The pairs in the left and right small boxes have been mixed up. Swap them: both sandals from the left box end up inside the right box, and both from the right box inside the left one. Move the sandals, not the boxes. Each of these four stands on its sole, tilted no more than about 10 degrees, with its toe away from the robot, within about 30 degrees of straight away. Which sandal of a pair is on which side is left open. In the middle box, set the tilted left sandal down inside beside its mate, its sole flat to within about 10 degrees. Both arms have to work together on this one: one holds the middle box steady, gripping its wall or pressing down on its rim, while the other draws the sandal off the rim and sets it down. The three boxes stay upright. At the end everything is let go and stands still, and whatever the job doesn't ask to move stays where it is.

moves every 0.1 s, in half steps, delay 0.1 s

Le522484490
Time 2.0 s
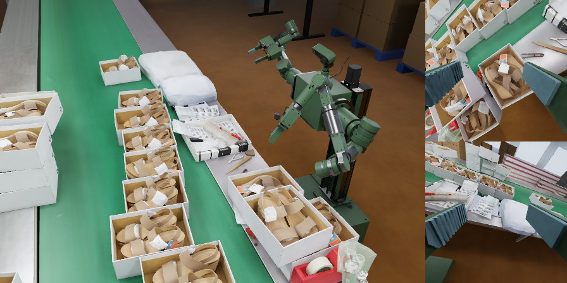C534 R562726801411538474462471588085e606740888 L563723577444581483523534591086e621723534 E500528

L502498494e548464482
L502496492e557458480
L502494492e557456485
L502494492e556456489
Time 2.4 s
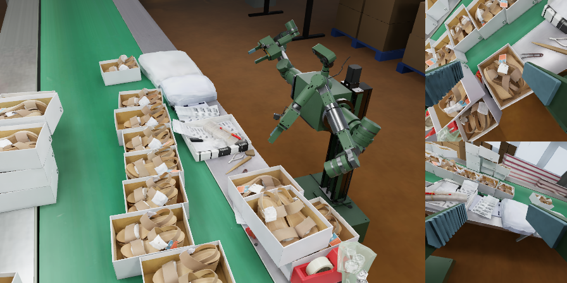C534 R562726801411538474462471588085e607740888 L562723578444581484524534591086e628718531 E500528

L504496493e556456491
L506496496e566450492
L503492497e573442496
Le576440499
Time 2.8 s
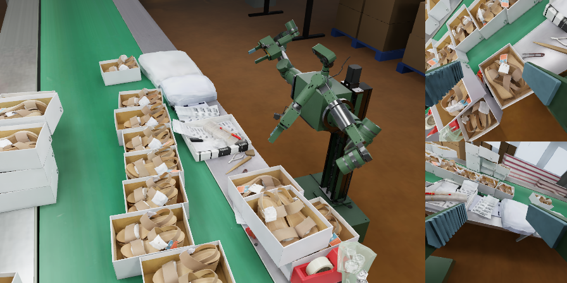C534 R562726801411538474462471588085e607740888 L562723577444581483523535591086e638709530 E500528

Le577438504
Le577438508
Le575438514
Le576436518
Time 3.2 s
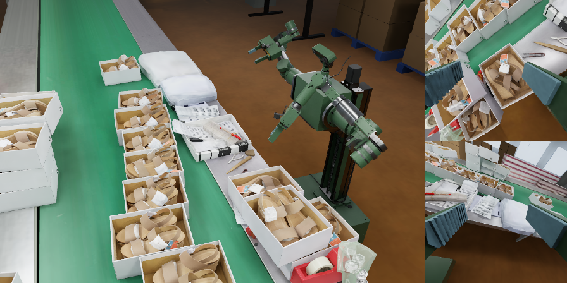C534 R562726801411538474462471588085e607740888 L562723578444581482523536590086e649699531 E500528

Le574436524
L502500494e575434528
L501500496e571434533
L501500496e570434537
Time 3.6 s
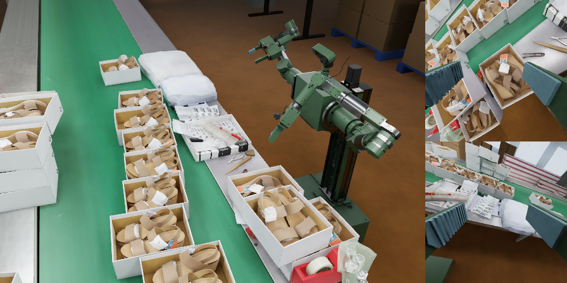C534 R562726801411538474462471588085e607740888 L562723577444581483523535591086e659689534 E500528

L502502494e568436543
L504500495e567436547
L504498493e565436552
L502498494e560436557
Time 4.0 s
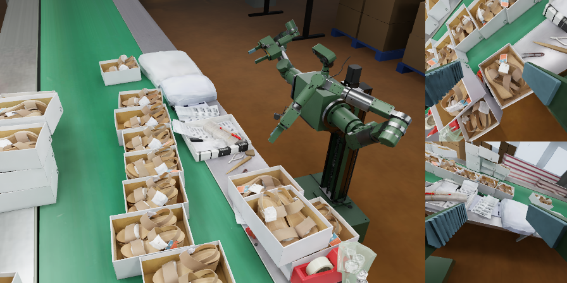C534 R562726801411538474462471588085e607740888 L562723577444581483523535591086e667681540 E500528

L502498494e556438562
L502498492e555440566
L502498492e551442569
L502498492e548444574
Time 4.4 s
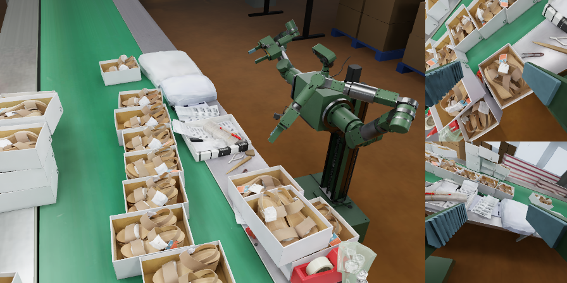C534 R562726801411538474462471588085e607740888 L562723578444581483524535591086e675670549 E500528

L502498492e538452565
L502496494
L500498494
L500500494
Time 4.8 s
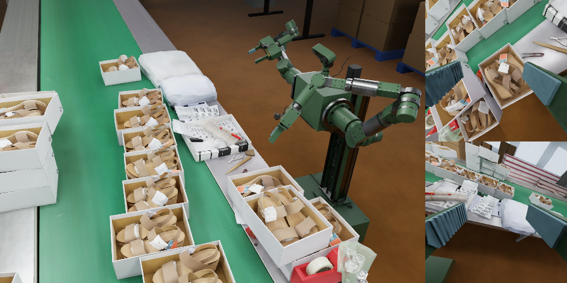C534 R562726801411538474462471588085e607740888 L563723577444581483523535591086e679665556 E500528

L501498496
hold
hold
hold
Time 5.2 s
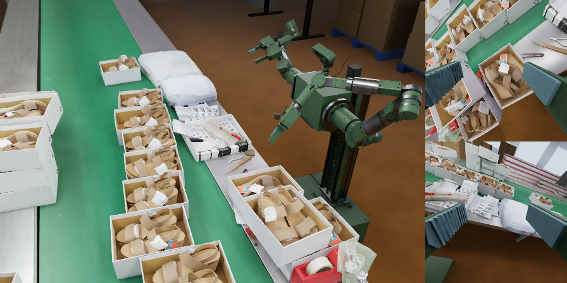C534 R562726801411538474462471588085e607739888 L563723577444581483523534591086e680663558 E500528

R500486500e500486500 L500486500e501484503
R500472500e500472500 L500472500e501470503
R500466500e500466500 L500466500e499464502
R500466500e500464500 L500464500e500464500
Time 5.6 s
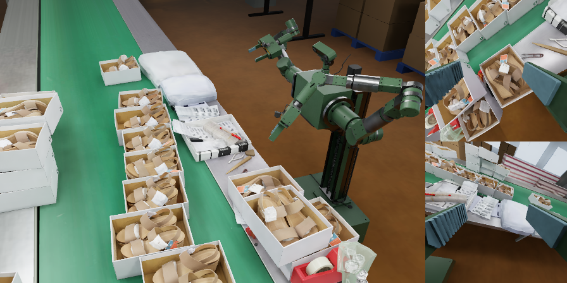C534 R562723801411538474462471588085e607736888 L563720577444581483523534591086e681660559 E500528

R500464500e500464500 L500464500e500464500
R500464500e500464500 L500464500e500464500
R500464500e500464500 L500464500e502464501
R500464500e500464500 L501464498e501464503
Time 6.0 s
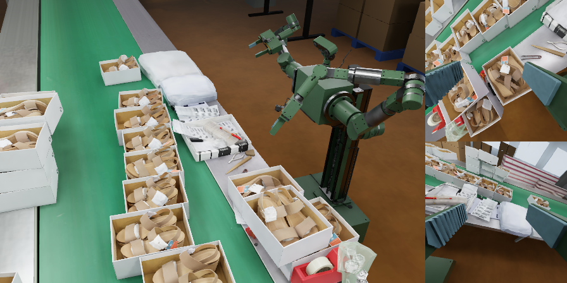C534 R562716801411538474462471588085e607729888 L563712577444581483523534591086e681653559 E500528

R500466500e500466500 L501464498e502466501
R500476500e500476500 L500476500e500476500
R500488500e500488500 L500490500e500488500
Re500496500 Le500494500
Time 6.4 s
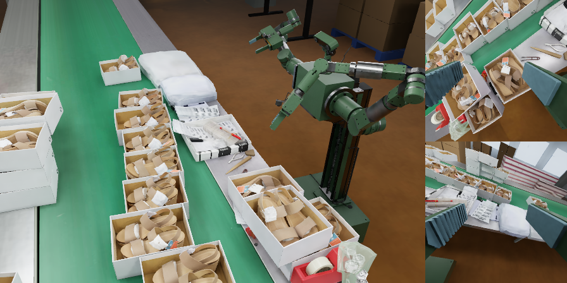C534 R562711801411538474462471588085e607724888 L563707577444581484523534591086e681647559 E500528

Re500498500 Le500494500
Re500498500 Le500496500
Re500498500 Le499496497
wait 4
B505498499
B509497498
B514495498
B517494498
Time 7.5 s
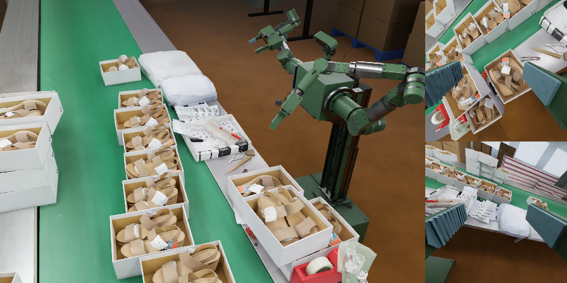C534 R561710801411538474462471588085e606724888 L562707577444581484523534591086e680647559 E500528

B518493497
B518493497
B517493497
B517493497
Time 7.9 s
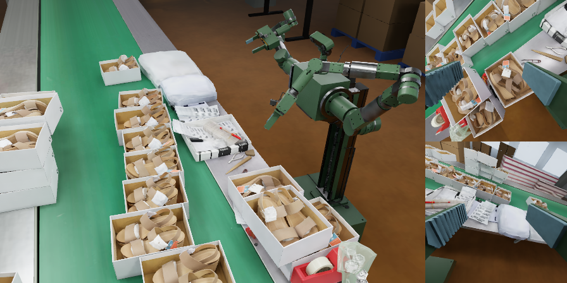C534 R557710801411538475462471588085e602724888 L556707578444581484523534591086e675647559 E500528

B517493497
B518493497
B518493498
B518493498
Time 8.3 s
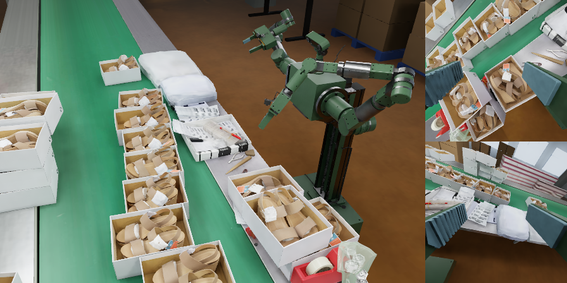C534 R553710802411538475463471588085e598724889 L551707578444581484524534591086e669647559 E500528

B518493497
B517493497
B517493497
B517493497
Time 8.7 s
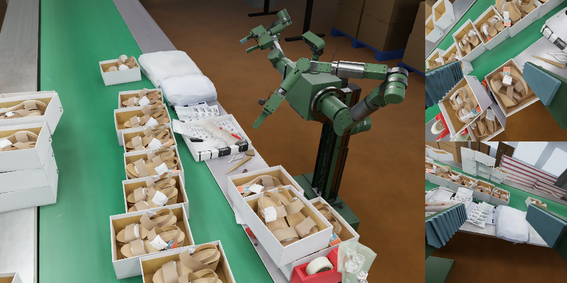C534 R548710803411538476463471588085e594724889 L545707579444581484524534591086e663647559 E500528

B518493497
B518492497
B518492497
B518492497
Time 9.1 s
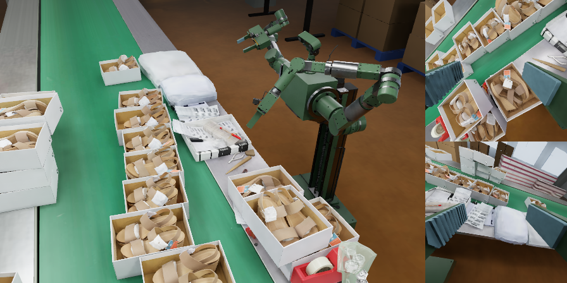C534 R544710803411538476464471588085e591724890 L540707580444581485525534591086e658647559 E500528

B518493497
B518493497
B517493498
B517493498
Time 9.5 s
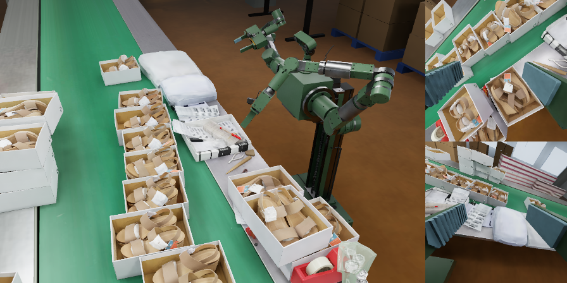C534 R540710804411538477464471589085e587724891 L535707581444581485525534590086e652647560 E500528

B517493497
B518493497
B518493497
B518493497
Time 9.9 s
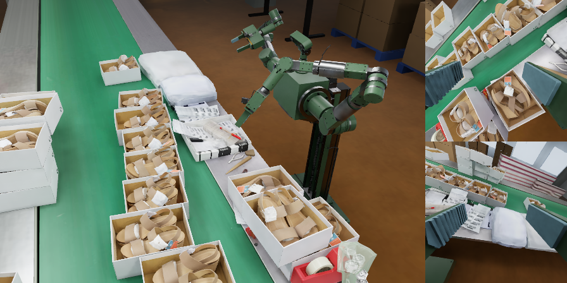C534 R535710805410538477465471589085e583724891 L528707582443581485526534590086e646647560 E500528

B518493497
B518493497
B518493497
B518493497
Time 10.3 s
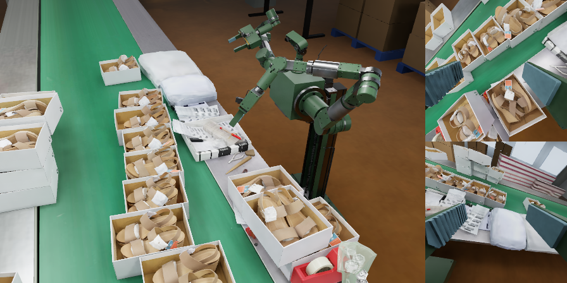C534 R531710806410538478465471589085e579724892 L523707583443581486526534590086e640647560 E500528

B517493497
B517493497
B517493498
B518493498
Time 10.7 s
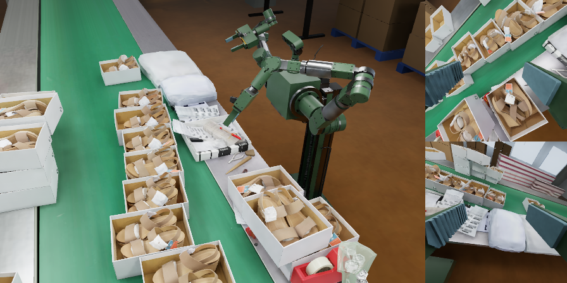C534 R527710807410538478466471589085e575724892 L518707584443581486527534590086e635647560 E500528

B518493497
B518492497
B518492497
B518493497
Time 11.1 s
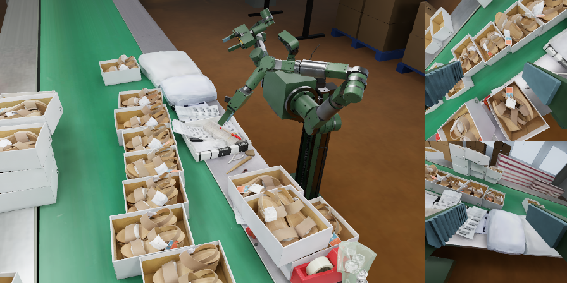C534 R522710808410538479466471589085e571724893 L512707585443581486527534590086e629647561 E500528

B518493497
B518493497
B517493497
B517493497
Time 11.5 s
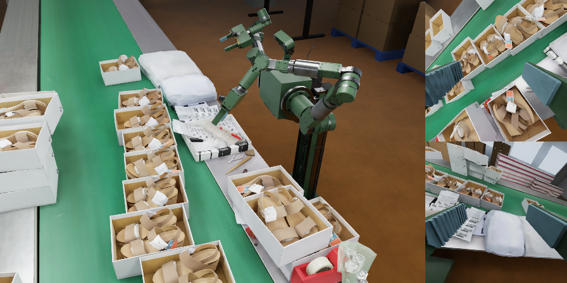C534 R518710809410538479467471590085e567724894 L507707586443581487528534590086e624647561 E500528

B517493497
B518493497
B518493498
B518493498
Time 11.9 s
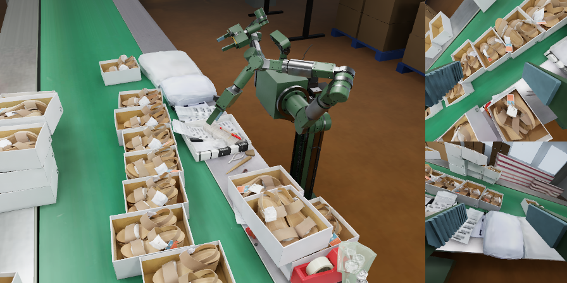C534 R514710810410538480467471590085e564724895 L501707587443581487528534590086e618647562 E500528

B518493497
B518493497
B517493497
B517493497
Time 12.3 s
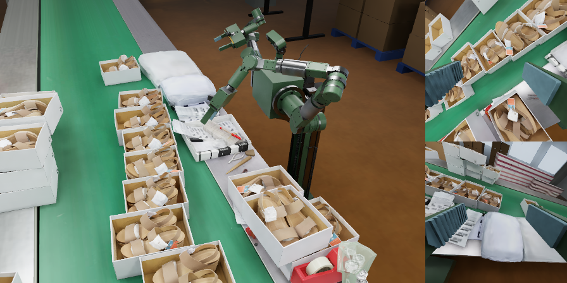C534 R509710811410538480468471590085e560724895 L496707588443581487529534589086e612647562 E500528

B517493497
B518493497
B518492497
B518492497
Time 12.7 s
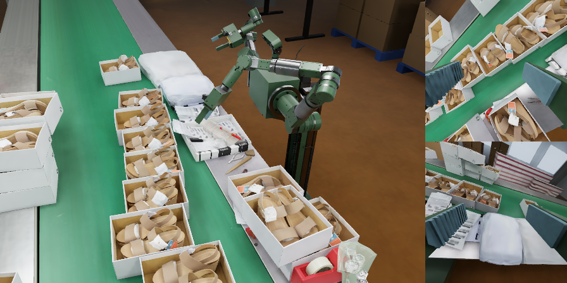C534 R505710812410538481468471590085e555724896 L489707589443581487529534589086e606647562 E500528

B518493497
B518493497
B518493498
B518493498
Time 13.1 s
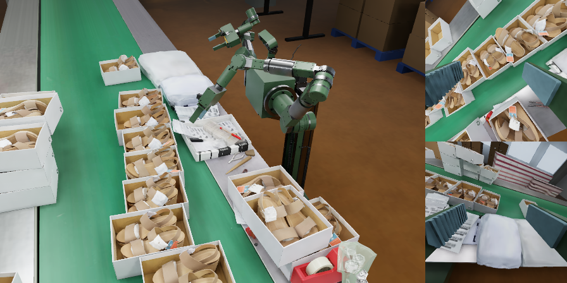C534 R501710813410538481469471590085e552724897 L484707590443581488530534589086e601647563 E500528

B517493497
B517493497
B517493497
B518493497
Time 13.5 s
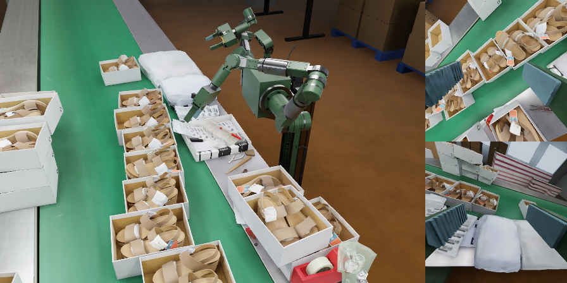C534 R496710814409538482469471590085e548724898 L478707591443581488530534589086e595647564 E500528

B518493497
B518493497
B518493497
B518493497
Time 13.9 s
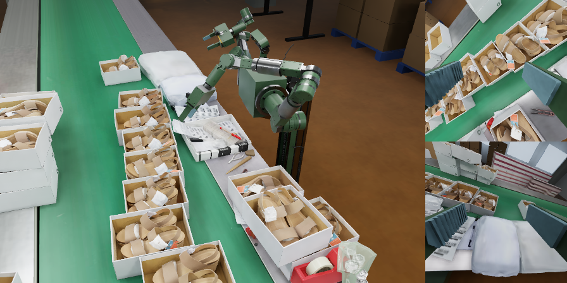C534 R492710815409538482470471591085e544724899 L473707592443581488531534589086e589647564 E500528

B518493497
B518493497
B517493498
B517493497
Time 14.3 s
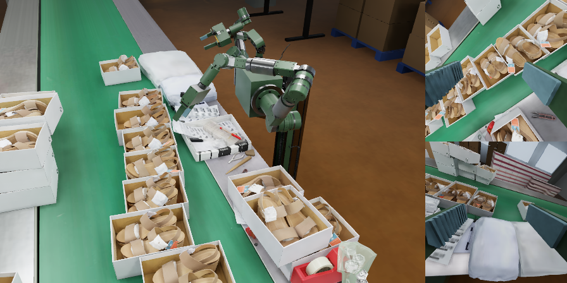C534 R487710816409538483470471591085e540724899 L467707594443581489531534589086e583647565 E500528

B517493497
B518493497
B518493497
B518493497
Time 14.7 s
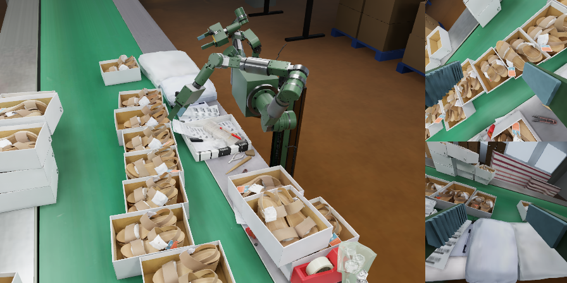C534 R483710818409538483471471591085e536724900 L462707595443581489532534588086e577647565 E500528

B518492497
B518492497
B518493497
B513495498
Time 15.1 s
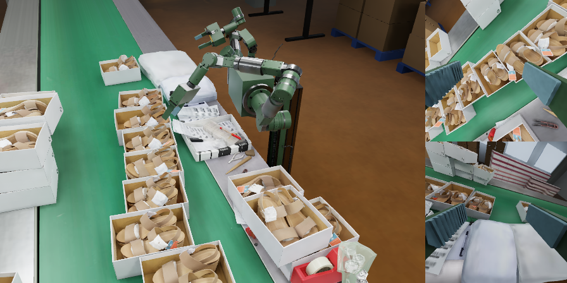C534 R479710819409538484471471591085e533724901 L457707596443581489532534588086e572647566 E500528

B508496499
hold
hold
hold
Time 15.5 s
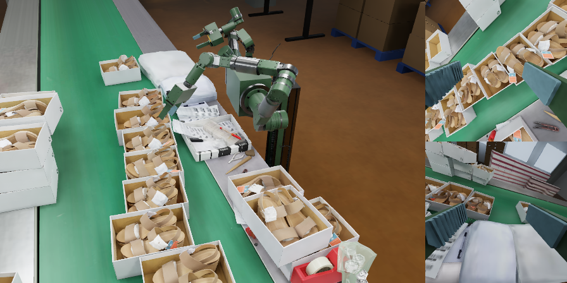C534 R476710819409538484471471591085e530724902 L453707597443581490532534588086e569647566 E500528

hold
R499502487500496498500
R497504475502494498500 L498502500
R492512447505488495495 L498506500500504498500
R489518422506480491495 L498510500502506498500
R488524401507474487494 L496516499502508498500
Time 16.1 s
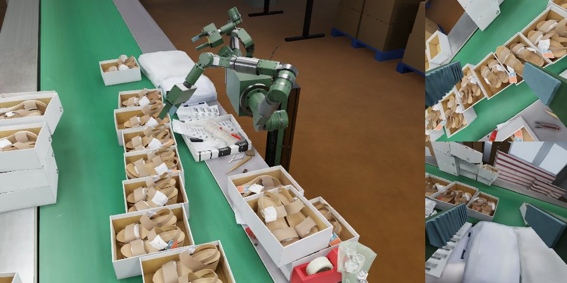C534 R475711811411541478464470588082e534717901 L453708597443581490534534588086e568648566 E500528

R485528387509472486495 L496518499502510498500
R483530384511472486493 L496522499502510498500
R483532384511470486494 L494528499503512496500
R483532382511470486493 L494532501505514497494
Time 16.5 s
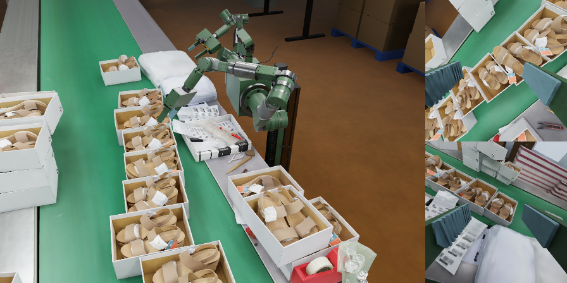C534 R472717786423551462443470576073e540694894 L452712597443582496541532585086e567652561 E500528

R485532383511472486495e475348415 L492534500505516497494
R485534383511470486493 L492538498505516495495
R483532382511470486494 L492540498505518495500
R485532383509470486494 L492540498505518495495
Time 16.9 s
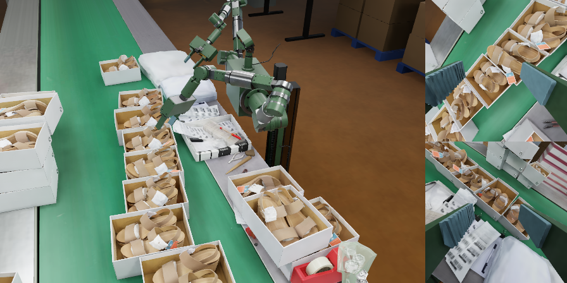C534 R469723761438561450425471559063e532664877 L450720597446584506553528580080e563658554 E500528

R485532383511470486495 L492542498507518495500
R483534382511470486493 L492542498505518495500
R485532383509470486494 L492540498505518495500
R487532383509470486493 L492540498505518495494
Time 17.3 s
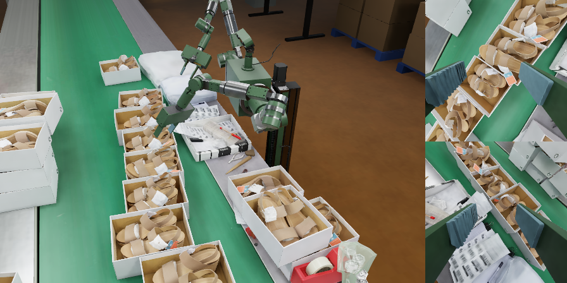C534 R466728738454569444412475541055e512647856 L449728596450586515563524574076e559665547 E500528

R485534381509470486495 L492542498505518495494
R487534381509470486493 L492542498507518495495
R487532381509470484494 L492542498507516495500
R487532381509470484493 L492542498505516495495
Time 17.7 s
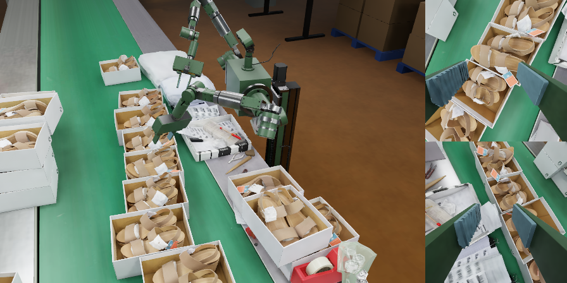C534 R462735709477576440403482514044e480649831 L447738596457586526575518563069e553673542 E500528

R487532381509470486495 L492542498505518495500
R489536383509470486494 L492540498505518495500
R491538384509470484495 L494538499505516495500
R493546384509472486493 L494534499505514495495
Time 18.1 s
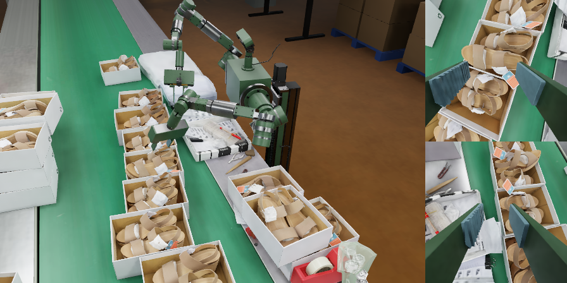C534 R458741684499582443401492490036e457664807 L445746596464586535584514553066e548679539 E500528

R497552385509472486494 L494530499503512496495
R496558391506484491494 L496526499503510496500
R497564393503498496495 L498522500503510496500
R500560410500498500495 L498516500502508498500
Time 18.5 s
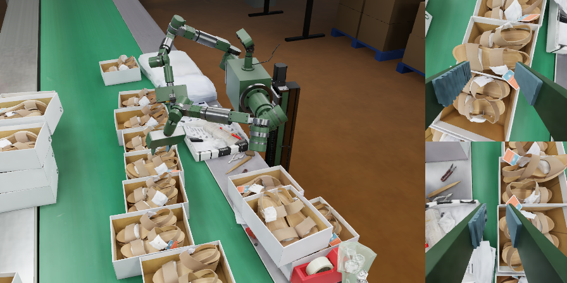C534 R456752660513584448403500476026e447681782 L444752595469586540588510546062e544683538 E500528

R501556425 L498514500502506498500
R502542449 L498510500
R502526472 L498506500
R502512488 L500502502
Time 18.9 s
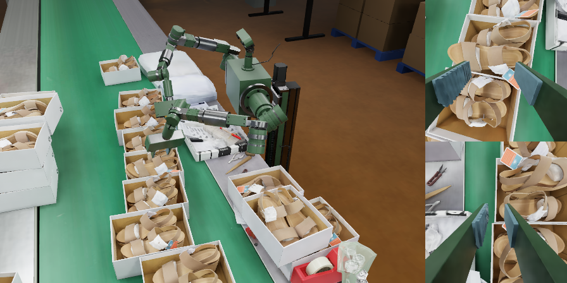C534 R456762646514584448403500474023e448689767 L443755595472586542590509543062e542685537 E500528

R501502496
hold
hold
hold
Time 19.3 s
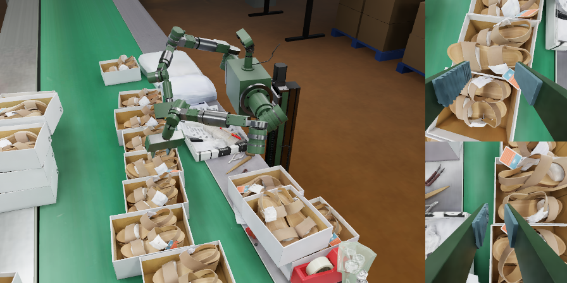C534 R455763645514584448403500474023e448691765 L443755595472586542590509543062e542685537 E500528

R502506500 L497506504
R502512498 L494512507
R506528493500502498500 L490528518498502500500
R508542489 L484542527496502499500
R511556488502502500495 L481550531496502497500
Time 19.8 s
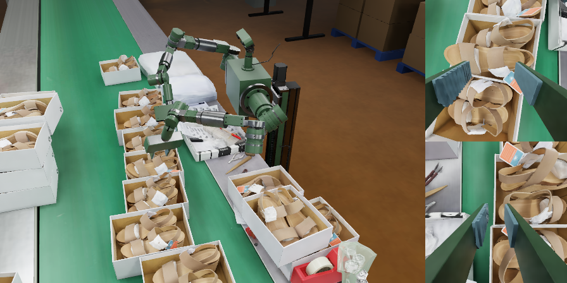C534 R456767644514584448403500475023e448693764 L441759598471586542590510542062e539685538 E500528

R511564486502502500495 L481554531496502497500
R509552487 L487548526
R506540491 L490540518
R504528493 L491532514
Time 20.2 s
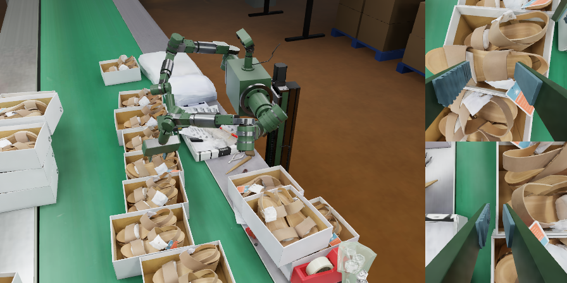C534 R458779641513585448403500475018e447698760 L438769604473587541591510541062e531685542 E500528

R501524494e493526494 L491528513
R501516496500500500481e492524498 L494518507500500500460
R502510498500500500481 L499512504500500500460
R500504498 L498504502500500500460
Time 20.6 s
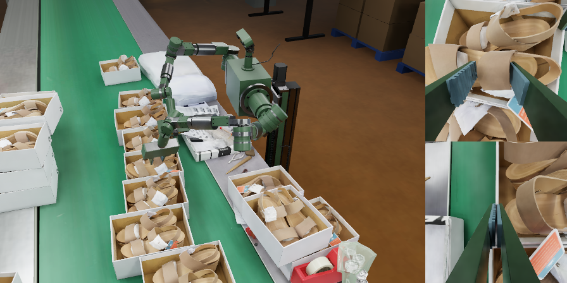C534 R458783640513584448403500475002e446702759 L437774606473587541591509541045e528686543 E500528

L498500500500500502461
L498502500500500502461
L498500500500502500461
hold
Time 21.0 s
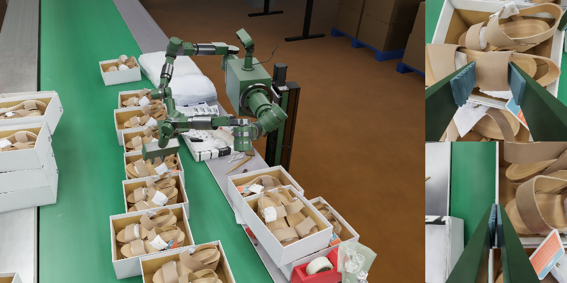C534 R458783640513585448403500475002e446703759 L437774607473587541590508542041e528686542 E500528

hold
hold
hold
L498498500498502500490
L496494499497502495490
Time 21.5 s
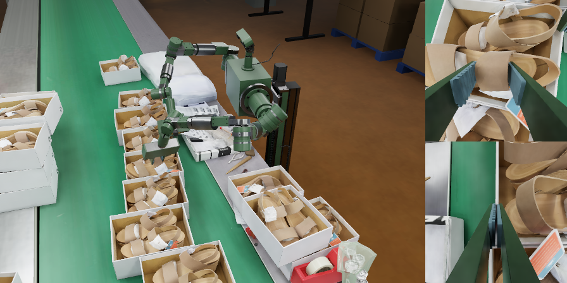C534 R458783640513585448403500475002e446703759 L437774607473587541591508542041e528686543 E500528

L494482501498504489490
L492472500499504484490
L490466500497506477490
L489458504497508473490
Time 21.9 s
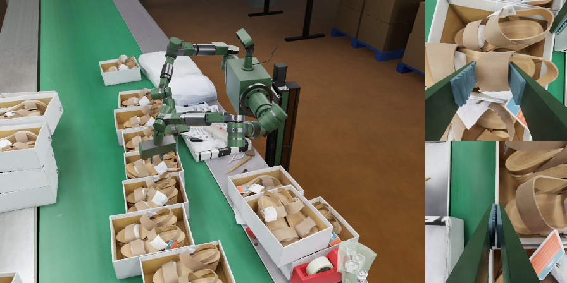C534 R458783640513584448403500476002e446703759 L436771606485590540592498539040e521684548 E500528

L491458506499508467490
L491464506497508465490
L491468506495510462490
L493470505496510458490e402540578
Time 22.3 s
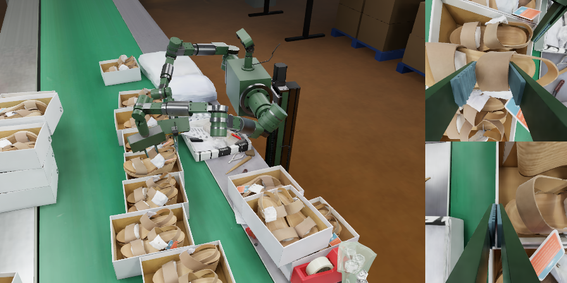C534 R458783640513584448403500476002e446703759 L433762606506592539592480534040e508682559 E500528

L495476505497508465490e415554568
L493482505496506471490
L497488505498506479490
L499496506500504488490e469536524
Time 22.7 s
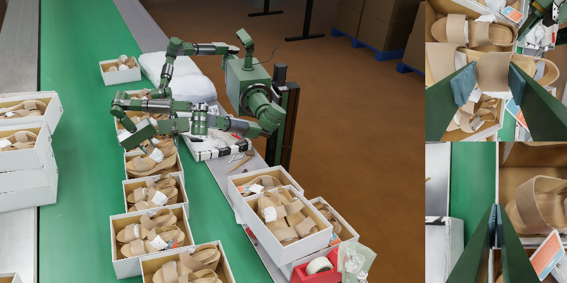C534 R458783640513584448403500476002e447703759 L432757607534587535585456529040e490690575 E500528

Le487526505
hold
hold
hold
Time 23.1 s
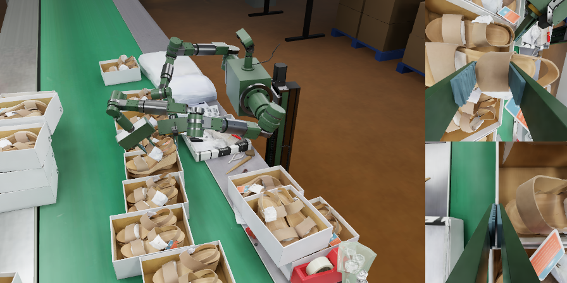C534 R458783640513584448403500476002e447703759 L431756608538586534583452528040e486694578 E500528

hold
hold
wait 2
L502502498498498502490
L506502499498496502490
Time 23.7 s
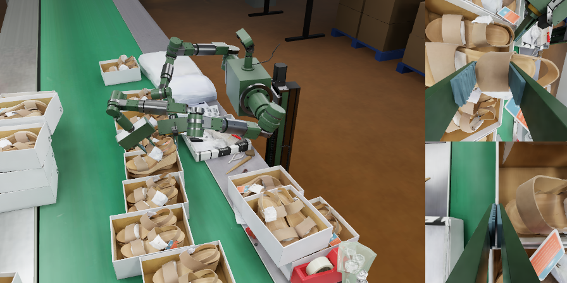C534 R458783640513584448403500476002e447703759 L431756608538586534584453528040e486694577 E500528

L509514498498496502490
L509528498498496502490e513516466
L504540499e506528471
L500548500
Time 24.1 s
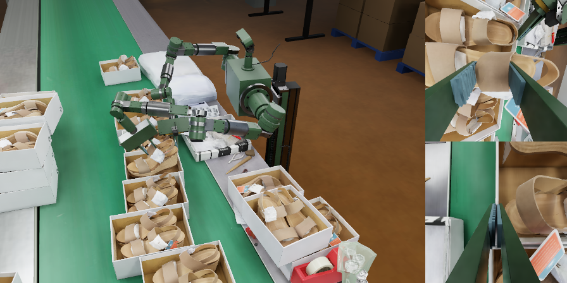C534 R458783640513584448403500476002e447703759 L433760608536587533583454531040e489695573 E500528

L500550500
L502552500
L502544498499500504490
L502538500498500508490
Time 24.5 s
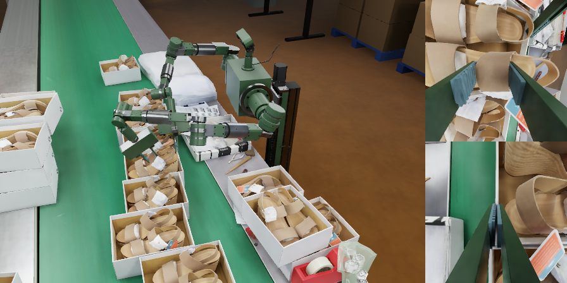C534 R458783640513584448403500476002e447703759 L433771608535588533583455532040e489700570 E500528

L502532500498500510490
L504528501498500510490
L502524498498500510490
L502520498498500508490
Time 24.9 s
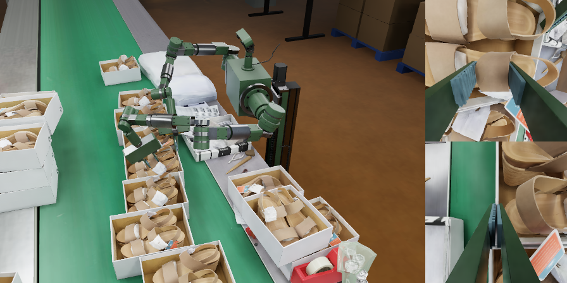C534 R458783640513584448403500476002e447703759 L434778608529590532586461532040e492700565 E500528

L502512500
L500508500499500504490
L500506500500500502516
L500502500500500500516
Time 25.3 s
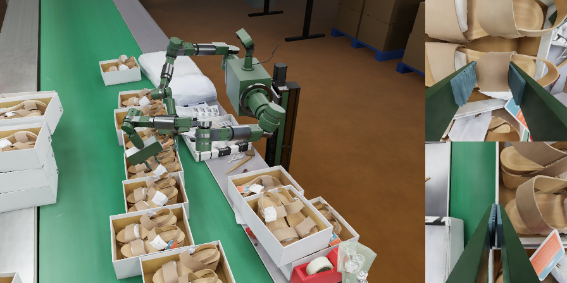C534 R458783640513584448403500476002e447703759 L434781608526591531588464532040e494700563 E500528

L500502500500500500511
hold
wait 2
R500500500500500500514 L498494500
R500500500500500500514 L496488497
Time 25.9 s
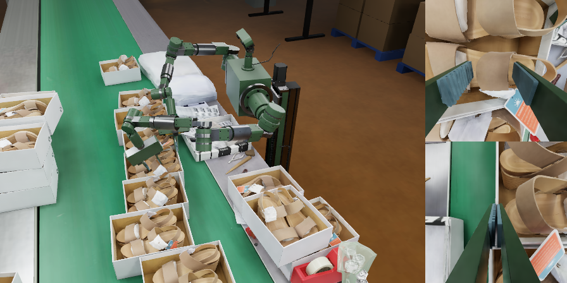C534 R458784640513584448403500476006e447703759 L434781607526591531588464532057e494700563 E500528

R502490500500500500505 L494476491
R500480502 L488464487
R497462505 L486450481
R496444509 L485442474
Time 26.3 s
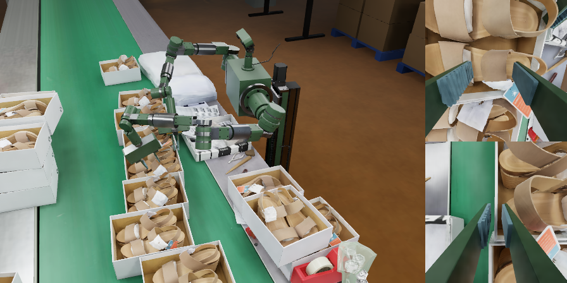C534 R458781641513585448403500476016e447701760 L432775605526591532587464533057e494699563 E500528

R495430513 L489448453501492504500
R493422517e499468526 L495456434501488506500
R463436542503500496507e488482538 L505474413502482509500
R436454563509500494507 L512490398504476511500
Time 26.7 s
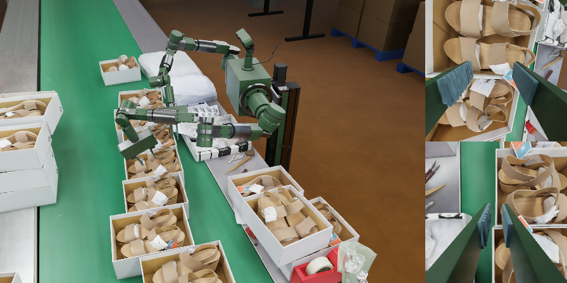C534 R456767645514585449403501476018e447695765 L430764595521592534587467537057e497696561 E500528

R415476577511502494511 L516496389504474513500
R408490582512500492509 L517498393502476513500
R404496585514500491511 L517498393502476511500
R406498583514502493508 L515498395504476511500
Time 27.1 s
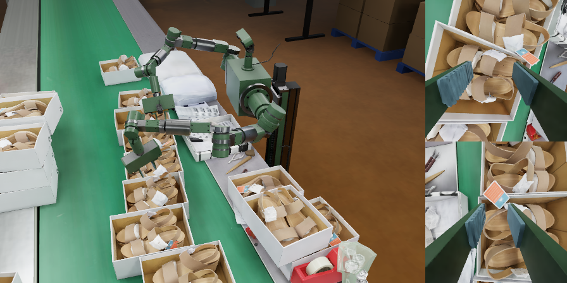C534 R438762662518589457403508476034e443695774 L433763572506592538582473551057e511697547 E500528

R408498584514502493511 L514500411502480511500
R407498586514500493509 L512500429502484509500
R418498575512500492509 L507498453501490504500
R430498563509502494506 L504498470502494502500
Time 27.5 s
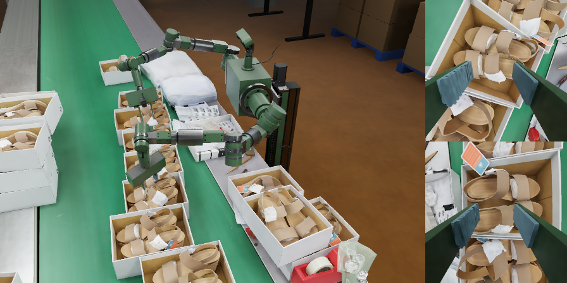C534 R418762680523591467404516478051e441698777 L437763554494592540575477562057e521700540 E500528

R450500543507502495500 L503500486
R470500525
R490500510
hold
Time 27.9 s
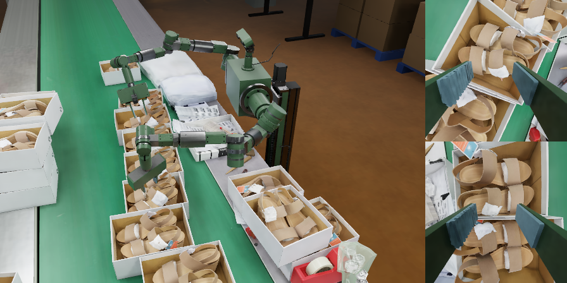C534 R409762688525592470404520479055e440700775 L437763551493591540574478564057e523701539 E500528

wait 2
R503506495502498500500 L499508504
R506514491 L498516508498500502500
R513530484 L497532516498504502500
R519544479502498500500 L497546524498506500500
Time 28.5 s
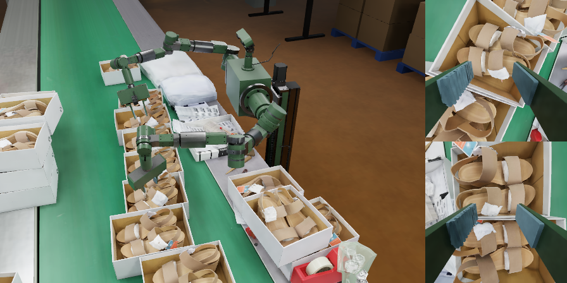C534 R409764687526592471404520479055e440701774 L437765552492592539575479563057e523701538 E500528

R519554475 L498556528
R522558474 L498560528498504500500
R516550481 L500552522
R513542486 L498542518
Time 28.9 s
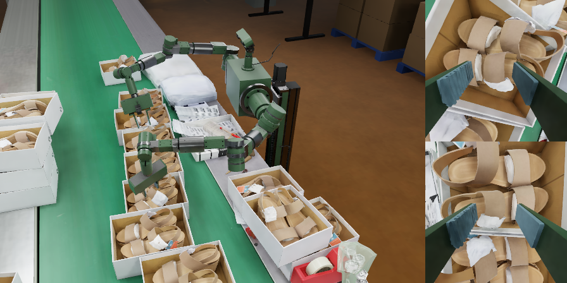C534 R413775682526593472405520478055e440706772 L436777558494592538577480561057e523705537 E500528

R510534490 L498534512
R508528491 L498530510
R503520495502500500460 L500520508500500500460
R503512496502500500460 L501512504500500500460
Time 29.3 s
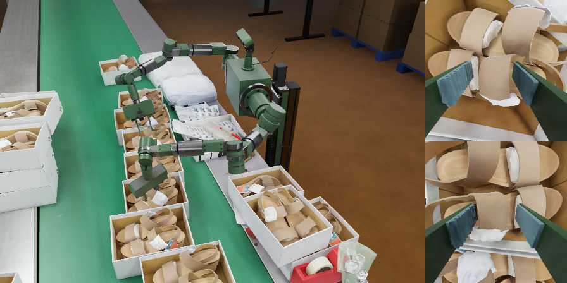C534 R415782680526593473405520478047e439709771 L436784561494592538577480561048e522707537 E500528

R502504498500500500461 L500506502500500500461
R500502500500500502465 L498502500500500500465
R500502500500500502465 L500500500500500500465
R498500500500500500465 L500502500500500500465
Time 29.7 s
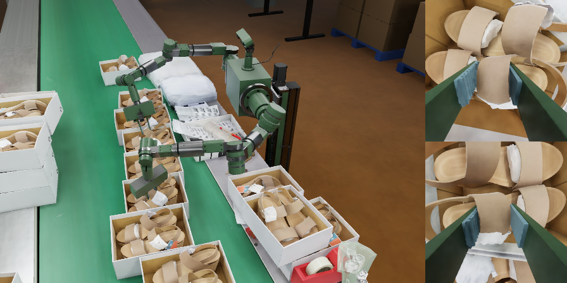C534 R416783680526593473404520479035e439710771 L436784561494592539577480561036e522708537 E500528

hold
hold
hold
hold
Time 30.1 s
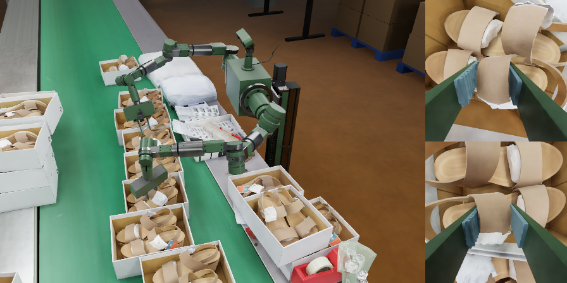C534 R416783680525593473404520479035e439709771 L436784561494592539577480561036e522707537 E500528

R500494500 L500494500
R500488500 L500488500
R500472500 L500474500
R500458498 L500460500
R500420498497500504490 L500424500
R498388498495502505490 L498394500
R498372500493504505490 L498380500
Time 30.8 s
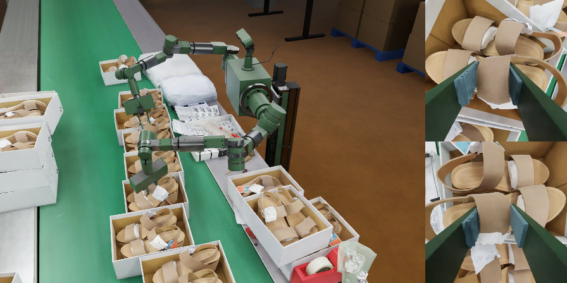C534 R416774680524593473404519478035e441705771 L437776560495592538576479561036e523704538 E500528

R498372500493504505490 L498376502
R496384528495502505490 L494388531
R494398558 L490402559500504502490
R489438594500500498490 L488444589500508502490
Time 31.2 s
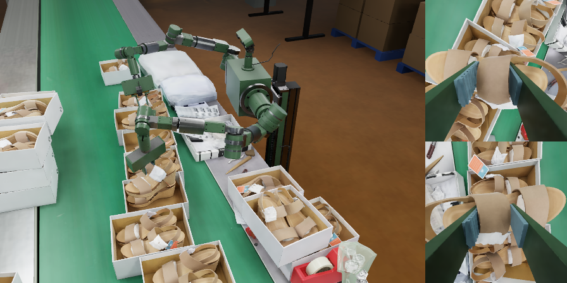C534 R416748682521593469403514479035e444691774 L436751562494592538576479562036e522694542 E500528

R486474618501500496490 L484484615500510500490
R484490627503500495490 L483498623500510500490
R484492627503500495490 L483502621500508500490
R487494612501500496490 L483502621502510500490
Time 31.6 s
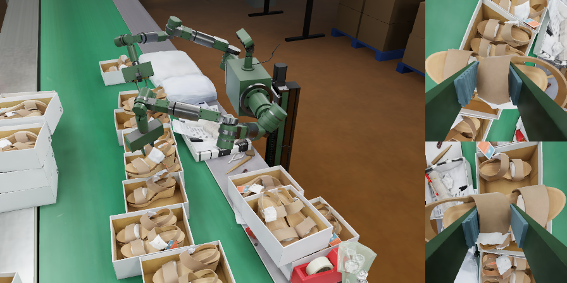C534 R413739708524593471404518479035e442685796 L432744588497592538580479556036e516687549 E500528

R488494600501500496490 L483502621500510500490
R490494567 L483504621500508500490e460470553
R496496538502500498490 L483504623500510502490e457474559
R499498516 L483502621500510500490
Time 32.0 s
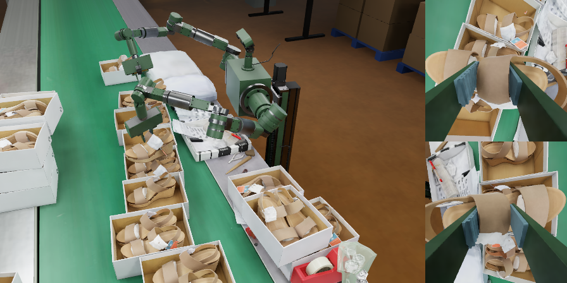C534 R411738727526592472404521480035e442685811 L429745615499592539584479550036e507682560 E500528

L483504623500510500490
L483504623500508500490
L485504624500508500490
L486504607500508500490
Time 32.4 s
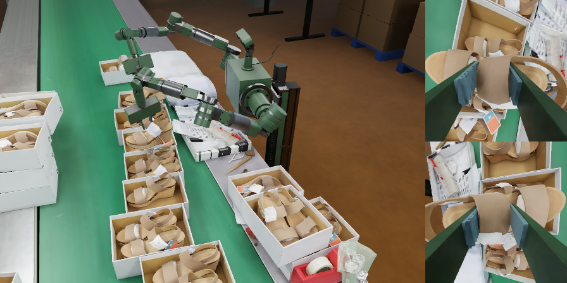C534 R411738728527592473405521479035e443685812 L425745638501592539587479545036e498679572 E500528

L488504591500508500490
L491502564e472516535
L496502538e480518516
L499502516
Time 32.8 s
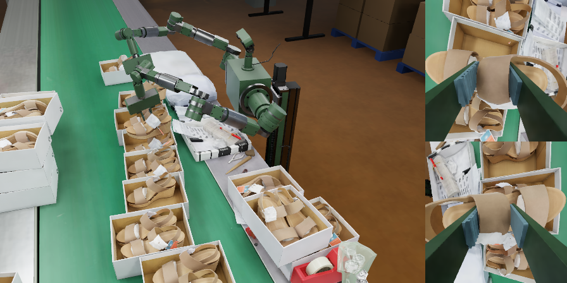C534 R411738728527592473404521480035e443685812 L422745659503592539589480541036e490680585 E500528

L499500504
hold
hold
L496500509
L494500519
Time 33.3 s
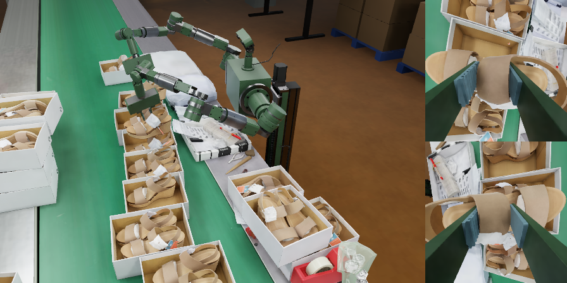C534 R411738728527592473404521480035e443685812 L422746660503592539589480541036e488681587 E500528

L488502540502502500490
L480502557
L475504573
L473504584
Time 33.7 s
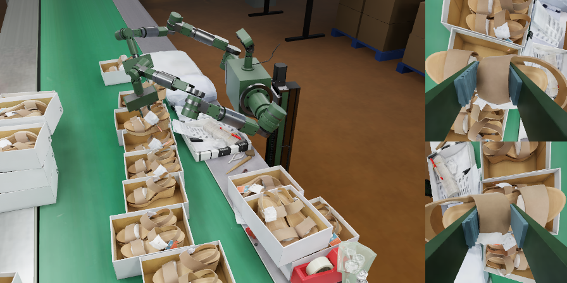C534 R411738728527592473404521479035e443685812 L418746669503592540589480540036e485682594 E500528

L476518577
L480530567e470536557
L490544539e477538524
L497558514
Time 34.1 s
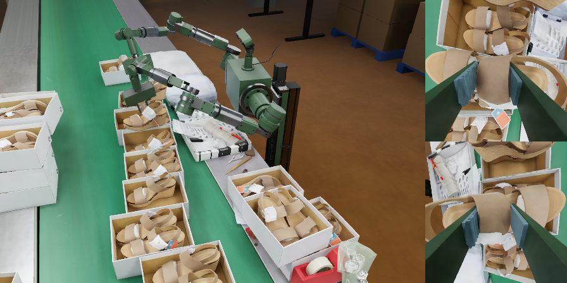C534 R411738728527592473405521479035e442685812 L414749684503592540589480540036e479686607 E500528

L500564502
L500564500
L500568498
L500572500
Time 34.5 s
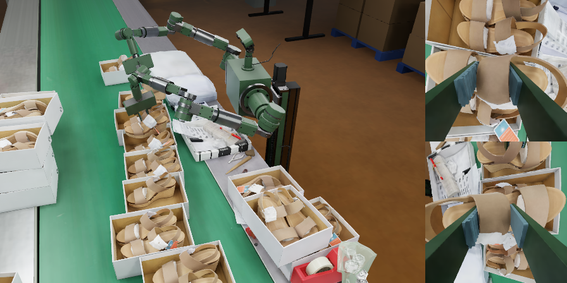C534 R411738728527592473404521480035e443685812 L413764686503592540590480539036e476693606 E500528

L502574500
L502572500
L500554500
L500538500
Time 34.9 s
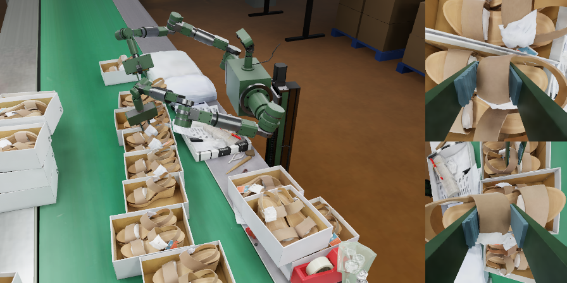C534 R411738728527592473404521480035e443685812 L414779686504592540590479540036e474700605 E500528

L500524500
L500514500
L500508500500500500520
L500504500500500500520
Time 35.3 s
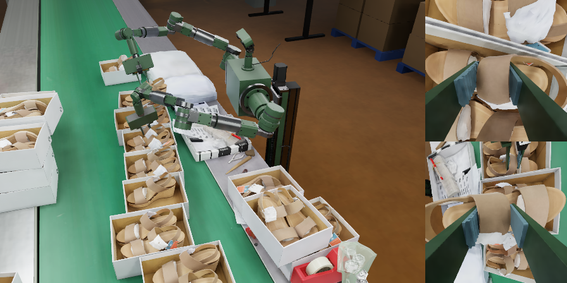C534 R411738728527592473404521480035e443685812 L414784686504592540589479540039e474702604 E500528

L500502500500500500514
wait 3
L499492496
L499486494
L499468485
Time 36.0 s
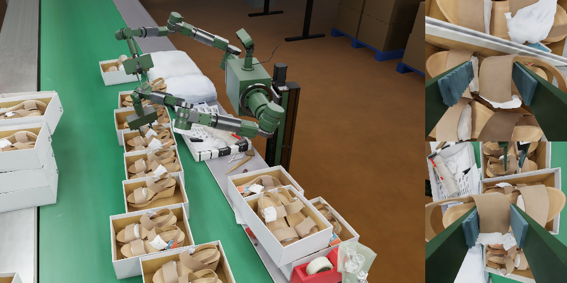C534 R411738728527592473404521480035e443685812 L413783685503592540589479540055e474702604 E500528

L500452480
L500442467
L502438458
L511444427489510496500
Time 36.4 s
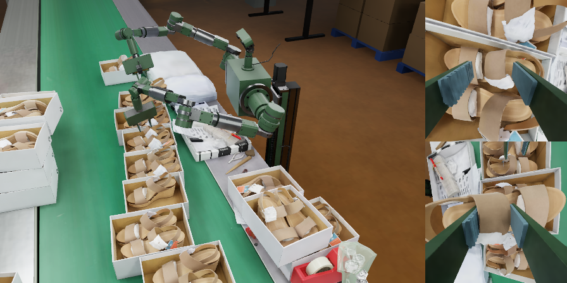C534 R411738728527592473404521480035e443685812 L413773680503592540589479540055e476697601 E500528

L522450400478520489500
L523462405480518490500
L521474416481514492500
L513482444487508495500
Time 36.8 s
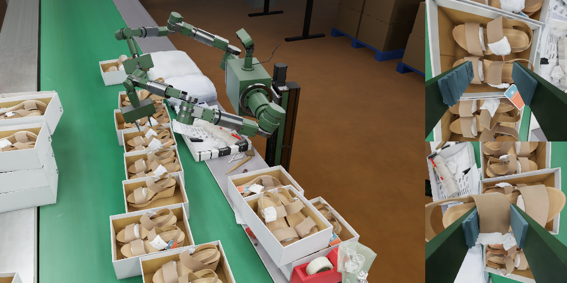C534 R411738728527592473404521480035e443685812 L418763661513595527593479531055e478692599 E500528

L509490467493506496500
L505496485
L501498496
hold
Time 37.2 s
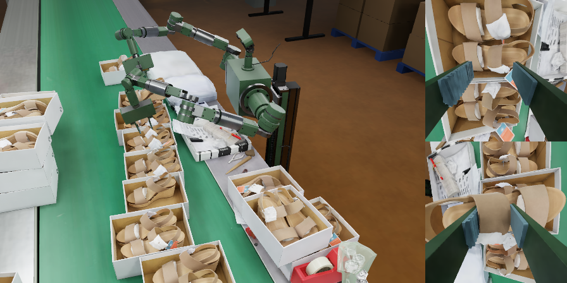C534 R411738728527592473404521480035e443685812 L419761655516596521593478528055e479691598 E500528

hold
L502508502
L503516505500498500500
L507534507502496500500
L508550510
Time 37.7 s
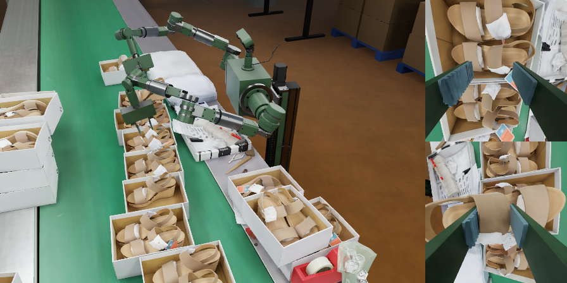C534 R411738728527592473404521480035e443685812 L420763655516596521593478529055e479691597 E500528

L508558512502498500500
L509562514
L508552512
L506542509
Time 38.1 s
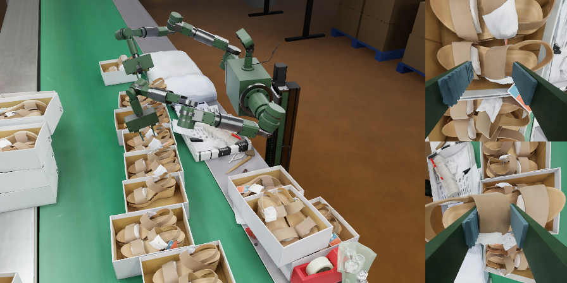C534 R411738728527592473404521480035e443685812 L422775658515596523593478530055e478695595 E500528

L507536507
L505530507
L503518505500498500460
L502512502500498500460
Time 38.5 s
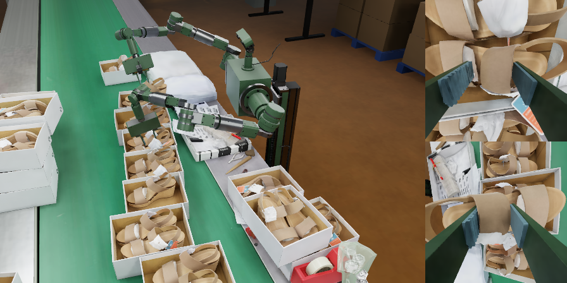C534 R411738728527592473404521480035e443685812 L423782660515596523593478530047e477698595 E500528

L502506500500500500462
L500502500500500500465
L500502500500500500465
L500502500500500500465
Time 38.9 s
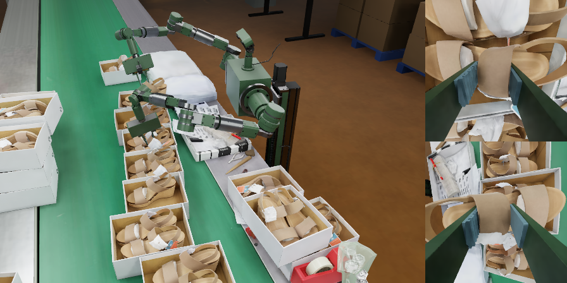C534 R411738728527592473404521480035e443685812 L423783660515596523593478531036e477698594 E500528

L498494500
L500488500
L500470498
L500456500
L500418502
L500386500
L498372500
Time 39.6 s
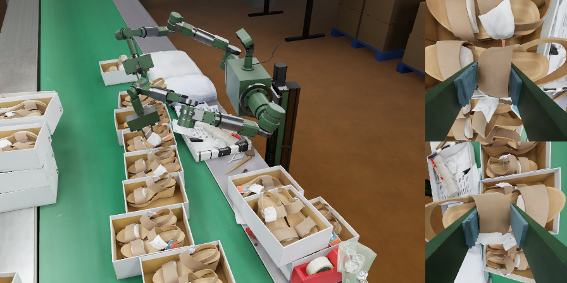C534 R411738728527592473404521480035e443685812 L423770658515596522592478532036e479693595 E500528

L500372498
L507392463
L513416425
L519456396
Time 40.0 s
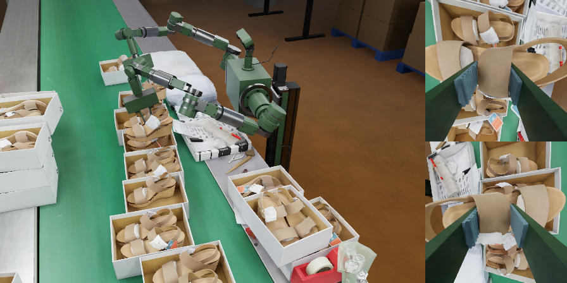C534 R411738729526592473404521480035e443685812 L424746654516596523593478530036e484683595 E500528

L522490380
L522498372
L522500372502500502490
L522502372
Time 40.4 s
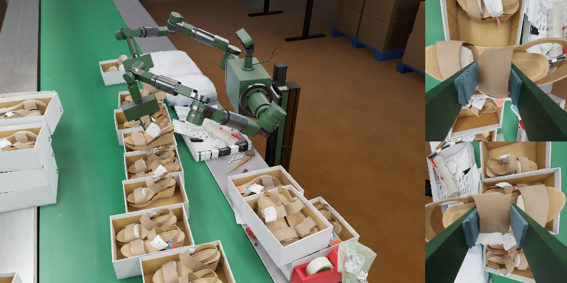C534 R411738729526592473404521480035e443685812 L428743628515596522593478531036e492682579 E500528

L523502374
L523502374e547506438
L521500374e546506446
L524500372
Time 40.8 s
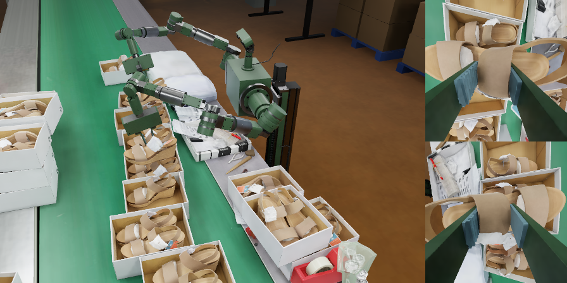C534 R411738728526592473404521480035e443685812 L433743601515596523593479530036e501685563 E500528

L523502374
L523502376
L523504374502500502490
L520504388
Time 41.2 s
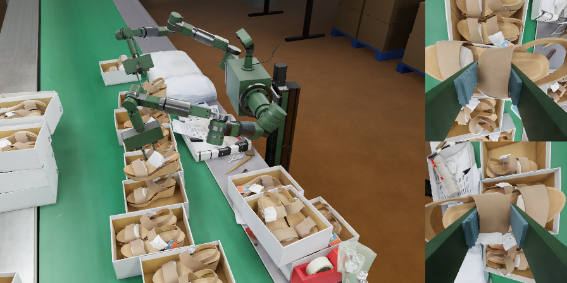C534 R411738728527592473404521480035e443685812 L438744573514596523593479530036e508688554 E500528

L520502402
L513500435
L508500461
L504500482
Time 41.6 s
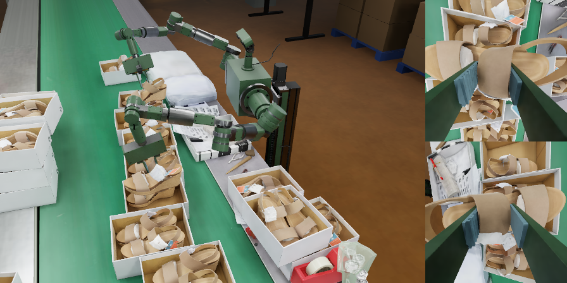C534 R411738728527592473405521479035e443685812 L442744554513596524593480530036e512691550 E500528

hold
hold
hold
L498506502
L497514504
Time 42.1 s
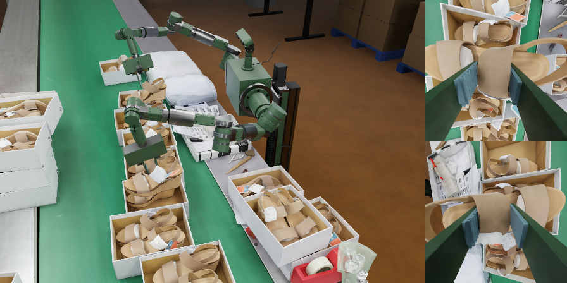C534 R411738728527592473405521479035e442685812 L442744553513596524593480531036e512692549 E500528

L497528504
L497542505
L499550504
L500554502
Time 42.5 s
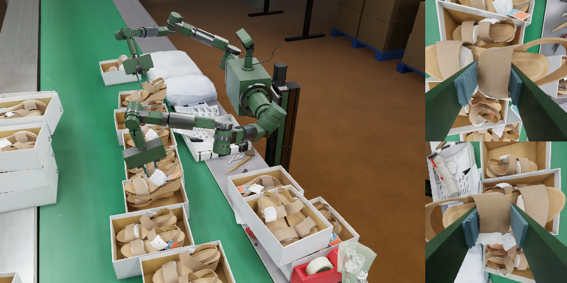C534 R411738728527592473405521479035e442685812 L441751554513596524593480530036e512694548 E500528

L500562500
L500566500
L500568498
L500568498
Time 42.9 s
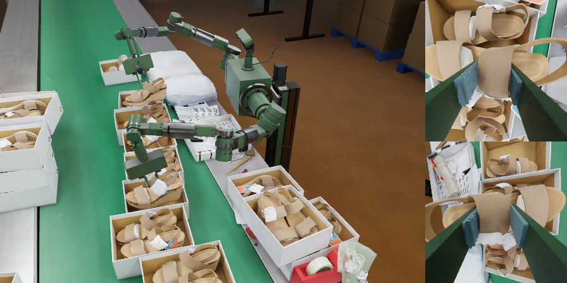C534 R411738728527592473405521479035e442685812 L441764555514596524593480530036e513700545 E500528

L502568500
L502568500
L500554500
L500538500
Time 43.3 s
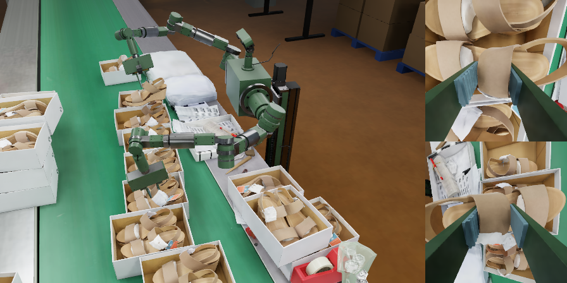C534 R411738728527592473405521479035e442685812 L441779555514596524593479530036e514705543 E500528

L500522500
L502512500
L500506500500500500520
L500504500500500500520
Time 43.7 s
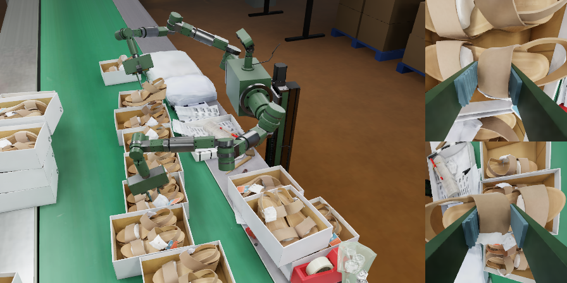C534 R411738728527592473405521479035e442685812 L442783555514596524593479530038e514707542 E500528

L500502500500500500514
hold
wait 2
L498492498
L497484495
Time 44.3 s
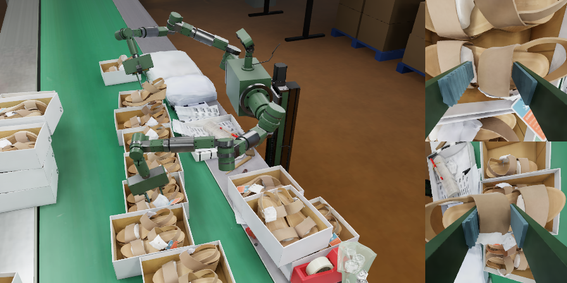C534 R411738728527592473405521479035e442685812 L441783554513596524593480530055e514707542 E500528

L496464491
L492444488
L481430504504502501500
L471424523508504502500
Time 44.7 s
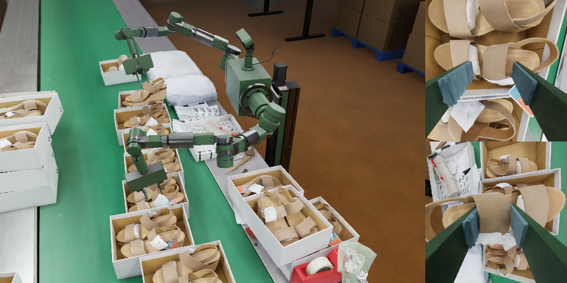C534 R411738728527592473405521479035e442685812 L441776552513596524593480531055e513705543 E500528

L463444554515510505500
L457468579523514507500
L469484561518510504500
L482492537510506502500
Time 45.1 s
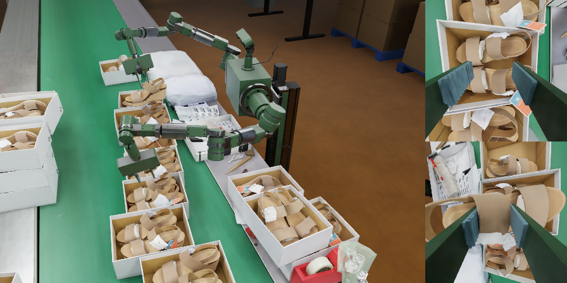C534 R411738728527592473405521479035e442685812 L433763563511593534596481522055e506702550 E500528

L492498517
L499500504
hold
hold
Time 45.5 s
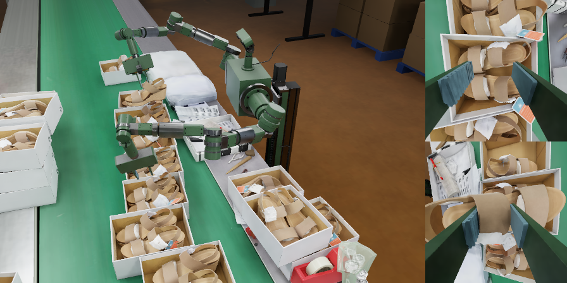C534 R411738728527592473405521479035e442685812 L430762568512592538596480518055e503702552 E500528

L499506504
L500514508
L505532517
L506544522
L507552524500500498500
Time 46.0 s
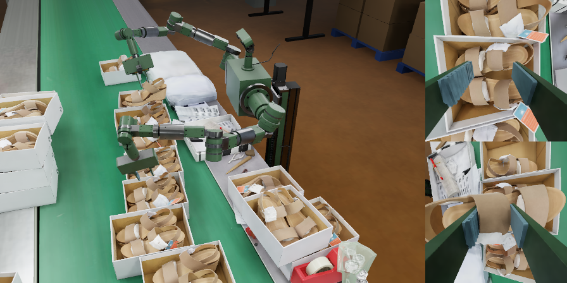C534 R411738728527592473405521479035e443685812 L431766570512592538596480518055e504703551 E500528

L507556526
L508548522
L507538516
L504532511
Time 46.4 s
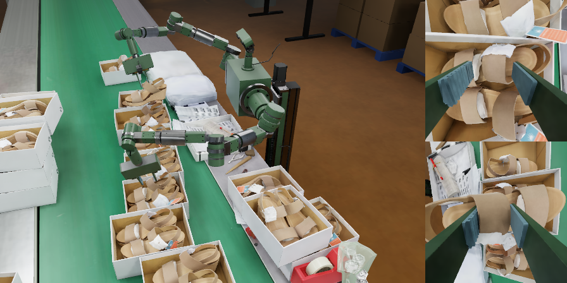C534 R411738728527592473404521479035e443685812 L432778576513592538596479518055e505708548 E500528

L504528509
L503518507500500500460
L501510504500500500460
L502506502500500500462
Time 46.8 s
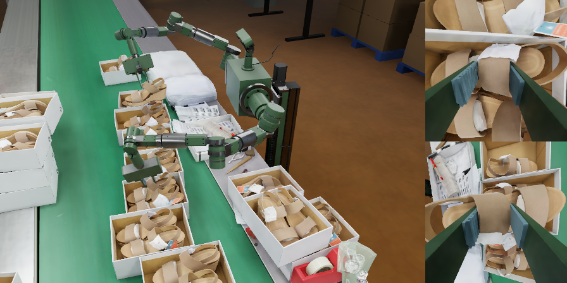C534 R411738728527592473405521479035e442685812 L433782578513592538596479518037e506709547 E500528

L500502500500500500466
L500500500500500500465
L500502500500500500465
hold
L500494500
L500486500
L500472500
L500458500
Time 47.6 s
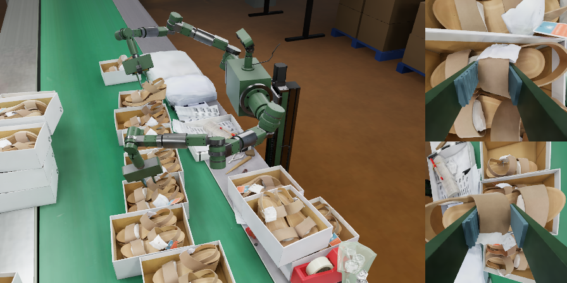C534 R411738728527592473405521479035e442685812 L433782578512592538596480518036e506709547 E500528

L500420500
L500390500
L498376502
L499374504
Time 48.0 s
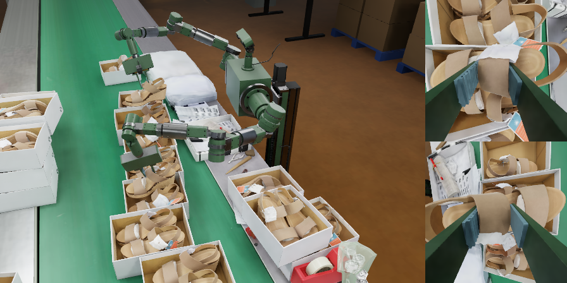C534 R411738728527592473405521479035e442685812 L434764577513592538596479518036e506701550 E500528

L495390536500502500490
L488406567500504500490
L484450599500506502490
L484488619500506502490
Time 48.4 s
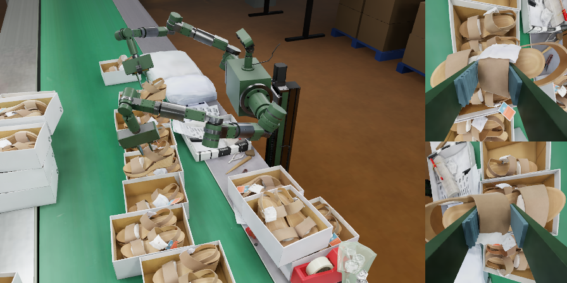C534 R411738728527592473405521479035e442685812 L432742587513592538596479517036e503691558 E500528

L484500625500508500490
L482502625500508500490e466478554
L482504625500506500490
L482502625498506500490
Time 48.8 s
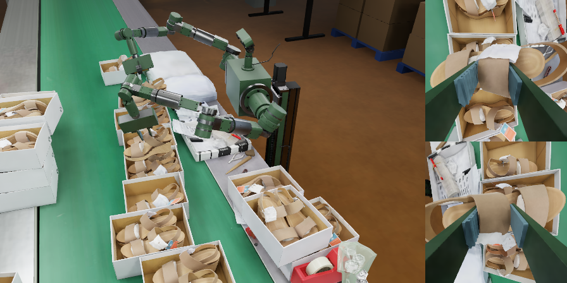C534 R411738728527592473405521479035e442685812 L429742610515592537597479513036e498687566 E500528

L482502625500506500490
L482504625500506500490
L486504609500506500490
L488504598500506500490
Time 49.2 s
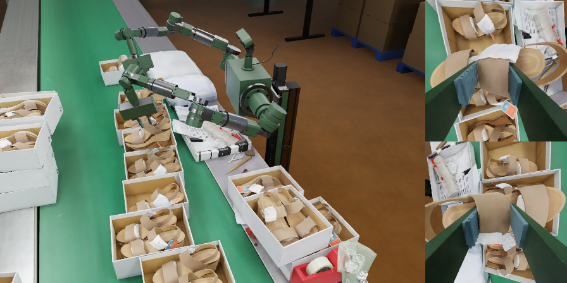C534 R411738728527592473405521479035e442685812 L425743640517592536597479508036e489685582 E500528

L493502566
L496500538
L498500518e490512508
L499500506e494512499
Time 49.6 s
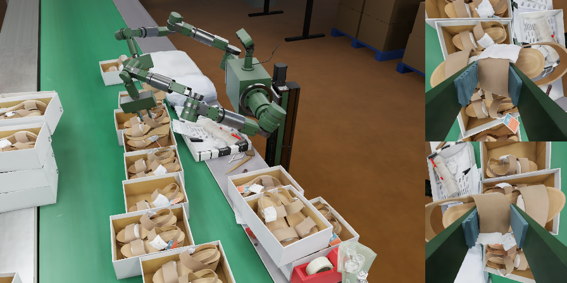C534 R411738728527592473404521479035e442685812 L423743653517592535598479506036e484685592 E500528

hold
hold
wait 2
L500506502500502502490
L499512504
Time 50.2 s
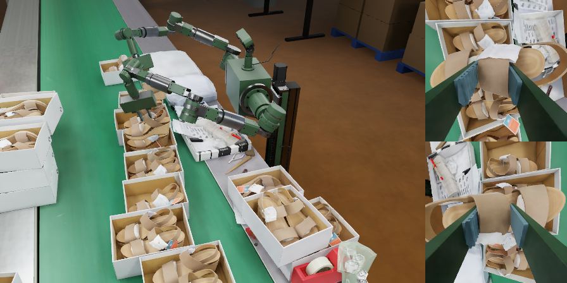C534 R411738728527592473404521479035e443685812 L422744653517592535598479506036e483687591 E500528

L501526506
L500540510502502500490
L498550508
L499556504
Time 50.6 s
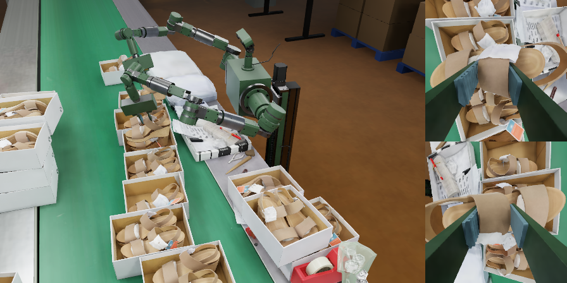C534 R411738728527592473404521479035e443685812 L422750655517592536598480505036e483689590 E500528

L500562500
L500564500
L500568500
L500570498
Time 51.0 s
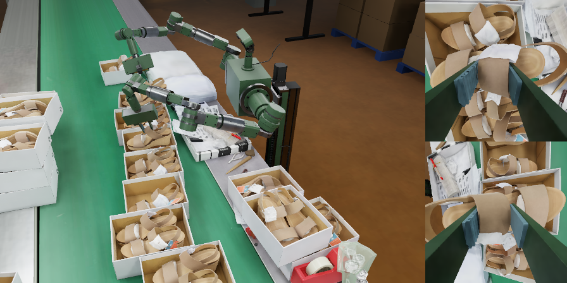C534 R411738728527592473404521479035e443685812 L422762655517592536598480505036e481694588 E500528

L502568498
L502568500
L500552500
L500536500
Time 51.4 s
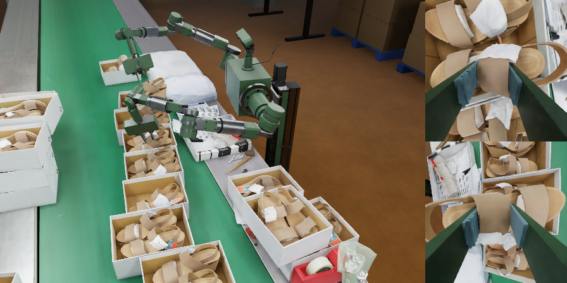C534 R411738728527592473404521479035e443685812 L423778655517592536598480505036e480701586 E500528

L500522500
L500514500
L500506500500500500520
L500504500500500500520
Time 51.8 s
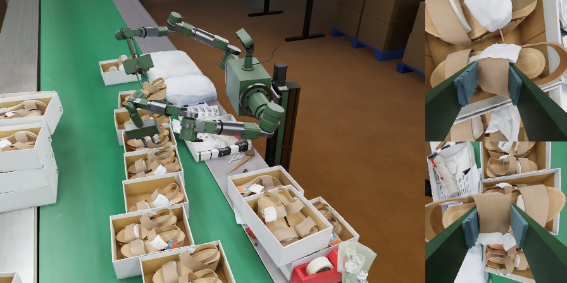C534 R411738728527592473404521479035e443685812 L423782655518592536598479505036e479703585 E500528

L500502500500500500514
hold
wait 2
R497500495498502500490 L498494498
R494500489500506500490 L497484493
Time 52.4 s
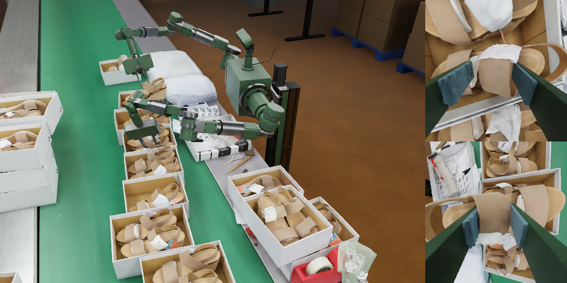C534 R411738728526592472404521480035e443685812 L423782655517592536598480505055e479703585 E500528

R489502475500510500490 L495466487
R483504464500514500490 L491452482
R476508448500522500490 L489438475
R472508435500528500490 L487430473
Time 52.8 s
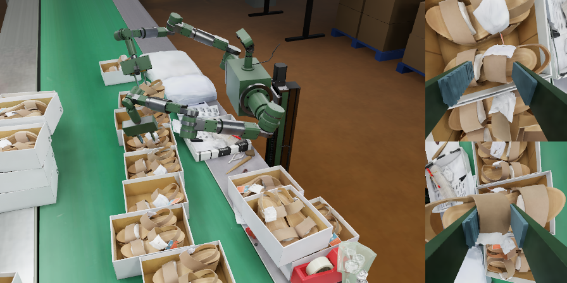C534 R408738722523592469403521489035e442685807 L421774652517592536598480505055e480700585 E500528

R470510427500530500490 L495418473
R467510422500530500490 L502410472
R468510426500530500490 L514396472
R471510431500528500490 L526386473
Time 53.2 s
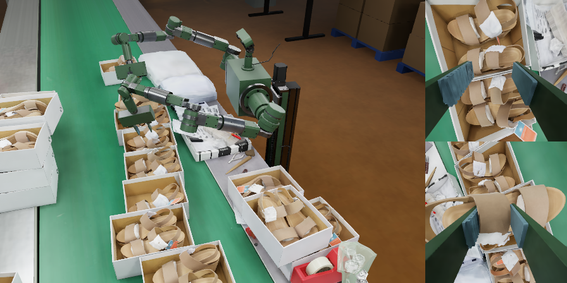C534 R401740709517592465403521510035e442686797 L420759647517592536598480505055e482694586 E500528

R476508444500522500490 L525396475
R480506455500518500490 L523412478
R488504469500512500490 L515440487
R493502482 L510464492
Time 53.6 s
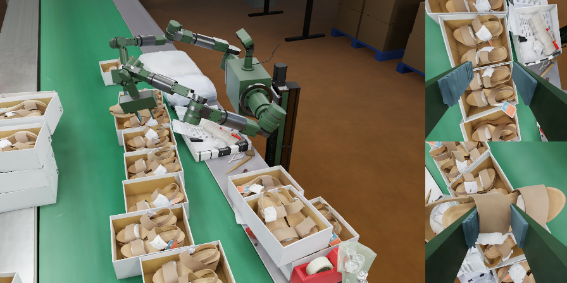C534 R395742696510592463406521528035e443688784 L425735641517592536598480504055e488684584 E500528

R498502491 L505482497
L500496500
hold
hold
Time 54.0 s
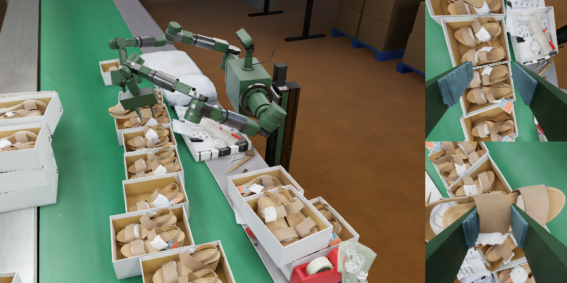C534 R395742694509592462407521529035e443689781 L426732640517592536598480505055e489682584 E500528

hold
B501505505
B501510511
B501515516
B502518518
B502519519
B502519520
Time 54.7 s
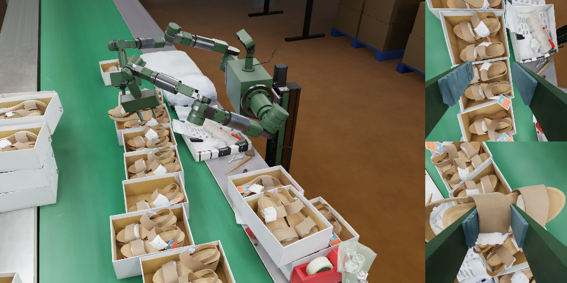C534 R396742686510592463406521527035e442689775 L429732634516592536598480507055e493682579 E500528

B501519519
B501519519
B501519520
B502519520
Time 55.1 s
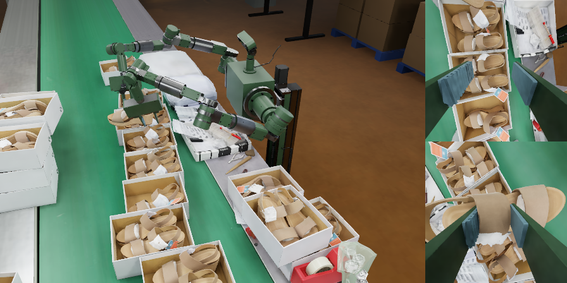C534 R398742675511592463405521523035e441689766 L433732623515592537597480511055e499682572 E500528

B502519520
B502520520
B502520519
B502520519
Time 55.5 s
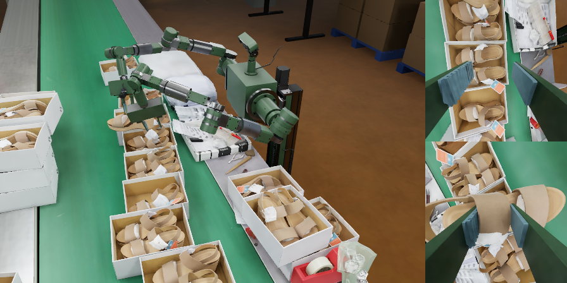C534 R400742665513592464404521520035e440689757 L437732615514592537597480514055e504682565 E500528

B502519519
B501519520
B501519520
B501519520
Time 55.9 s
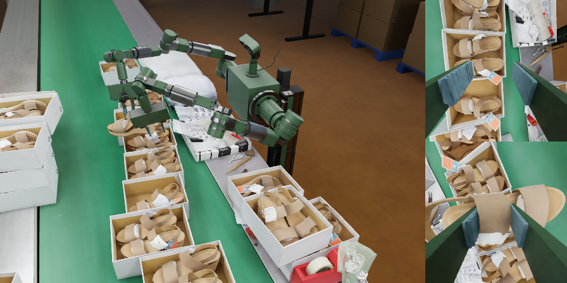C534 R403742654514592464404521517035e439689747 L441732605512592538596480518055e511682558 E500528

B502519519
B502519519
B502519520
B502519519
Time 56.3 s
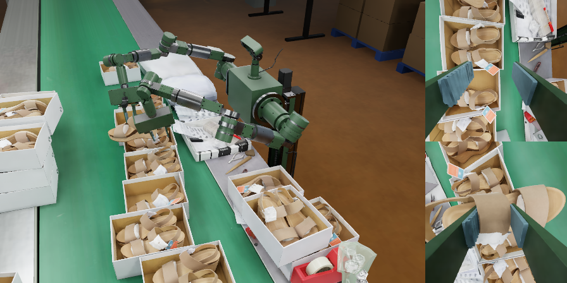C534 R407742641516592465403521512035e439689736 L447732594510592538596480522055e519682550 E500528

B501519520
B501519520
B501519519
B501520520
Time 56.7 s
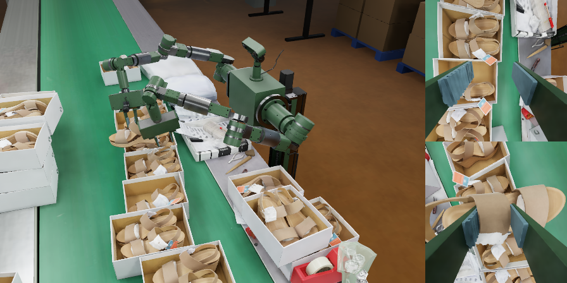C534 R410742631517592465403521509035e439689727 L452732586509592539595480525055e525682544 E500528

B501520520
B501520520
B501519520
B500519519
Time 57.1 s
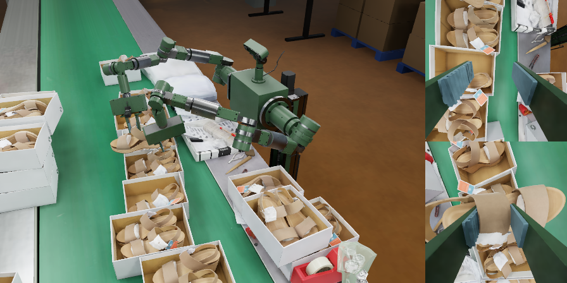C534 R415742619518592466402521505035e439689716 L459732575508592539594480529055e533682537 E500528

B500519519
B500519519
B500519520
B500519520
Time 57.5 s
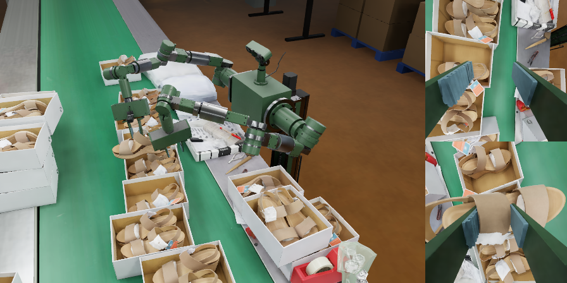C534 R419742608520592467402521501035e440689706 L465732566506592539592480533055e541682531 E500528

B500519520
B501520520
B501520519
B501520519
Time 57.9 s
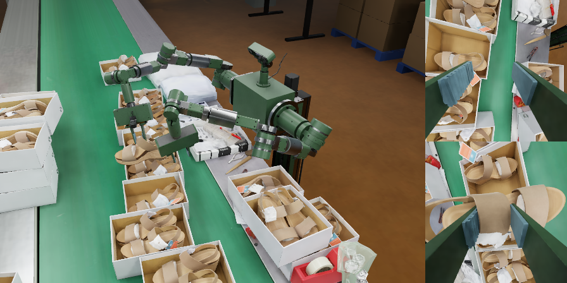C534 R424742598521592468402521498035e441689697 L471732557505592539591480536055e549682525 E500528

B500520519
B500519519
B500519520
B500519520
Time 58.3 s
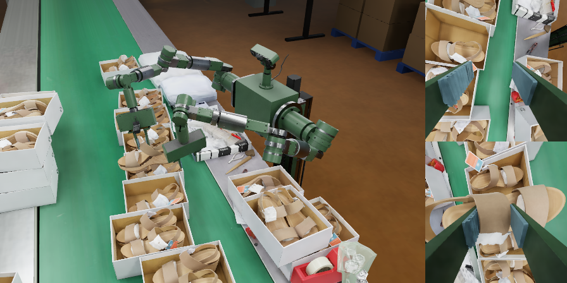C534 R430742588522592468402521494035e443689687 L478732549503592540590480539055e557682519 E500528

B501519520
B500514514
B500510509
B500505504
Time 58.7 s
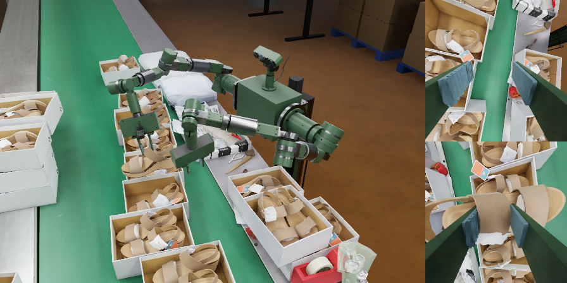C534 R435742578523592469403521490035e445689678 L485732541502592540588480543055e564682515 E500528

hold
hold
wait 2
R498506499502502501490
R498512499
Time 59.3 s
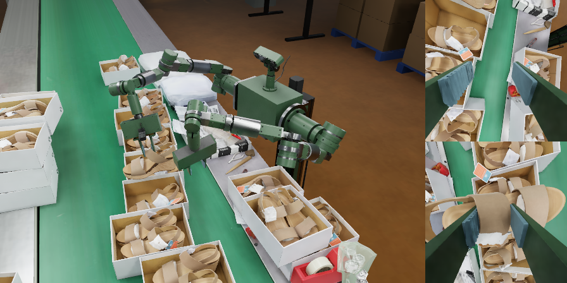C534 R436742576523592470403521489035e445689676 L487732540501592540588480544055e566682514 E500528

R497530498
R496546495500502500490
R498556496
R497558498
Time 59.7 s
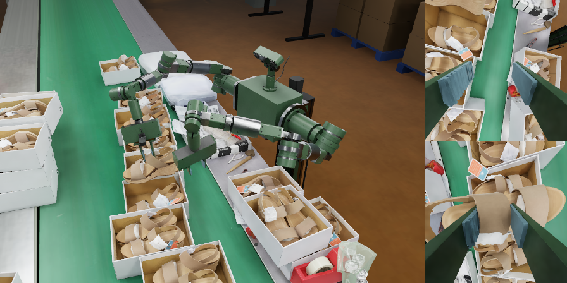C534 R436750575522593470403520490035e443692676 L487732540501592540588480544055e566682514 E500528

R497562500
R499566502
R499570502
R500572500
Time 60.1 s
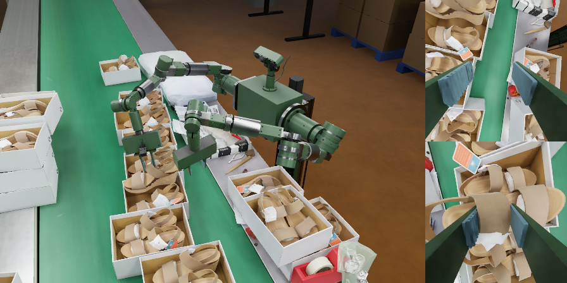C534 R435763575522593469403520491035e440697678 L487732540501592540588480544055e566682514 E500528

R500572500
R500572500
R499556502
R500540503
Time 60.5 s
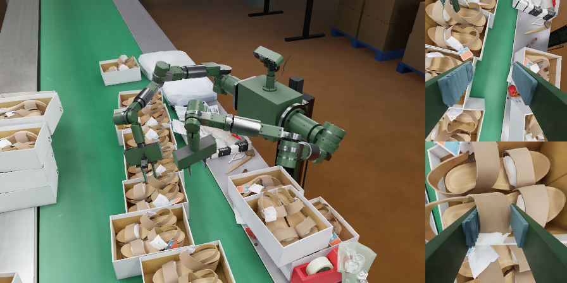C534 R436778575522593470403521491035e437704678 L487732540501592540588480544055e566682514 E500528

R502524501
R500514500
R498508499500502500520
R500506500500500500520
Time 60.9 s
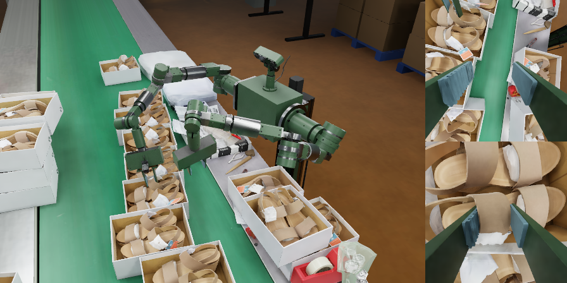C534 R436783575522593469403521491038e436707678 L487732540501592540588480544055e566682514 E500528

R500502500500500500514
hold
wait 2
R498494503
R497488505
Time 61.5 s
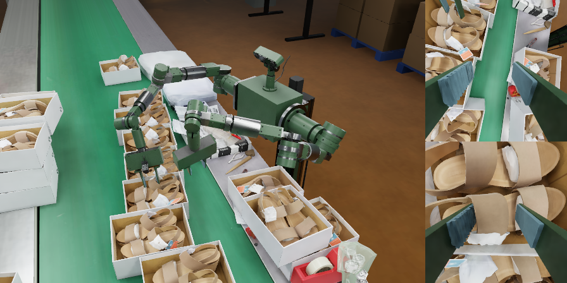C534 R436783575522592469403521491054e436707678 L487732540501592540588480544055e566682514 E500528

R494476508
R492462511
R490448518
R491438520
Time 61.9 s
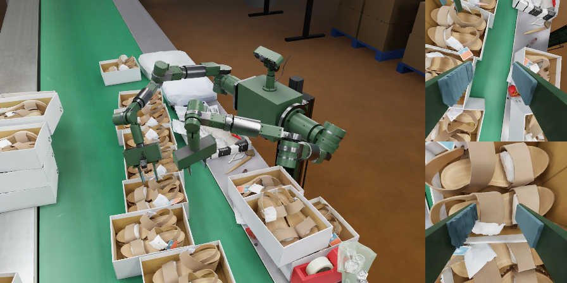C534 R434777577522592469402521492054e436703680 L487732540501592540588480544055e566682514 E500528

R493420524
R498406528
R503416524
R505430521
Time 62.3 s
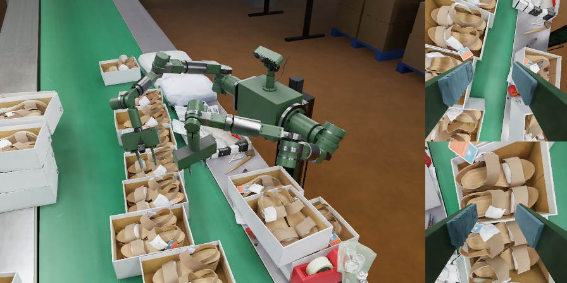C534 R433760582522592469403521492054e436695685 L487732540501592540588480544055e566682514 E500528

R504452512
R503470507
R502486504
hold
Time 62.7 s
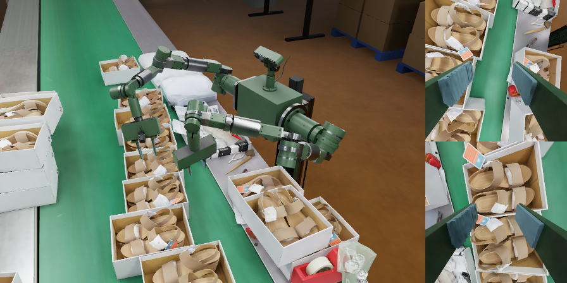C534 R434751585522592469402521492054e437689688 L487732540501592540588480544055e566682514 E500528

hold
hold
hold
hold
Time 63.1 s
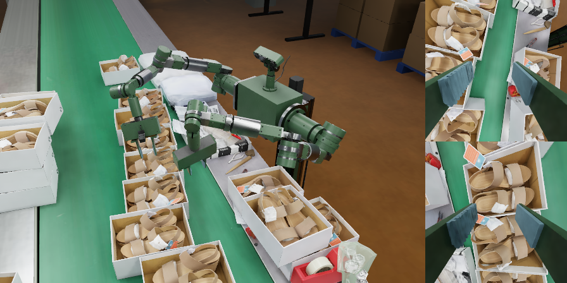C534 R434751585522592469402520492054e437689688 L487732540501592540588480544055e566682514 E500528

hold
hold
hold
hold
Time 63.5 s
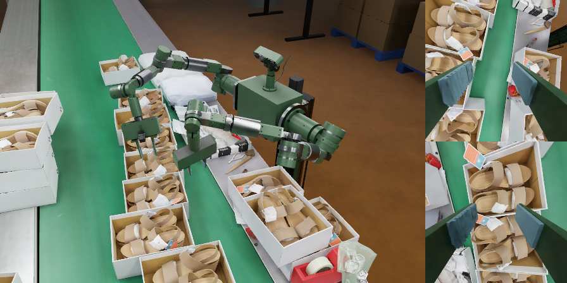C534 R434751585522592469402520492054e437689688 L487732540501592540588480544055e566682514 E500528

hold
hold
hold
hold
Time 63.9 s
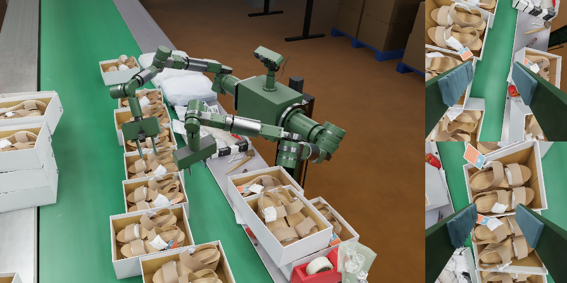C534 R434751585522592469402520492054e437689688 L487732540501592540588480544055e566682514 E500528

done
